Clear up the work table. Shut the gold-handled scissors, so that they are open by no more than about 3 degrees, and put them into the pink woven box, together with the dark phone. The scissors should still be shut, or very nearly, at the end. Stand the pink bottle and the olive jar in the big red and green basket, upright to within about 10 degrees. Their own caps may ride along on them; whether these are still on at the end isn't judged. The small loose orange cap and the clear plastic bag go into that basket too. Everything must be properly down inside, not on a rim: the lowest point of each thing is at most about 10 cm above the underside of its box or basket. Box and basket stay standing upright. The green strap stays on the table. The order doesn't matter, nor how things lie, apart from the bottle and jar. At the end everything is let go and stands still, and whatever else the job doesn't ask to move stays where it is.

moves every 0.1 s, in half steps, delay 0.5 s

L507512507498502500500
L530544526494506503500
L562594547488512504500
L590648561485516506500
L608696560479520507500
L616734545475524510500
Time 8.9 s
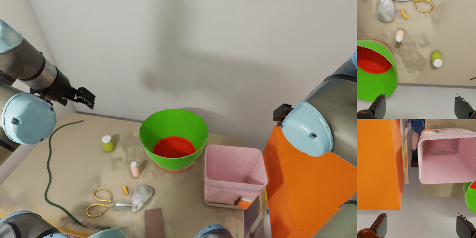C542 R576605357510587549402500520088 L416608384508588547401500517087

L612760517471528511500
L597774483472530512500
L573772448472530512500
L548756420474528512500
L524728403474524512500
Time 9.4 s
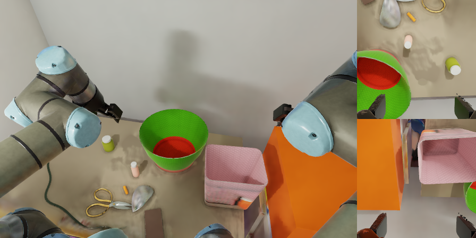C542 R576605357510587549402500520088 L436642396509594534404499530087

L502690396478522512500
L487648403479518509500
L482604420485516506500
L486562450491510505500
L492526477496504503500
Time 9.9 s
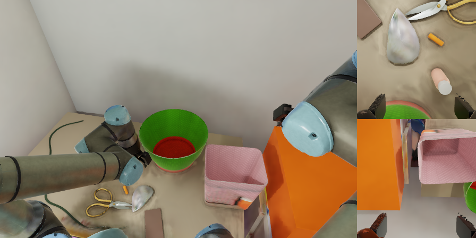C542 R576605357510587549402500520088 L452701385505599511414499550087

L499506496
L500502500
hold
hold
hold
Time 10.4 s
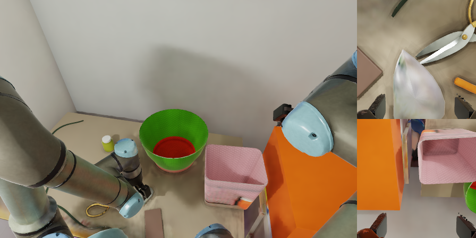C542 R576605357510587549402500520088 L449723369500600500419500559087

hold
L498512500
L498524502
L496534503
L498532502500502500500
L496528503
L498528500
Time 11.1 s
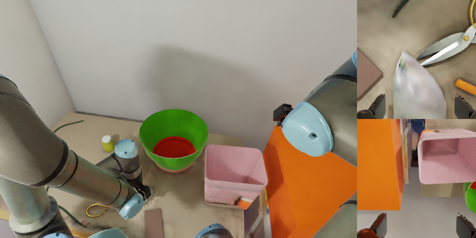C542 R576605357510587549402500520088 L449724369500600500419500559087

L498530500
L500524500
L505516507
L510508515
L513508520
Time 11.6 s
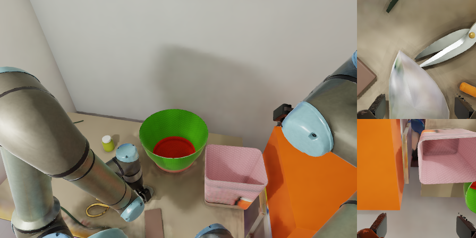C542 R576605357510587549402500520088 L448731370500600500420500560087

L513508520
L508506515
L508504511
L505502509
L505498507500500500460
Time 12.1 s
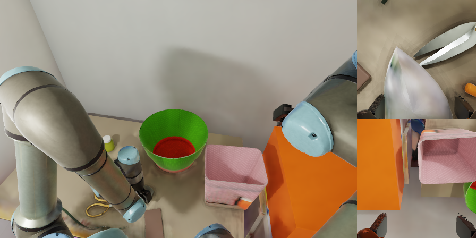C542 R576605357510587549402500520088 L450735372500600500420500560087

L501494504500500500460
L500494502500500500460
L500498502500500500460
L500500502500500500460
L500500502500500500460
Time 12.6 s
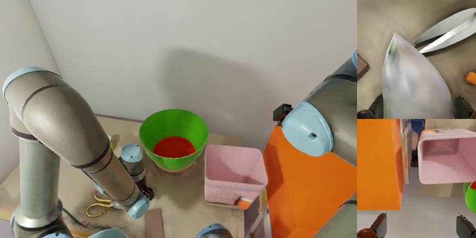C542 R576605357510587549402500520088 L451736374500600500420500560086

L500486502
L500474500
L502466500
L502468500
L502480500
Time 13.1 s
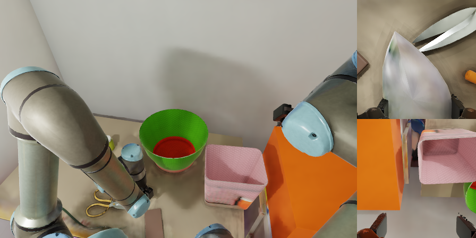C542 R576605357510587549402500520088 L451735375500600500420500559074

L502490502
hold
hold
hold
hold
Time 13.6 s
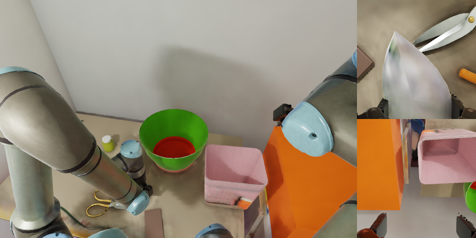C542 R576605357510587549402500520088 L451729374500600500420500559074

L501496504
L502482514500492500490
L504460528502484500490
L504436542502474500490
L502414550502468500490
L496392553500462500490
L488372550500458500490
L477356546500456500490
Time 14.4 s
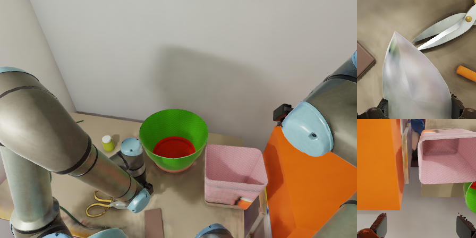C542 R576605357510587549402500520088 L452726377500600499417500556074

L467348537500454500490
L459346524502456500490
L455350511502458500490
L451362499502464500490
L454380493500468500490
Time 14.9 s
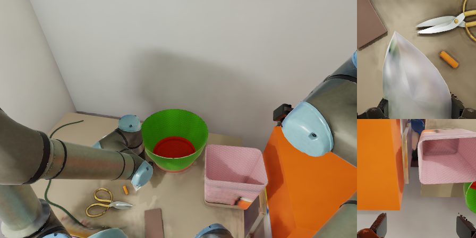C542 R576605357510587549402500520088 L450702387500600499405500530074

L462408490500476500490
L476442491500484500490
L489476496500494500490
L496494499
hold
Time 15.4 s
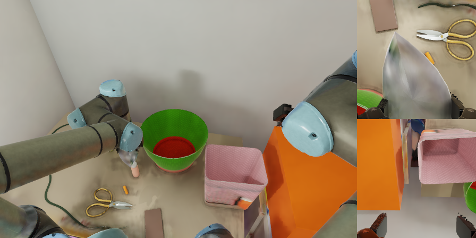C542 R576605357510587549402500520088 L440669390500600500400500499074

hold
hold
hold
L505502507
L522510527
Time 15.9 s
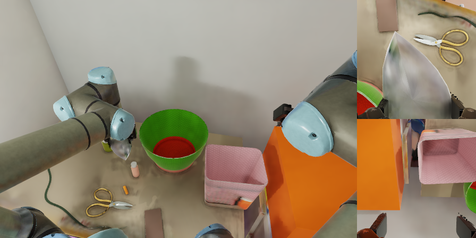C542 R576605357510587549402500520088 L437662389500600500400500493074

L549524557
L578544583500498500490
L599564602
L615588614500496500490
L626612620
L633636617
L632654609500498500490
L626668594
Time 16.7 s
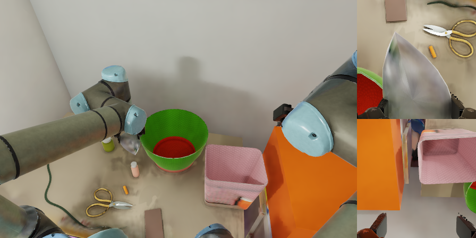C542 R576605357510587549402500520088 L449669402500600500400500491074

L613672578500496500490
L598666558
L579646540
L559616525
L537576515500498500490
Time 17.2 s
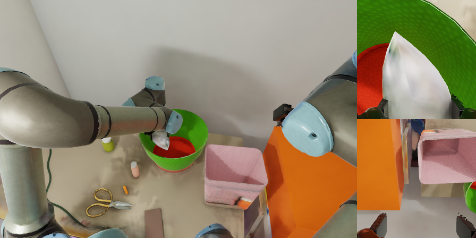C542 R576605357510587549402500520088 L478699428500600500401500489074

L517536505
L504510499
hold
hold
hold
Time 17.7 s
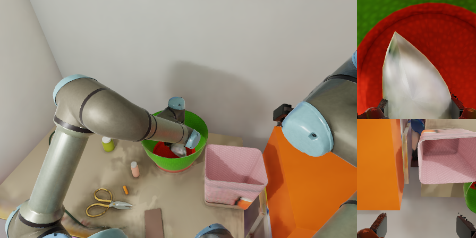C542 R576605357510587549402500520088 L495730437500600500401500488074

L502508500
L502514500
L502516500
L502510500
L500506500
L500504500500500500514
L500504500500500500514
L500504500500500500514
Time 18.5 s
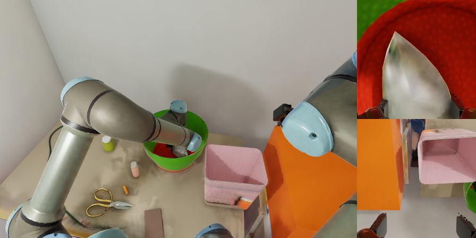C542 R576605357510587549402500520088 L495732438500600500401500487074

L500502498500500500508
L500490498
L500476498
L500466500
L502466502
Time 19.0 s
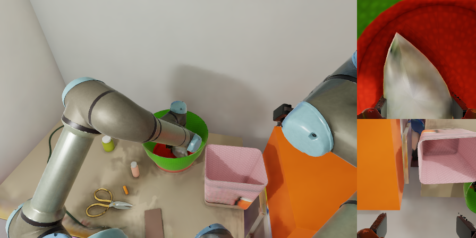C542 R576605357510587549402500520088 L495733438500600500401500487088

L502478502
L502488502
L500496500
hold
hold
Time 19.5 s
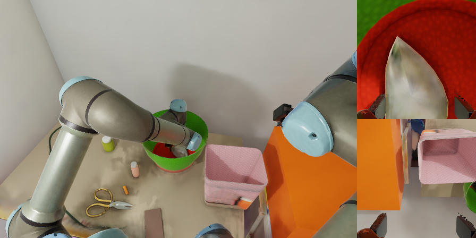C542 R576605357510587549402500520088 L495729437500600500401500487087

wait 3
L491482505500502500500
L466436517500508500500
L426374530500516500500
L388318533500522500500
L360288524500526500500
L349282507500528500500
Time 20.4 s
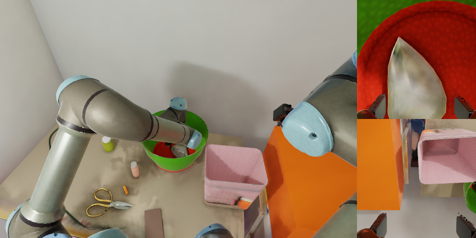C542 R576605357510587549402500520088 L495727437500600500401500487087

L353300490500526500500
L375336479500520500500
L416394481500512500500
L460452490
L490488500
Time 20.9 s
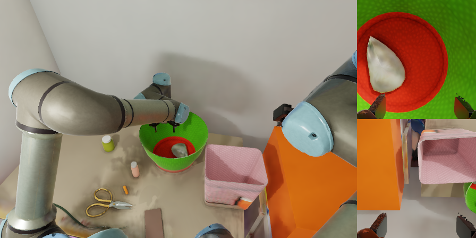C542 R576605357510587549402500520088 L470689442500600500400500504087

hold
hold
hold
hold
L475520510
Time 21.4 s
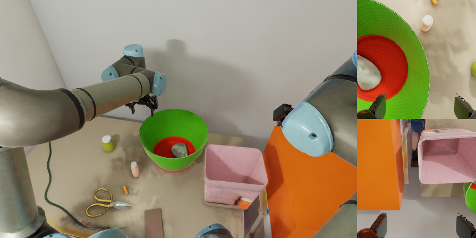C542 R576605357510587549402500520088 L453666439500600500401500514087

L416572533500502500500
L334638552500504500500
L271684548500506500500
L338628523
L337624503500504500500
L345616490
L335620483498504500500
L425554487
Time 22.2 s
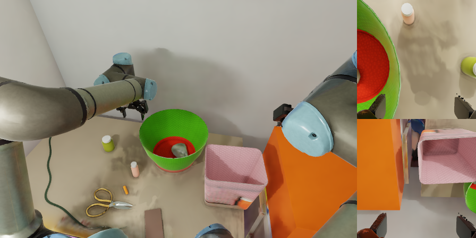C542 R576605357510587549402500520088 L429686447500600500401500516087

L481514495
hold
hold
hold
hold
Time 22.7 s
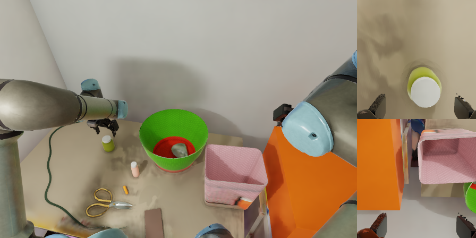C542 R576605357510587549402500520088 L397709446500600500402500519087

L500512500
L500524500
L498534500
L498534500
L498534500
L498534500
L498534500
L498530500
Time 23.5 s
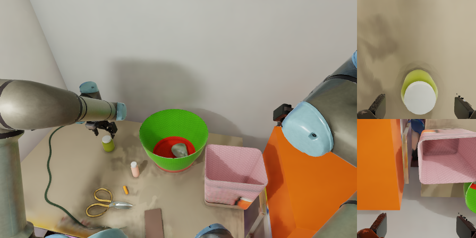C542 R576605357510587549402500520088 L397713446500600500402500519087

L498528498
L498526498
L500524498
L500516498
L500512498
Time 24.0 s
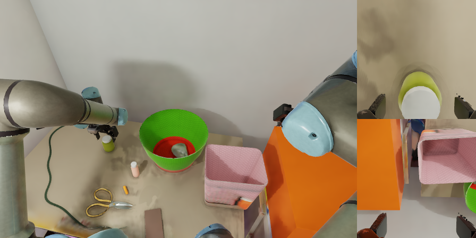C542 R576605357510587549402500520088 L397720446500600500402500519087

L500510500
L498508500500500500460
L498504500500500500460
L500502500500500500460
L500502498500500500460
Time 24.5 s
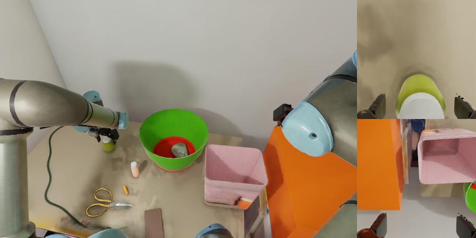C542 R576605357510587549402500520088 L397724446500600500402500519087

L500502498500500500460
L500502498500500500460
L500502498500500500460
hold
L500490498
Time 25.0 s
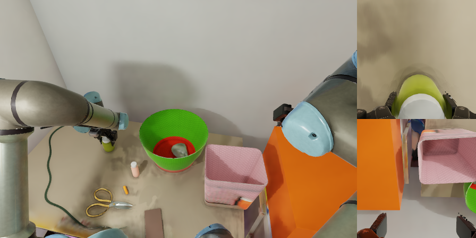C542 R576605357510587549402500520088 L397725446500600500402500519061

L500478498
L500466500
L500462502
L501468504
L500482502
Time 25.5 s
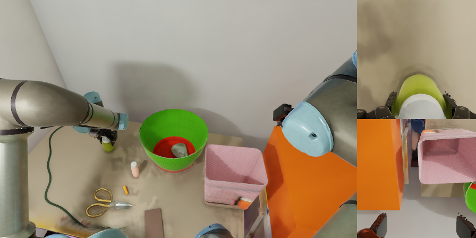C542 R576605357510587549402500520088 L397725446500600500402500519061

L501492504
L500496502
L500496502
L500496502
L500496502
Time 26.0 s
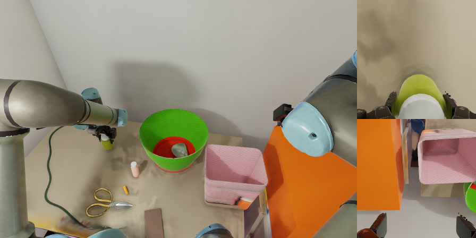C542 R576605357510587549402500520088 L397719445500600500402500519061

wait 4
L513486504
L549446513500504500490
L600392521500508500490
L646340518500512500490
L672306500500514500490
L680288476500516500490
L673288453500516500490
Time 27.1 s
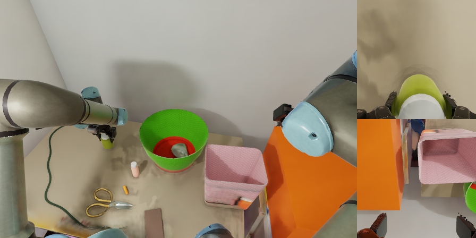C542 R576605357510587549402500520088 L399716446500600500402500519061

L648306439500516500490
L614344436500512500490
L570400453500508500490
L531456477
L507490495
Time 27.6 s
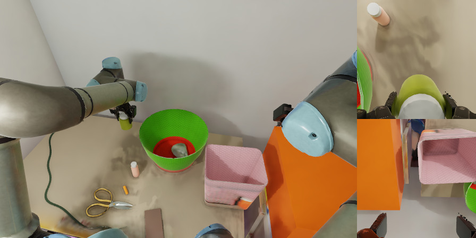C542 R576605357510587549402500520088 L436673445500600500405500530061

hold
hold
hold
L509518503
L530560508
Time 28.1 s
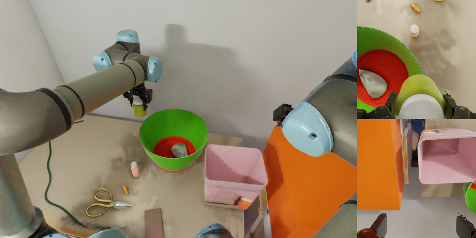C542 R576605357510587549402500520088 L451652436500600500407500536061

L556622510
L578678504500502500490
L586712491
L583724473500504500490
L572716456
L555690447498504500490
L538650448
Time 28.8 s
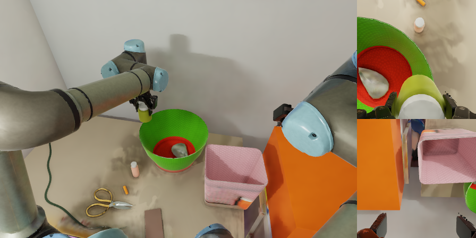C542 R576605357510587549402500520088 L459669437500600500407500536061

L520596460
L509544480
L501512494
hold
hold
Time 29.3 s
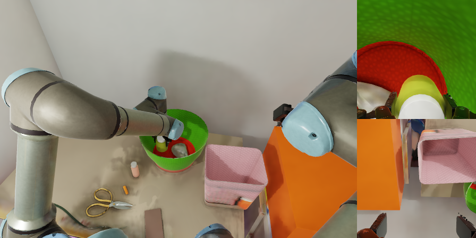C542 R576605357510587549402500520088 L475714429500600500408500538061

hold
L500510498
L500516498
L500520500
L500516500
L500510500
L500506500
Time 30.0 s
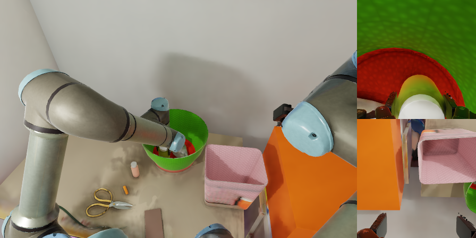C542 R576605357510587549402500520088 L476720426500600500408500538061

L498504498500502500522
L498504498500502500522
L498502498500500500522
L500500500500500500515
L500488500
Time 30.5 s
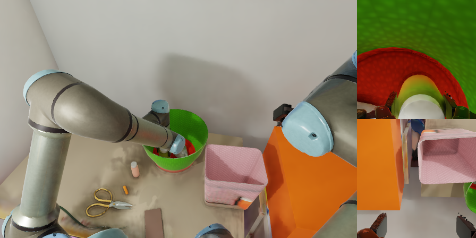C542 R576605357510587549402500520088 L476723426500600500408500538061

L500476500
L500464502
L500464502
L500476502
L500490502
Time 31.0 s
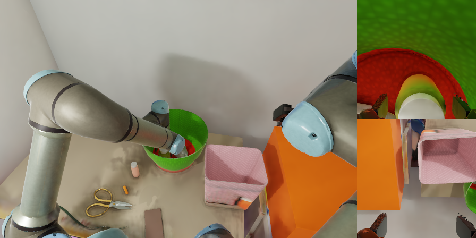C542 R576605357510587549402500520088 L476723426500600500408500539083

hold
hold
L499486496
L498450484
L494400462
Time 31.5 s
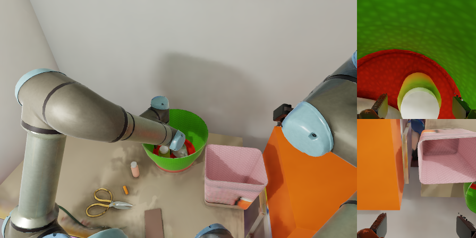C542 R576605357510587549402500520088 L476718426500600500408500539083

L486354437
L474328413
L460316395
L447322381
L436338374
L430362373
L432390387
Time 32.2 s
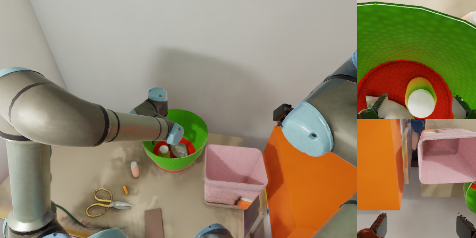C542 R576605357510587549402500520088 L473695416500600500408500539083

L444422410
L463456443
L484482472
L495496493
hold
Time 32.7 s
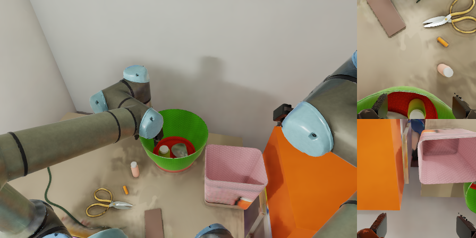C542 R576605357510587549402500520088 L459660389500600500408500539083

hold
hold
L498508502500496500500
L500530510500488500500
L497564519500478500500
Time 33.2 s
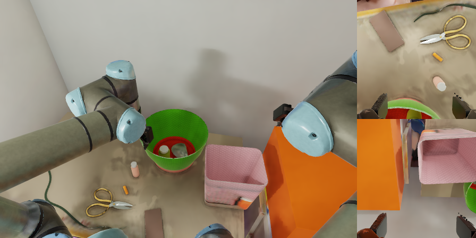C542 R576605357510587549402500520088 L455654382500600500408500539083

L492596526500468500500
L482622527500460500500
L473638522500452500500
L462650514500448500500
L452652503500444502500
L442650493500444502500
L438638481498444500500
L435622474500448500500
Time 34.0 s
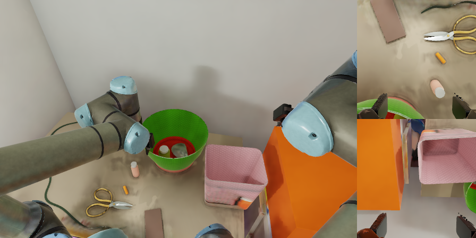C542 R576605357510587549402500520088 L452675387501600500401500514083

L441602469500454500500
L446582468500462500500
L457560472500470500500
L473536480500480500500
L488516490500492500500
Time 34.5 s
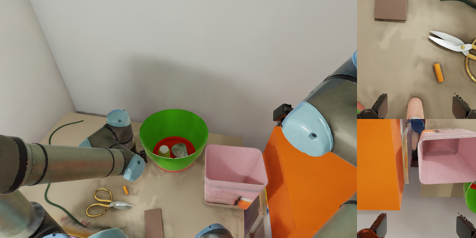C542 R576605357510587549402500520088 L440708385500600500404500471083

L496504499
hold
hold
hold
hold
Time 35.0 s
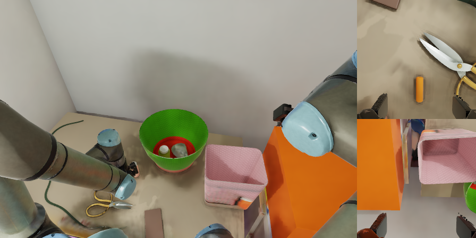C542 R576605357510587549402500520088 L432720380500600500413500452083

L500512500500500500460
L500524500500500500460
L500532500500500500460
L500534498500502500470
L500532498500502500485
L500522498500502500495
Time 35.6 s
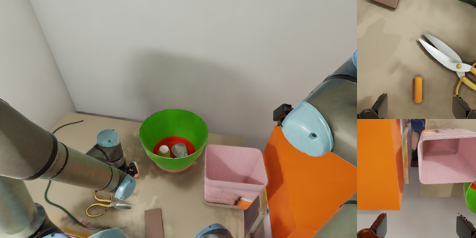C542 R576605357510587549402500520088 L432721380500600500412500452081

L502518500
L500520498
L500524498
L500522498
L500514500
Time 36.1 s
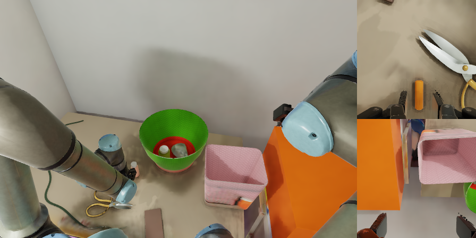C542 R576605357510587549402500520088 L432728380500600500412500453035

L500512498
L500510498
L500508498500500500464
L500502500500500500464
L500500500500500500466
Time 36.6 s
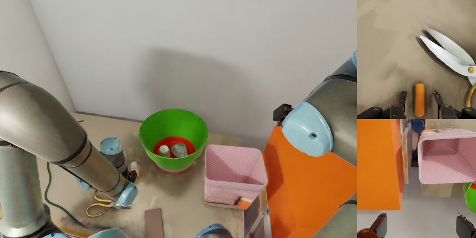C542 R576605357510587549402500520088 L432732380500600500412500453035

L500500500500500500482
L502500500500500500488
L500500500500500500488
L500500500500500500488
hold
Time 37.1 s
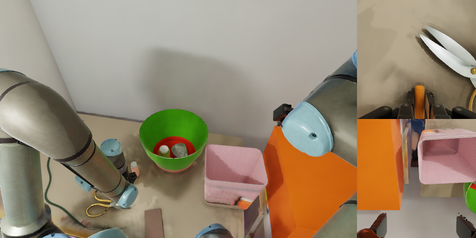C542 R576605357510587549402500520088 L432733380500600500412500453012

L500488500
L500476500
L500466500
L500466502
L502472502
L502484502
L500494500
hold
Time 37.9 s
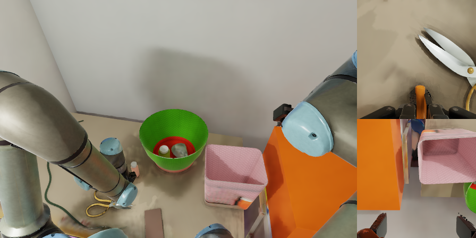C542 R576605357510587549402500520088 L431730379500600500412500453012

hold
hold
hold
L501494506
L498476525
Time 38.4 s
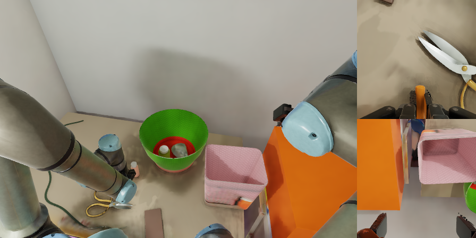C542 R576605357510587549402500520088 L432726379500600500412500453012

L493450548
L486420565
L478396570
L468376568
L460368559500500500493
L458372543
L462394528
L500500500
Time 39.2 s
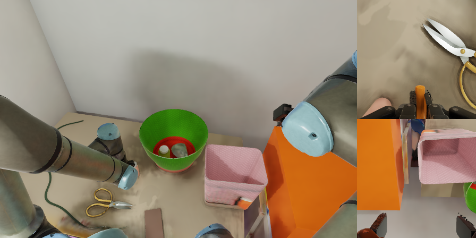C542 R576605357510587549402500520088 L429714389500600500412500453006

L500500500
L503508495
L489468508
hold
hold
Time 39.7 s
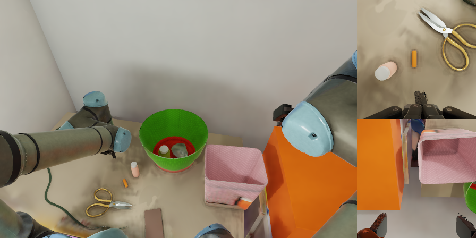C542 R576605357510587549402500520088 L422690398500600500412501453000

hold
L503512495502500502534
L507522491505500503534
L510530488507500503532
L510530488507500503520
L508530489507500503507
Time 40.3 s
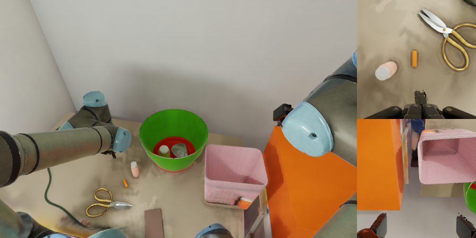C542 R576605357510587549402500520088 L422691398500600500412500453000

L508528489507500505500
L508528489507500505500
L509522491
L509522491505500503500
L509524491505500503500
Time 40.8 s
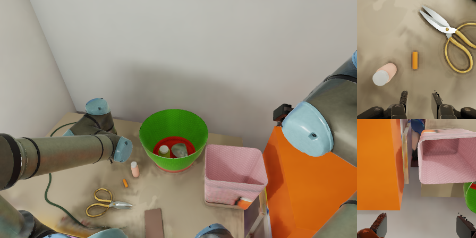C542 R576605357510587549402500520088 L424697396498600505412500453033

L510530488507500503500
L508530489507500503500
L508528489507500503500
L508528489507502503500
L510526488507502503500
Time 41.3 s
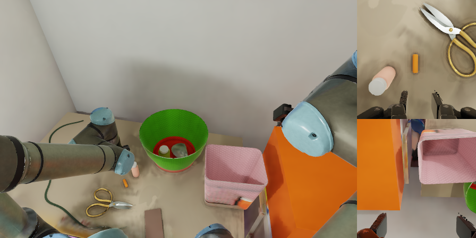C542 R576605357510587549402500520088 L426702393495599509412500453033

L509522491505500503500
L507520491505500503500
L505518493
L507518491505500503500
L507516493
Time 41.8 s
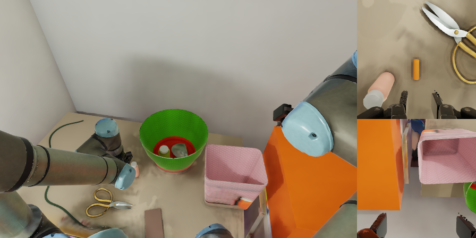C542 R576605357510587549402500520088 L428709391493599514412500453033

L507516493505500503500
L505514495
L505512495
L503512495502500502500
L503510495
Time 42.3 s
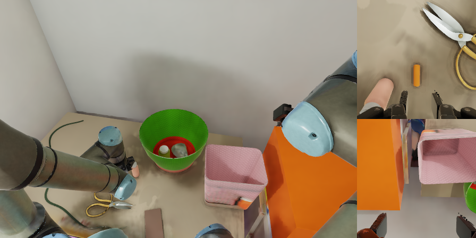C542 R576605357510587549402500520088 L429713389490598517412500453033

L504510497
L504508497502500500500
L504508497
L501506496504500501500
L502506498
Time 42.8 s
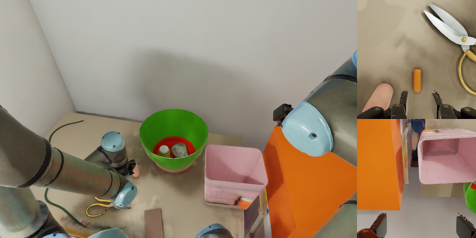C542 R576605357510587549402500520088 L430716388489598519412500453033

L502506498
L504504499
L504504497
L504504497
L502506498
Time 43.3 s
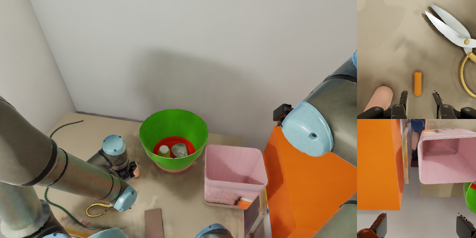C542 R576605357510587549402500520088 L430718387489597521412500453033

L502504500502500502500
L502506498
L502504498
L502506498
L502504500
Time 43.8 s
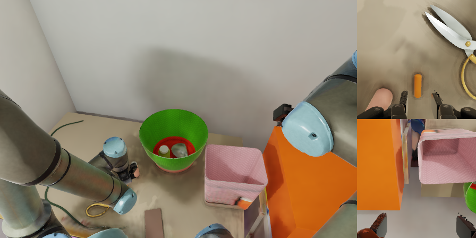C542 R576605357510587549402500520088 L431719387489597521412500453033

L502504500
hold
hold
hold
hold
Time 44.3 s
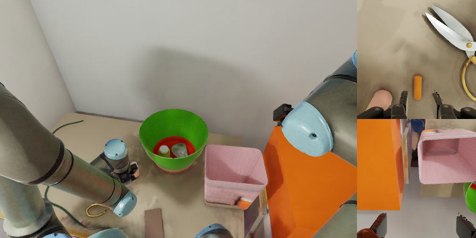C542 R576605357510587549402500520088 L431720386488597522412500453033

L500512502
L498524502
L497532505
L495532505
L495530505500498502500
L495528507
L495524507
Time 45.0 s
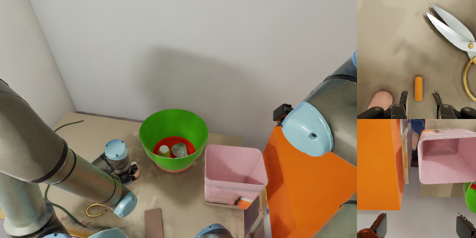C542 R576605357510587549402500520088 L431722386488597522412500453033

L497522509
L499520506
L499514504
L498510502
L499508504
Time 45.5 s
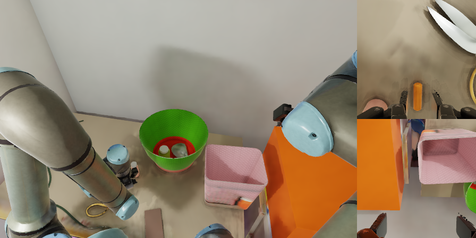C542 R576605357510587549402500520088 L430729387487597522412499452033

L498508502500500498466
L500504502502500498466
L500500500502500500468
L500500500500500500484
L500500500498500500488
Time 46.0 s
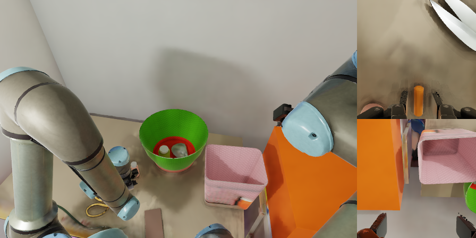C542 R576605357510587549402500520088 L429732388487597522412499452033

L500500500500500500488
L500500500500500500488
hold
L500488500
L500476500
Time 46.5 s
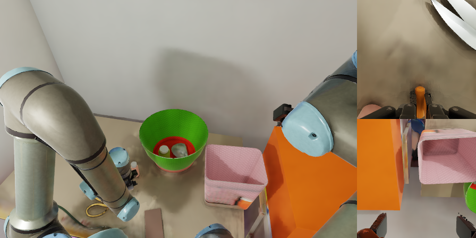C542 R576605357510587549402500520088 L429733388488597522412500452012

L500464502
L500466502
L500472502
L500484500
L500494500
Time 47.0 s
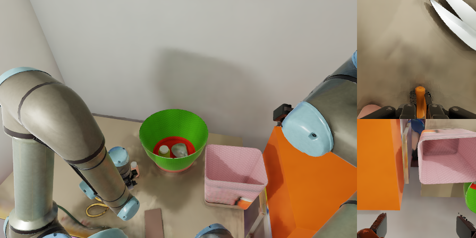C542 R576605357510587549402500520088 L429731388488597522412500452012

hold
hold
hold
L499492504
L496470513
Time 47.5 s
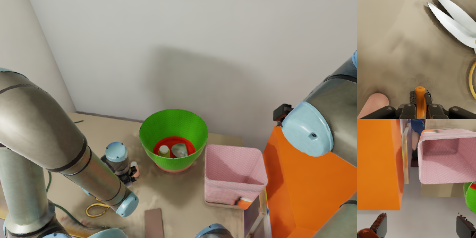C542 R576605357510587549402500520088 L429726388488597522412500452012

L492438526500502500490
L485408533
L477388532502504500490
L467378525502504500490
L464380516502506500490
L465396507
L476430502
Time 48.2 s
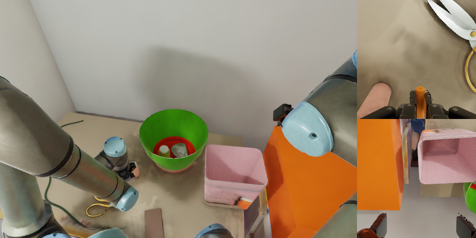C542 R576605357510587549402500520088 L428717392488597522412500453012

L488468500
L498492500
hold
hold
hold
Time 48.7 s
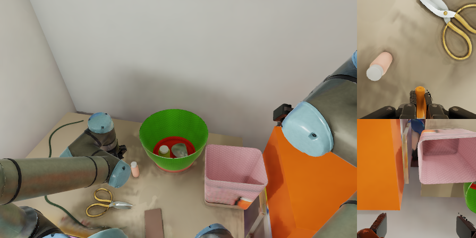C542 R576605357510587549402500520088 L421693395489597523410500456012

L513492516500502500490
L549470553500508500490
L594446599500514500490
L629428630500518500490
L640428634500518500490
L629438614500516500490
L591460575500510500490
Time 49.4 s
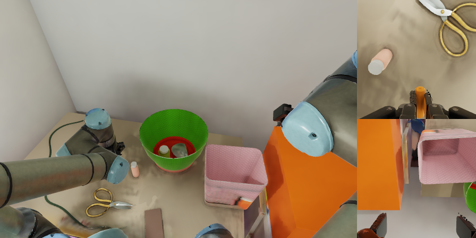C542 R576605357510587549402500520088 L423690398489597524410500457012

L544482534
L511498506
hold
hold
hold
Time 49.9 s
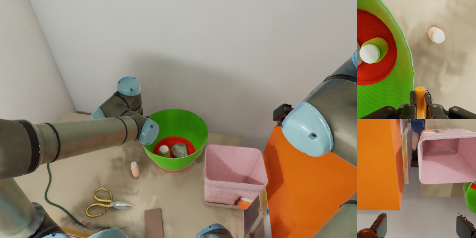C542 R576605357510587549402500520088 L451675424492597525405500468012

hold
L509512509
L529542532
L558588562
L579636581
L588672586
L583692578
L572690562
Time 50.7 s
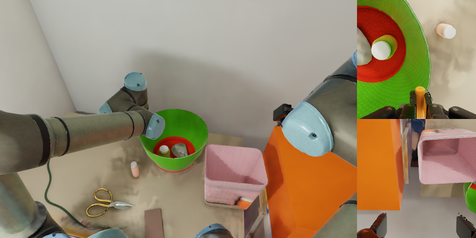C542 R576605357510587549402500520088 L453677427492597525405500469012

L553664542
L532610523
L514550510
L505512503
hold
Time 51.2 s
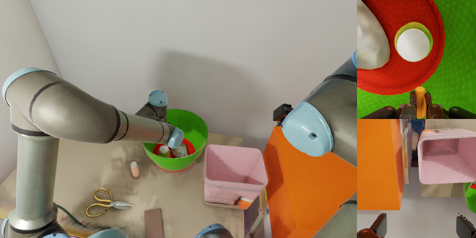C542 R576605357510587549402500520088 L472714444492597525405500469012

hold
hold
hold
L500508500
L500514500
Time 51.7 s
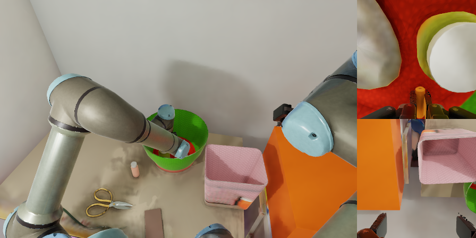C542 R576605357510587549402500520088 L476728447492597525405500469012

L500514500
L500510500
L500506500
L500504500500500500516
L500502500500500500516
L500500500500500500516
L500500500500500500507
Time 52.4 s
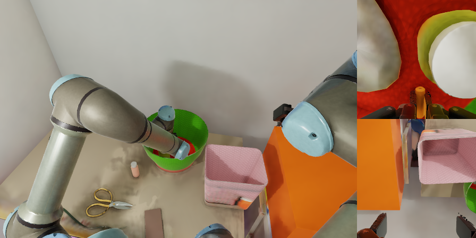C542 R576605357510587549402500520088 L476730447492597525405500469012

L500488500
L500476500
L500464500
L500464500
L500476500
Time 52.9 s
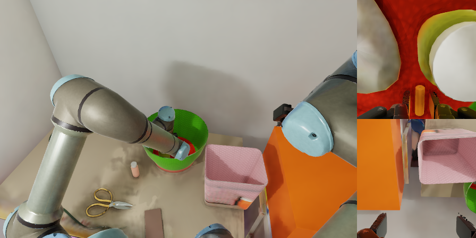C542 R576605357510587549402500520088 L476731447492597525405500469028

L500490502
hold
hold
hold
hold
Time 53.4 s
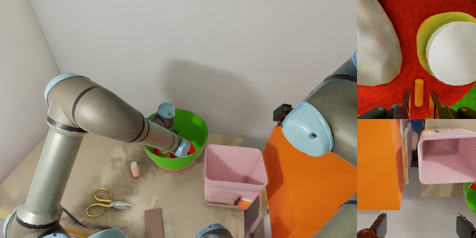C542 R576605357510587549402500520088 L476725447492597525405500469028

L497488496498502500500
L490454487
L478406473496506501500
L460362453496508501500
L445336434494510501500
L432322413494510501500
L419322397494510501500
L411332382494512501500
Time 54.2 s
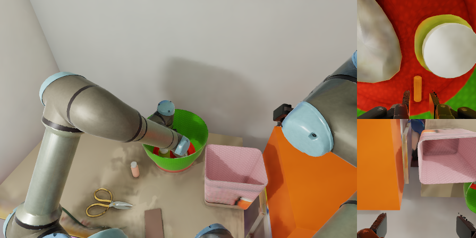C542 R576605357510587549402500520088 L474718445492597524405499470028

L406352375494510501500
L410376378494510501500
L420404391496508501500
L436434413496508501500
L459462442
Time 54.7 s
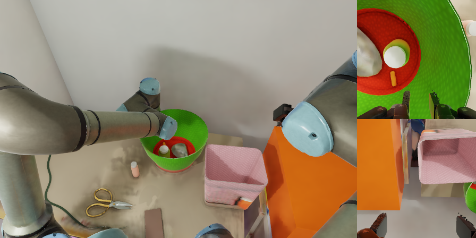C542 R576605357510587549402500520088 L459679425493598520402497478028

L480484475
L495498493
hold
hold
hold
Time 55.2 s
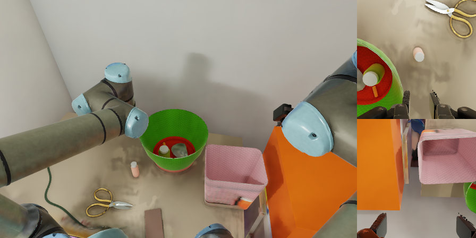C542 R576605357510587549402500520088 L442659403493598517401496485028

L501522504498504498500
L502580512492514499500
L497652517484528498500
L487706508478540499500
L475718494477544495500
L471692480479538495500
L475628480487526494500
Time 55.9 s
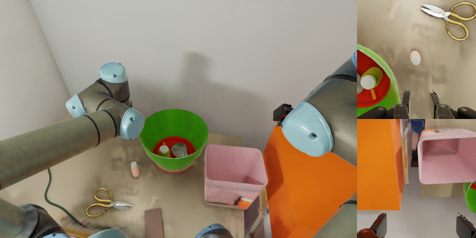C542 R576605357510587549402500520088 L442663403495599515401496488028

L486558488493512497500
L495514497
hold
hold
hold
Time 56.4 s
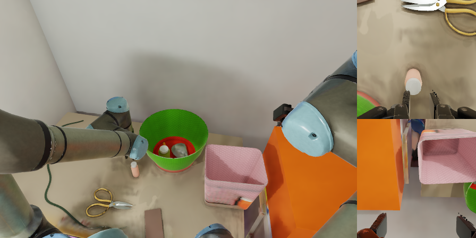C542 R576605357510587549402500520088 L438705402499600500402499517028

L499508494500500500536
L498516488500500500536
L497522482500500500534
L500522484500500500522
L499522482500500500509
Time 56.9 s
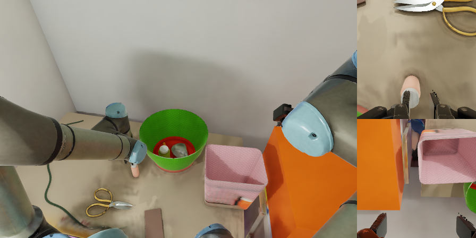C542 R576605357510587549402500520088 L437707401500600500402500519028

L499522482
L502526488
L507530495
L508532499
L508530499
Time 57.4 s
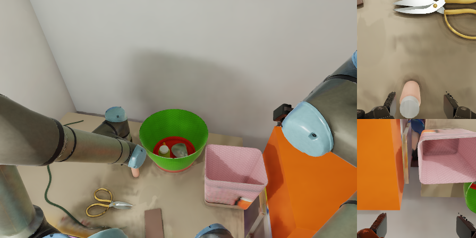C542 R576605357510587549402500520088 L437711399500600500402500519063

L506526499
L506524499
L506522499
L504514499
L504510499
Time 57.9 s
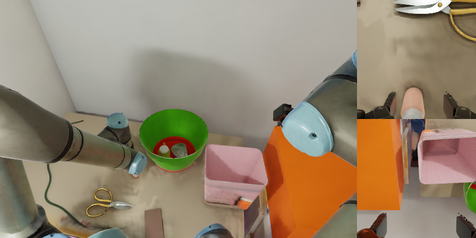C542 R576605357510587549402500520088 L438717397500600500402500519063

L502508498
L502508498500500500460
L500504498500500500460
L500500500500500500460
L500500500500500500460
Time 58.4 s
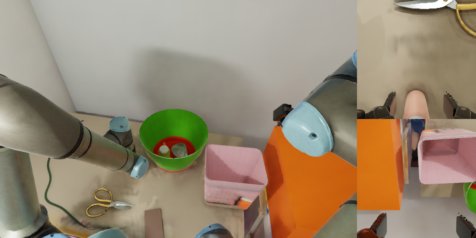C542 R576605357510587549402500520088 L439721397500600500402500519063

L500500500500500500469
L500500500500500500480
L500500500500500500495
hold
L500488500
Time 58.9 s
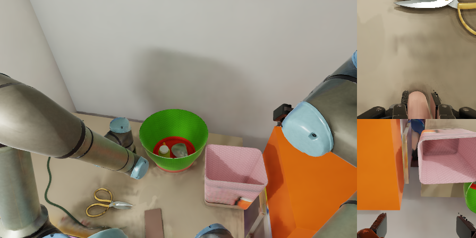C542 R576605357510587549402500520088 L439722397500600500402500519020

L500476500
L502466500
L502466502
L502472502
L500482502
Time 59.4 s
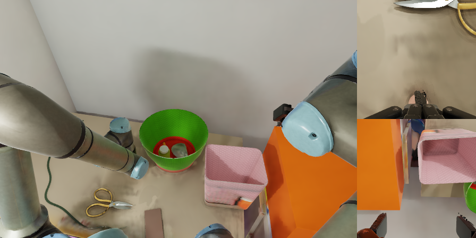C542 R576605357510587549402500520088 L439722397500600500402500519000

L500494500
hold
hold
hold
L500498500500500500540
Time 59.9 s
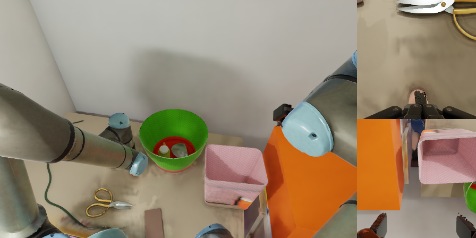C542 R576605357510587549402500520088 L439715397500600500402500519000

L500498500500500500540
L500500500500500500540
L500500502500500500540
L500500502500500500537
L500500500500500500525
L500500500500500500513
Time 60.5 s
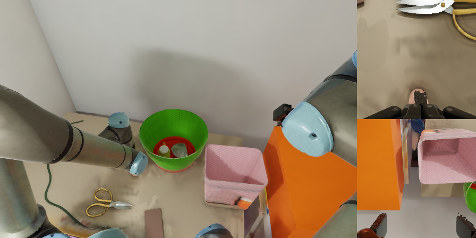C542 R576605357510587549402500520088 L439715397500600500402500519014

hold
hold
hold
hold
hold
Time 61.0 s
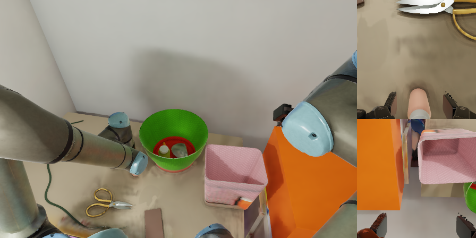C542 R576605357510587549402500520088 L439715397500600500402500519063

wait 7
L501510508
L502518514
L502518516
L502516514
L502516516
L502520516
L502518516
L502512510
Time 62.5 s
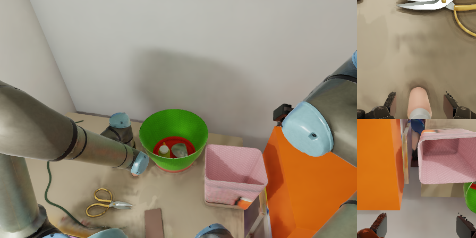C542 R576605357510587549402500520088 L439717399500600500402500519063

L501508508
L501506506
L501506506500500500460
L498502502500500500460
L498500500500500500460
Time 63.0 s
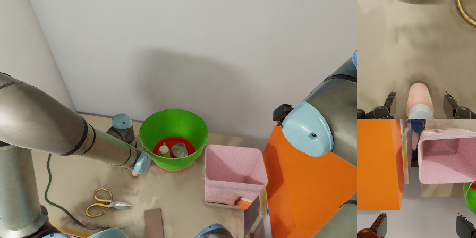C542 R576605357510587549402500520088 L440721402500600500402500519063

L498500500500500500460
L500500500500500500465
L500500500500500500465
L500500500500500500464
hold
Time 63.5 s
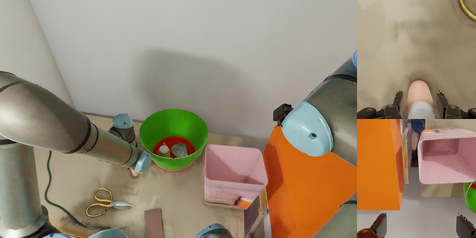C542 R576605357510587549402500520088 L440722403500600500402500519035

L498488498
L494476499
L492466499
L492466501
L494470501
L496482503
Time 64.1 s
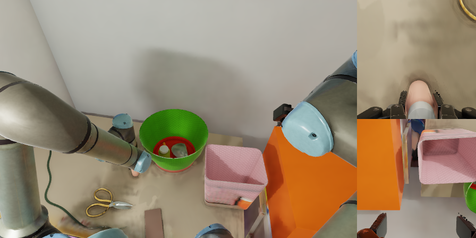C542 R576605357510587549402500520088 L440722403500600500402500519035

L498494502
hold
hold
hold
L501484496500498500490
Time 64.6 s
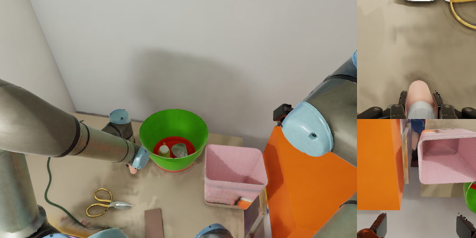C542 R576605357510587549402500520088 L438715403500600500402500519035

L499444482500492500490
L496394462500484500490
L491362441500478500490
L484358425500476500490
L481378426500478500490
L484420446500486500490
L492464473500494500490
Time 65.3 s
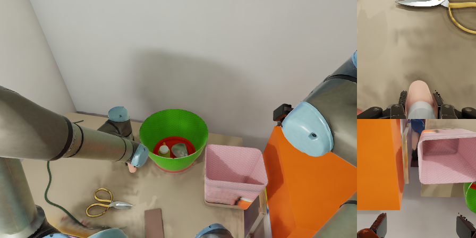C542 R576605357510587549402500520088 L438707400500600500401500514035

L499492492
hold
hold
hold
L522488509500498500490
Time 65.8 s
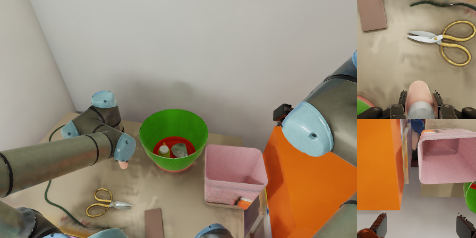C542 R576605357510587549402500520088 L434683387500600500400500500035

L576452533500490500490
L642408557500482500490
L687382560500476500490
L683386543500476500490
L633418522500482500490
L564460508500492500490
L516490502
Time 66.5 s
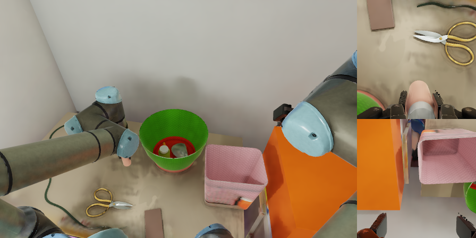C542 R576605357510587549402500520088 L446675392500600500400500495035

hold
hold
hold
L507514507500498500490
L527552528500492500490
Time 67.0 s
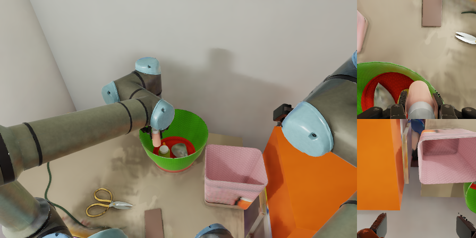C542 R576605357510587549402500520088 L472659398500600500401500483035

L551606553500484500490
L565658569500476502490
L565692569500472502490
L558708562500470500490
L542700546500472500490
L527670530498478500490
L511614517498486500490
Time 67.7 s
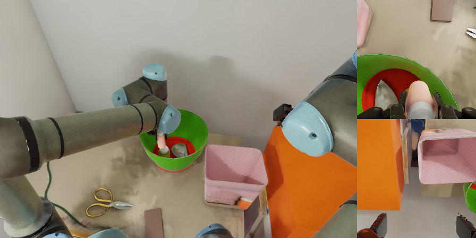C542 R576605357510587549402500520088 L479675406501600500403501475035

L503552508500494500490
L501512504
hold
hold
hold
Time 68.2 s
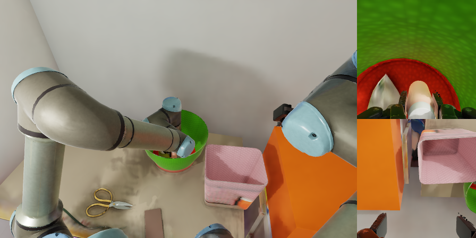C542 R576605357510587549402500520088 L489715416500600500410500457035

L500508498
L500514498
L500520498
L500516500
L500510500
L500506500
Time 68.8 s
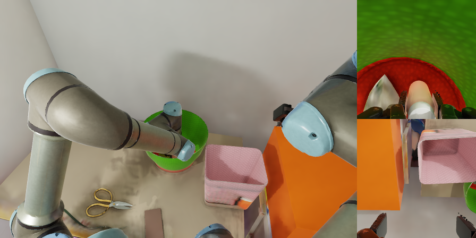C542 R576605357510587549402500520088 L489717416500600500410500456035

L500504500500500500522
L500504500500500500522
L500500500500500500522
L500500500500500500515
L500488500
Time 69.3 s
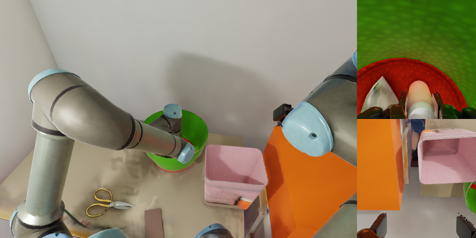C542 R576605357510587549402500520088 L489720416500600500410500456035

L500476500
L500464500
L502464502
L502476502
L502488502
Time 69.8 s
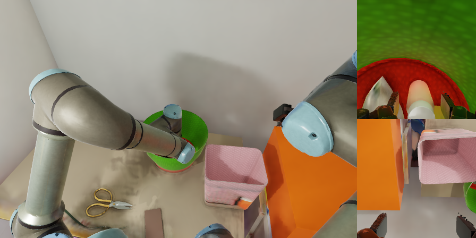C542 R576605357510587549402500520088 L489720416500600500410500456057

L500496502
hold
hold
hold
hold
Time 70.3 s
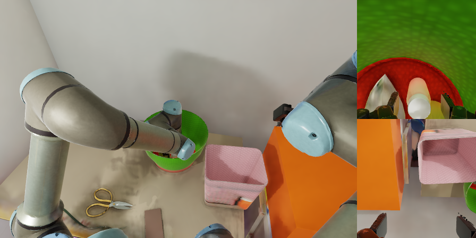C542 R576605357510587549402500520088 L489715416500600500410500456057

hold
L501482496
L503432481
L502366457498500500500
L494312432
L478286410498502498500
L461286395
L451308390498502500500
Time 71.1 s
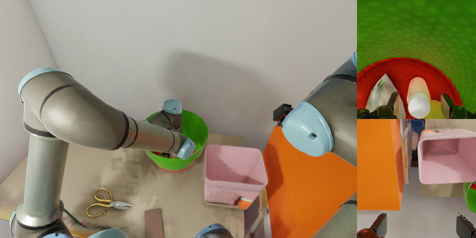C542 R576605357510587549402500520088 L489711415500600500410500456057

L449350403
L461406433
L481460471
L495492491
hold
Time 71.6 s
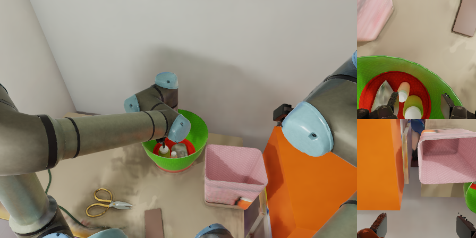C542 R576605357510587549402500520088 L483666395500600499410500457057

hold
hold
L501526494492504499500
L503592479478512499500
L499676454459520498500
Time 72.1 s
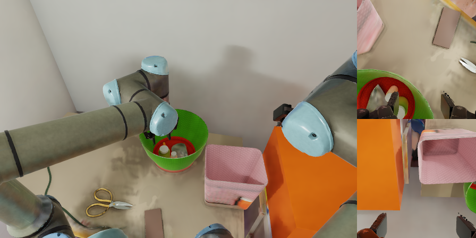C542 R576605357510587549402500520088 L478653387500600499410499457057

L486738421444526494500
L467758390435528486500
L451744366432524478500
L442702357437518475500
L448646372450510475500
L464586412469506483500
L484538460487502492500
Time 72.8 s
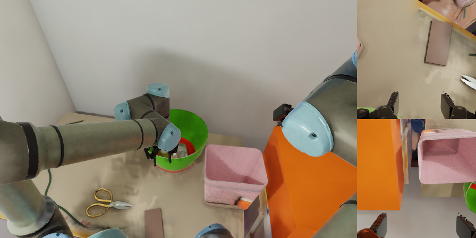C542 R576605357510587549402500520088 L476691374501594467404492474057

L495510491
hold
hold
hold
L501510494500500500530
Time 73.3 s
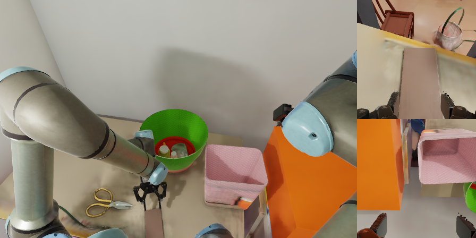C542 R576605357510587549402500520088 L467722350510577436401500484057

L502518486500500500530
L503522481500500500529
L503522481500500500516
L503522479
L503520481
L503520481
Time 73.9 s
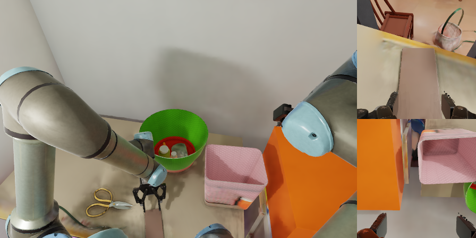C542 R576605357510587549402500520088 L467724349510577437401500484071

L503520483
L503520481
L504516485
L502512490
L503510491
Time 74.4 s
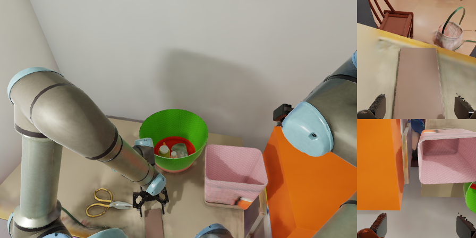C542 R576605357510587549402500520088 L467729345510577437401500484087

L501508492
L501504494500502500460
L499502496500502500460
L502500498500500500460
L502500500500500500460
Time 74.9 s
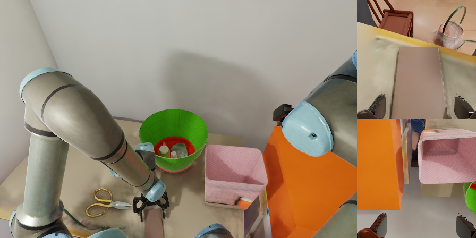C542 R576605357510587549402500520088 L467732343510577437401500484087

L502500500500500500460
L500500500500500500460
hold
hold
L502488500
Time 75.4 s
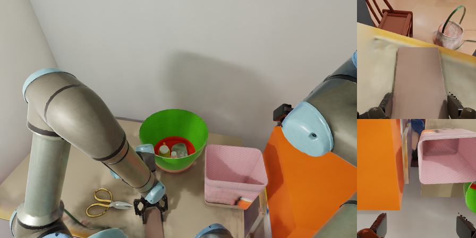C542 R576605357510587549402500520088 L468733342510577437401500484072

L502476500
L502466500
L500466500
L500472500
L500484502
L500494502
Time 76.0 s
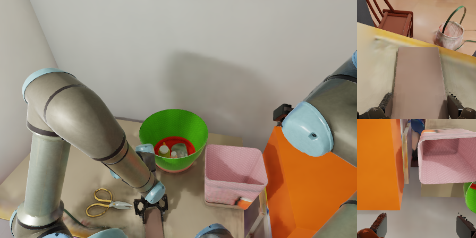C542 R576605357510587549402500520088 L468731342510577437401500484072

hold
hold
hold
R518484513
R561452541
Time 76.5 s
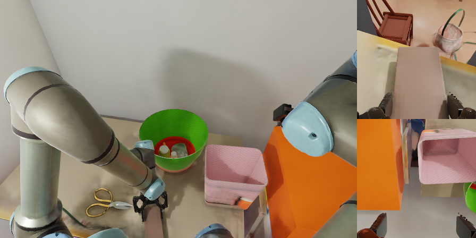C542 R576605357510587549402500520088 L468726342510577437401500484072

R604426569
R599436566
R556468538
R516492510
hold
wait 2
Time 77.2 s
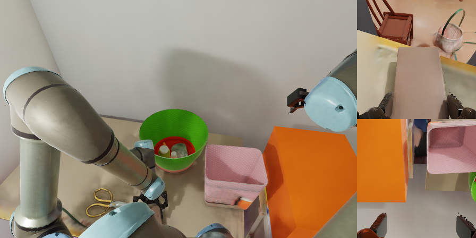C542 R590595367510587549402500520088 L468726342510577437401500484072

L512490512504504501490
L544458546517512503490
L588406588535524507490
L627344614554530506490
L645284613565532504490
L642238591569528500490
L586322547542516500490
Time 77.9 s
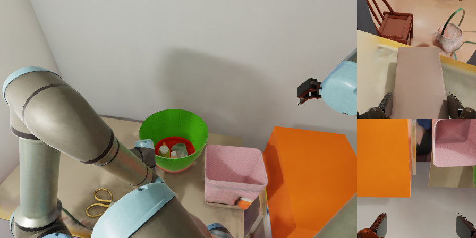C542 R592594368510587549402500520088 L470724344508579439401499487072

L565324528538512496490
L545338515534510495490
L549326513535510493490
L516424502516504498490
L506482499
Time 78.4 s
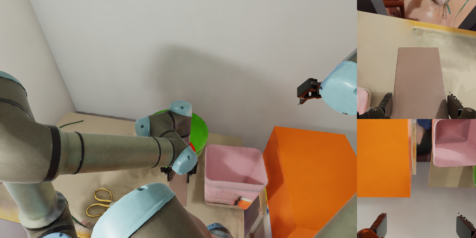C542 R592594368510587549402500520088 L499678367497598480400498508072

hold
hold
hold
L521496507
L572488523
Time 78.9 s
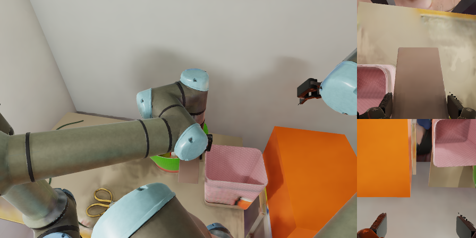C542 R592594368510587549402500520088 L505654368499600497401499512072

L640480543502500500490
L691482556504502497490
L703494554506502497490
L679506543
L621512526
L556508512
L512504502
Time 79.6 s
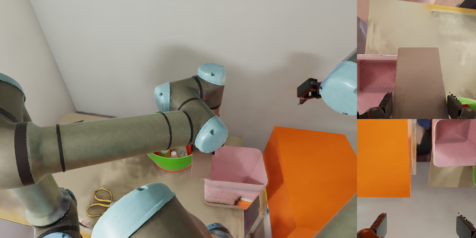C542 R592594368510587549402500520088 L526651375499600498401500512072

hold
hold
hold
L504516499
L512562502
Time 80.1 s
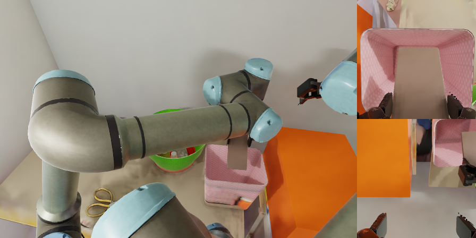C542 R592594368510587549402500520088 L550653381500600499401500513072

L521624505
L521678505
L512706500
L499710494
L484694490
L478656487
L482602491
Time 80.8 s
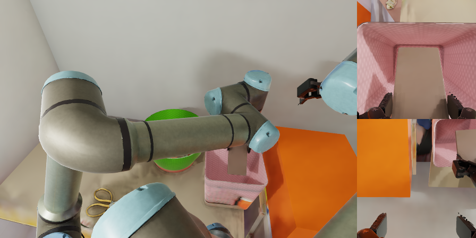C542 R592594368510587549402500520088 L553671382500600499401500513072

L491546495
L498512498
hold
hold
hold
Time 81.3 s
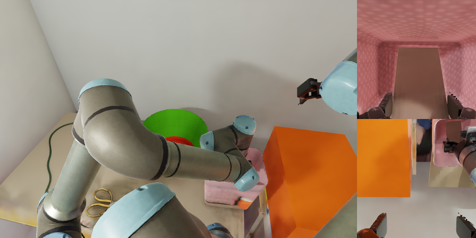C542 R592594368510587549402500520088 L551710380500600499401500513072

hold
L502510500
L502518500
L500524500
L498522500
L498518500
L500514500
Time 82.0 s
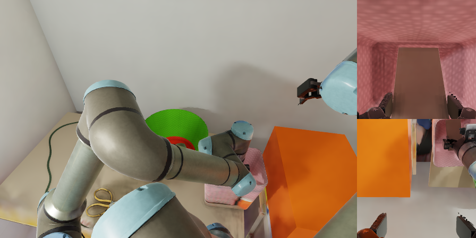C542 R592594368510587549402500520088 L551712380500600499401500513072

L500508500
L500506500502500500514
L500504500502500500512
L498502500500500500512
L500500500500500500507
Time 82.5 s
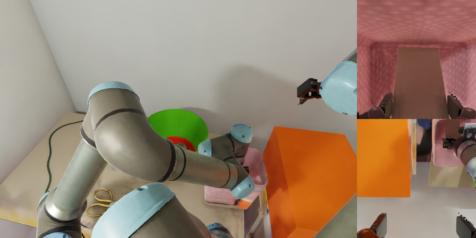C542 R592594368510587549402500520088 L551716380500600499401500513072

L500498500
hold
L498488500
L500476500
L500466500
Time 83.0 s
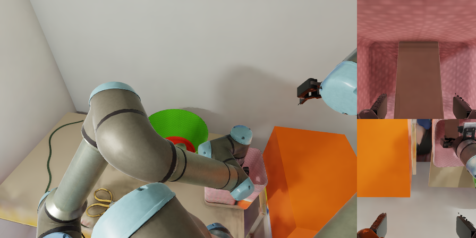C542 R592594368510587549402500520088 L551716379500600500401500513084

L502464500
L500474500
L502486500
hold
hold
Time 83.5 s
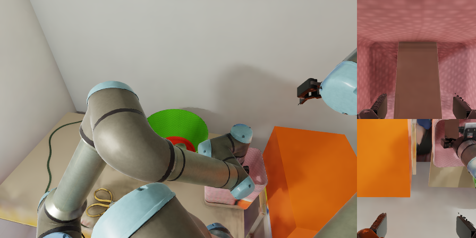C542 R592594368510587549402500520088 L551713380500600500401500513084

hold
L500486498498498500500
L493454491498490498500
L483406480495478495500
L467360469495466493500
L451326457491458491500
L431302446489452492500
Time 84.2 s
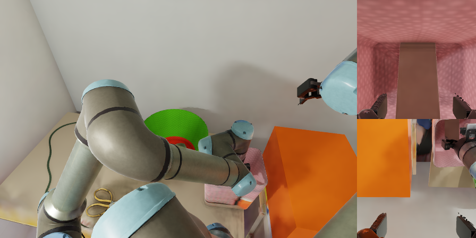C542 R592594368510587549402500520088 L551710379500600500401500513084

L411294433487446492500
L391294424485444492500
L376306418485444492500
L367322413483446493500
L364348416483448495500
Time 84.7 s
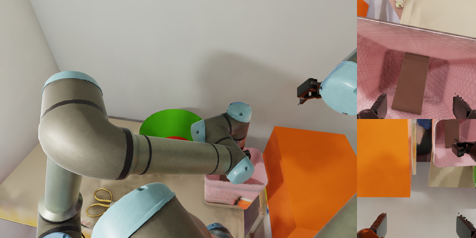C542 R592594368510587549402500520088 L543678372506600495401505487084

L370376421483454497500
L386404433488462498500
L411432447490470498500
L444462466494482499500
L476486486496492499500
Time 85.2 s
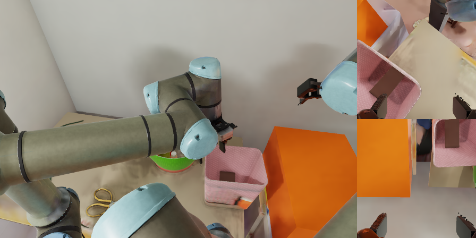C542 R592594368510587549402500520088 L515635353516598487416506446084

L493500497
hold
hold
hold
hold
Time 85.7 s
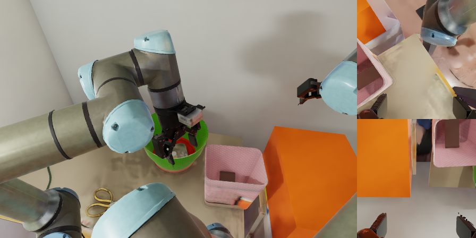C542 R592594368510587549402500520088 L497620342520597484430503429084

L499508508
L496528527500496500500
L489560558498492500500
L477596587496486501500
L459626612494482501500
L432650624494478501500
L401670631494476499500
L369684621493474497500
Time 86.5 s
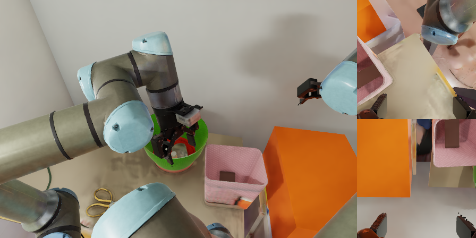C542 R592594368510587549402500520088 L497624346521596484431503427084

L338692606493472495500
L316690577493470495500
L301684545495470493500
L297672509495470493500
L304656476496472490500
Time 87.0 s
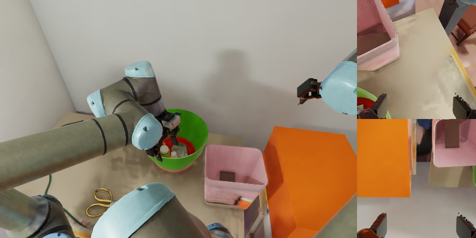C542 R592594368510587549402500520088 L480659374525596483444500417084

L322636449496472490500
L348614430498474490500
L377590424499478492500
L406568428499482494500
L434548439499486496500
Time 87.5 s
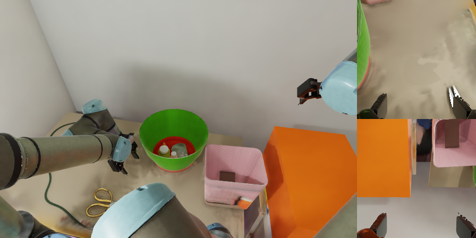C542 R592594368510587549402500520088 L436699383533593486465499406084

L462528461499492496500
L485512482
L497502496
hold
hold
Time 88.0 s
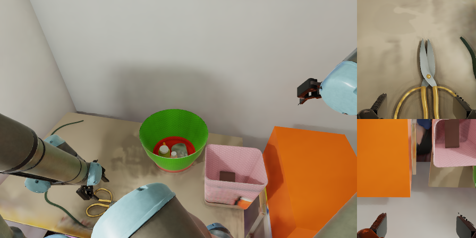C542 R592594368510587549402500520088 L409719367541591492482500402084

hold
L506512499500500500470
L510522498500498500470
L514532496500498500471
L514530496500498500488
L514530496
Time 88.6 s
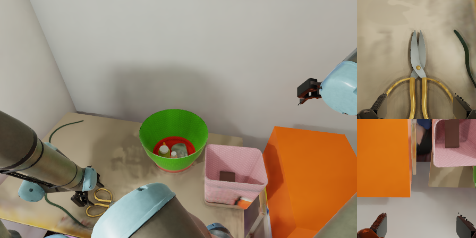C542 R592594368510587549402500520088 L407721365542590492483500401084

L510518498
L508518499
L508518499
L510522498
L510520498
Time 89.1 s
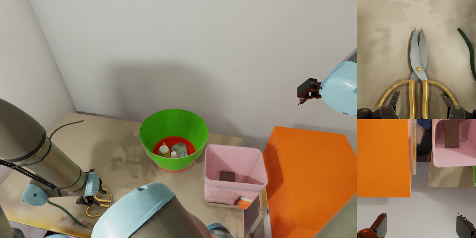C542 R592594368510587549402500520088 L410726364542590493484500401053

L506514499
L504510497
L504508499
L504506499500500500460
L502504500500500500460
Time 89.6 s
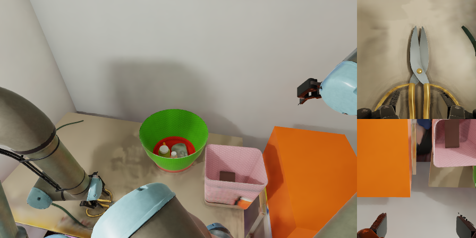C542 R592594368510587549402500520088 L411730364542590493484500401053

L500500498500500500460
L500500500500500500464
L500500500500500500474
L500500500500500500474
L500500500500500500474
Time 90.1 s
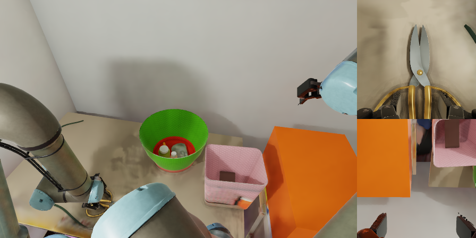C542 R592594368510587549402500520088 L412732364542590493484500401036

hold
L500488500
L500476500
L500466502
L500468502
L500474502
L500484500
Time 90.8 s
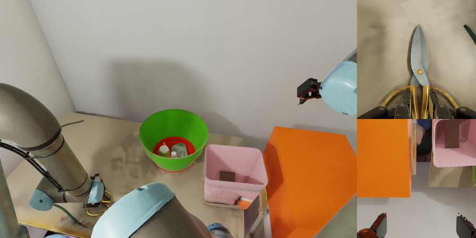C542 R592594368510587549402500520088 L412732364542590493484500401026

L500494500
hold
hold
hold
R489434492508500487500
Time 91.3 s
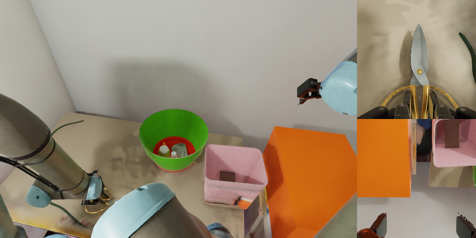C542 R592594368510587549402500520088 L412726364542590493484500401026

R448288464528500459500
R450302465526500462500
R405250436535500450500
R405304438528500459500
R416330444523500464500
R475460484505500491500
hold
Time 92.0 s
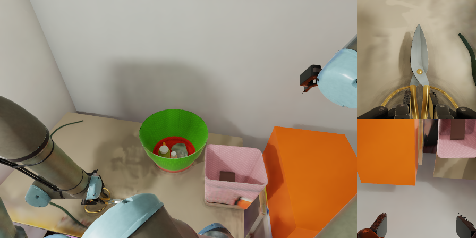C542 R585566363525577559404516521088 L412725364542590493484500401026

hold
hold
hold
L510492513
L535466545500500502490
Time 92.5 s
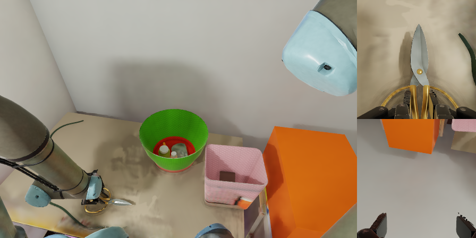C542 R574542355538564567408530524088 L412725364542590493484500401026

L574426586
L616378612501502504490
L652338608
L677302584
L681288547
L664292511502500498490
L627326486
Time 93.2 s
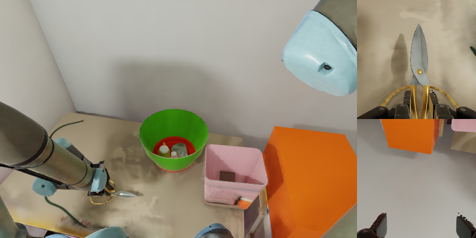C542 R574542355538564567408530524088 L423715376541591493484499401026

L578384482
L535446489
L508486497
hold
hold
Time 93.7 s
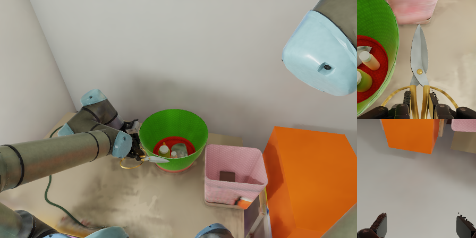C542 R574542355538564567408530524088 L460670386541591493483500401026

hold
L509498503
L528492512497498505490
L558486521494498513490
L589478529491498524490
L618476528490500530490
L643472524493500535490
L662470513496500537490
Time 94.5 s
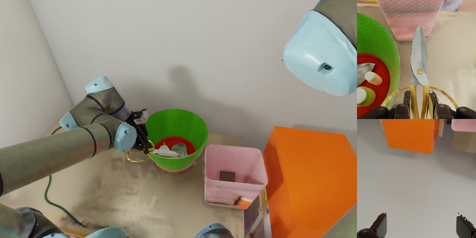C542 R574542355538564567408530524088 L466663385541591493483499401026

L676468499502498540490
L679468482506498540490
L679472464510500537490
L667474452513502532490
L649478445516502528490
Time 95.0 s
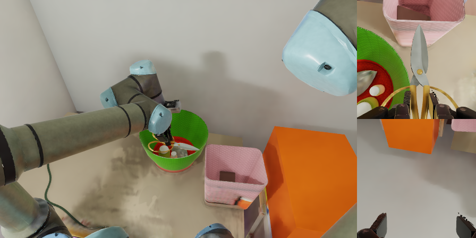C542 R574542355538564567408530524088 L493657390518598487486490402026

L625482446516502524490
L596486453513502516490
L558492469508502511490
L524498486505502503490
L506502497
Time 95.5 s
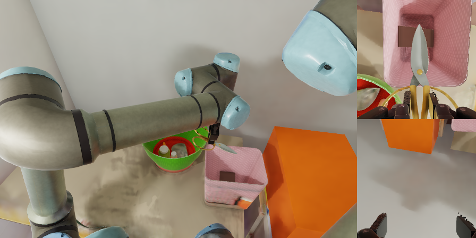C542 R574542355538564567408530524088 L532651382491599496488494401026

hold
hold
hold
L502514502
L511556504
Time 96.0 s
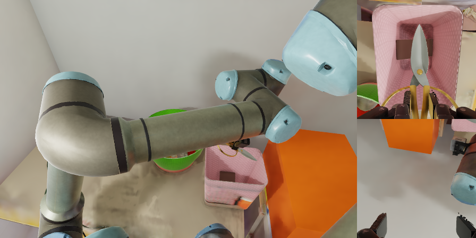C542 R574542355538564567408530524088 L545649376483599502487500401025

L519614505
L519666505
L512692502
L500698500
L489684496
L483648493
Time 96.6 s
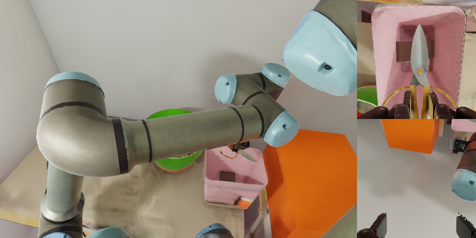C542 R574542355538564567408530524088 L547658377483599502487500401025

L485596494
L491544497
L498512498
hold
hold
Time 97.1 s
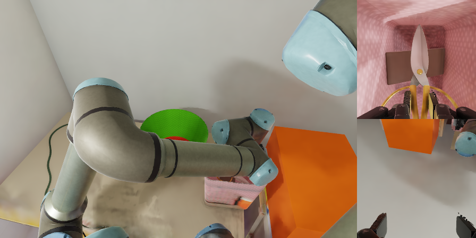C542 R574542355538564567408530524088 L547699376483599502487500401025

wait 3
L498512500
L498520500
L500524500
L500520500
L500516500
L500512500
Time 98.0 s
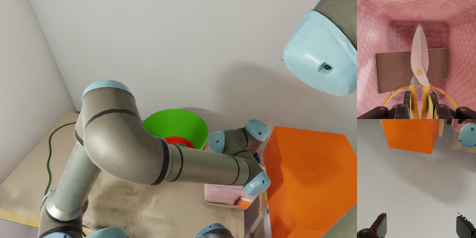C542 R574542355538564567408530524088 L546704376483599502487500401025

L502508500
L500504500500498500514
L500502500500498500514
L500500502500498500514
L500500502500500500507
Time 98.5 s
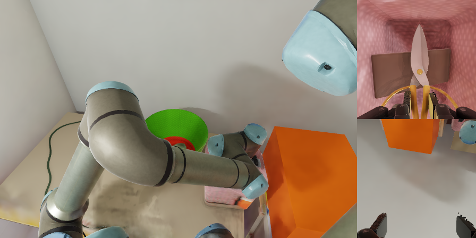C542 R574542355538564567408530524088 L546708376483599502487500401025

L500498502
hold
L500486502
L500474502
L500464500
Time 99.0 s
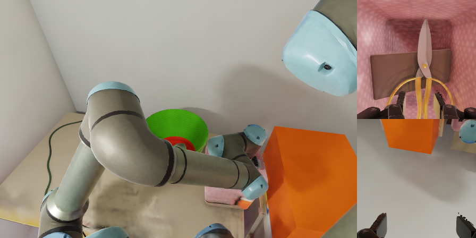C542 R574542355538564567408530524088 L546709376483599502488500401039

L500464500
L502474500
L502486502
L502496502
hold
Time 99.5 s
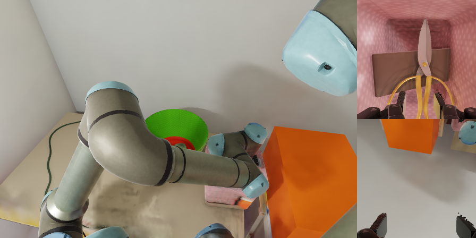C542 R574542355538564567408530524088 L546706376483598502487500401039

hold
hold
hold
L504474501
L510412502
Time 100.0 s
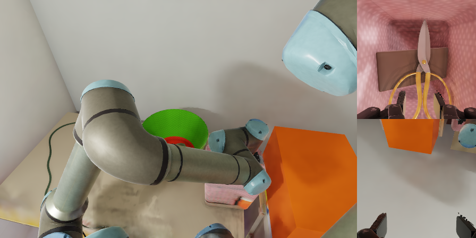C542 R574542355538564567408530524088 L546703376483599502487500401039

L515332504
L506282501
L493286497
L485346496
L491424497
L496480499
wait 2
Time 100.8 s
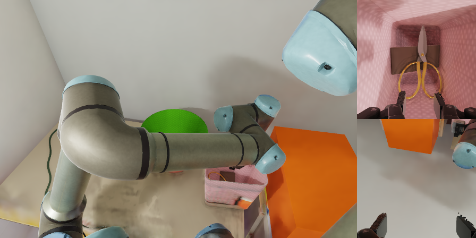C542 R574542355538564567408530524088 L547668376483599502488500401039

hold
hold
hold
hold
hold
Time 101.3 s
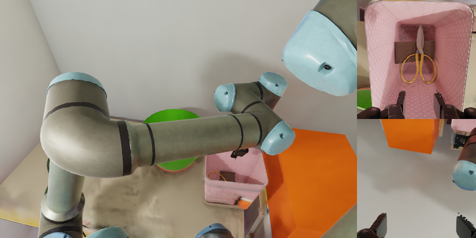C542 R574542355538564567408530524088 L546659376483599502487500401039

hold
hold
hold
hold
hold
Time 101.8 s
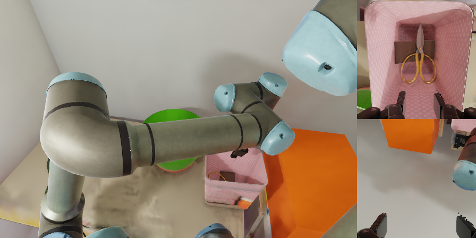C542 R574542355538564567408530524088 L546659376483599502488500401039

hold
hold
hold
hold
hold
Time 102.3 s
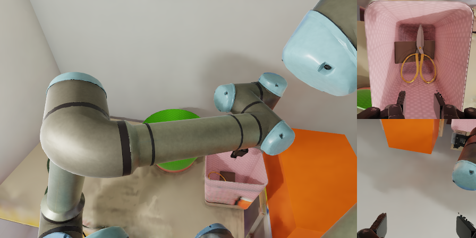C542 R574542355538564567408530524088 L546659376483599502488500401039

done
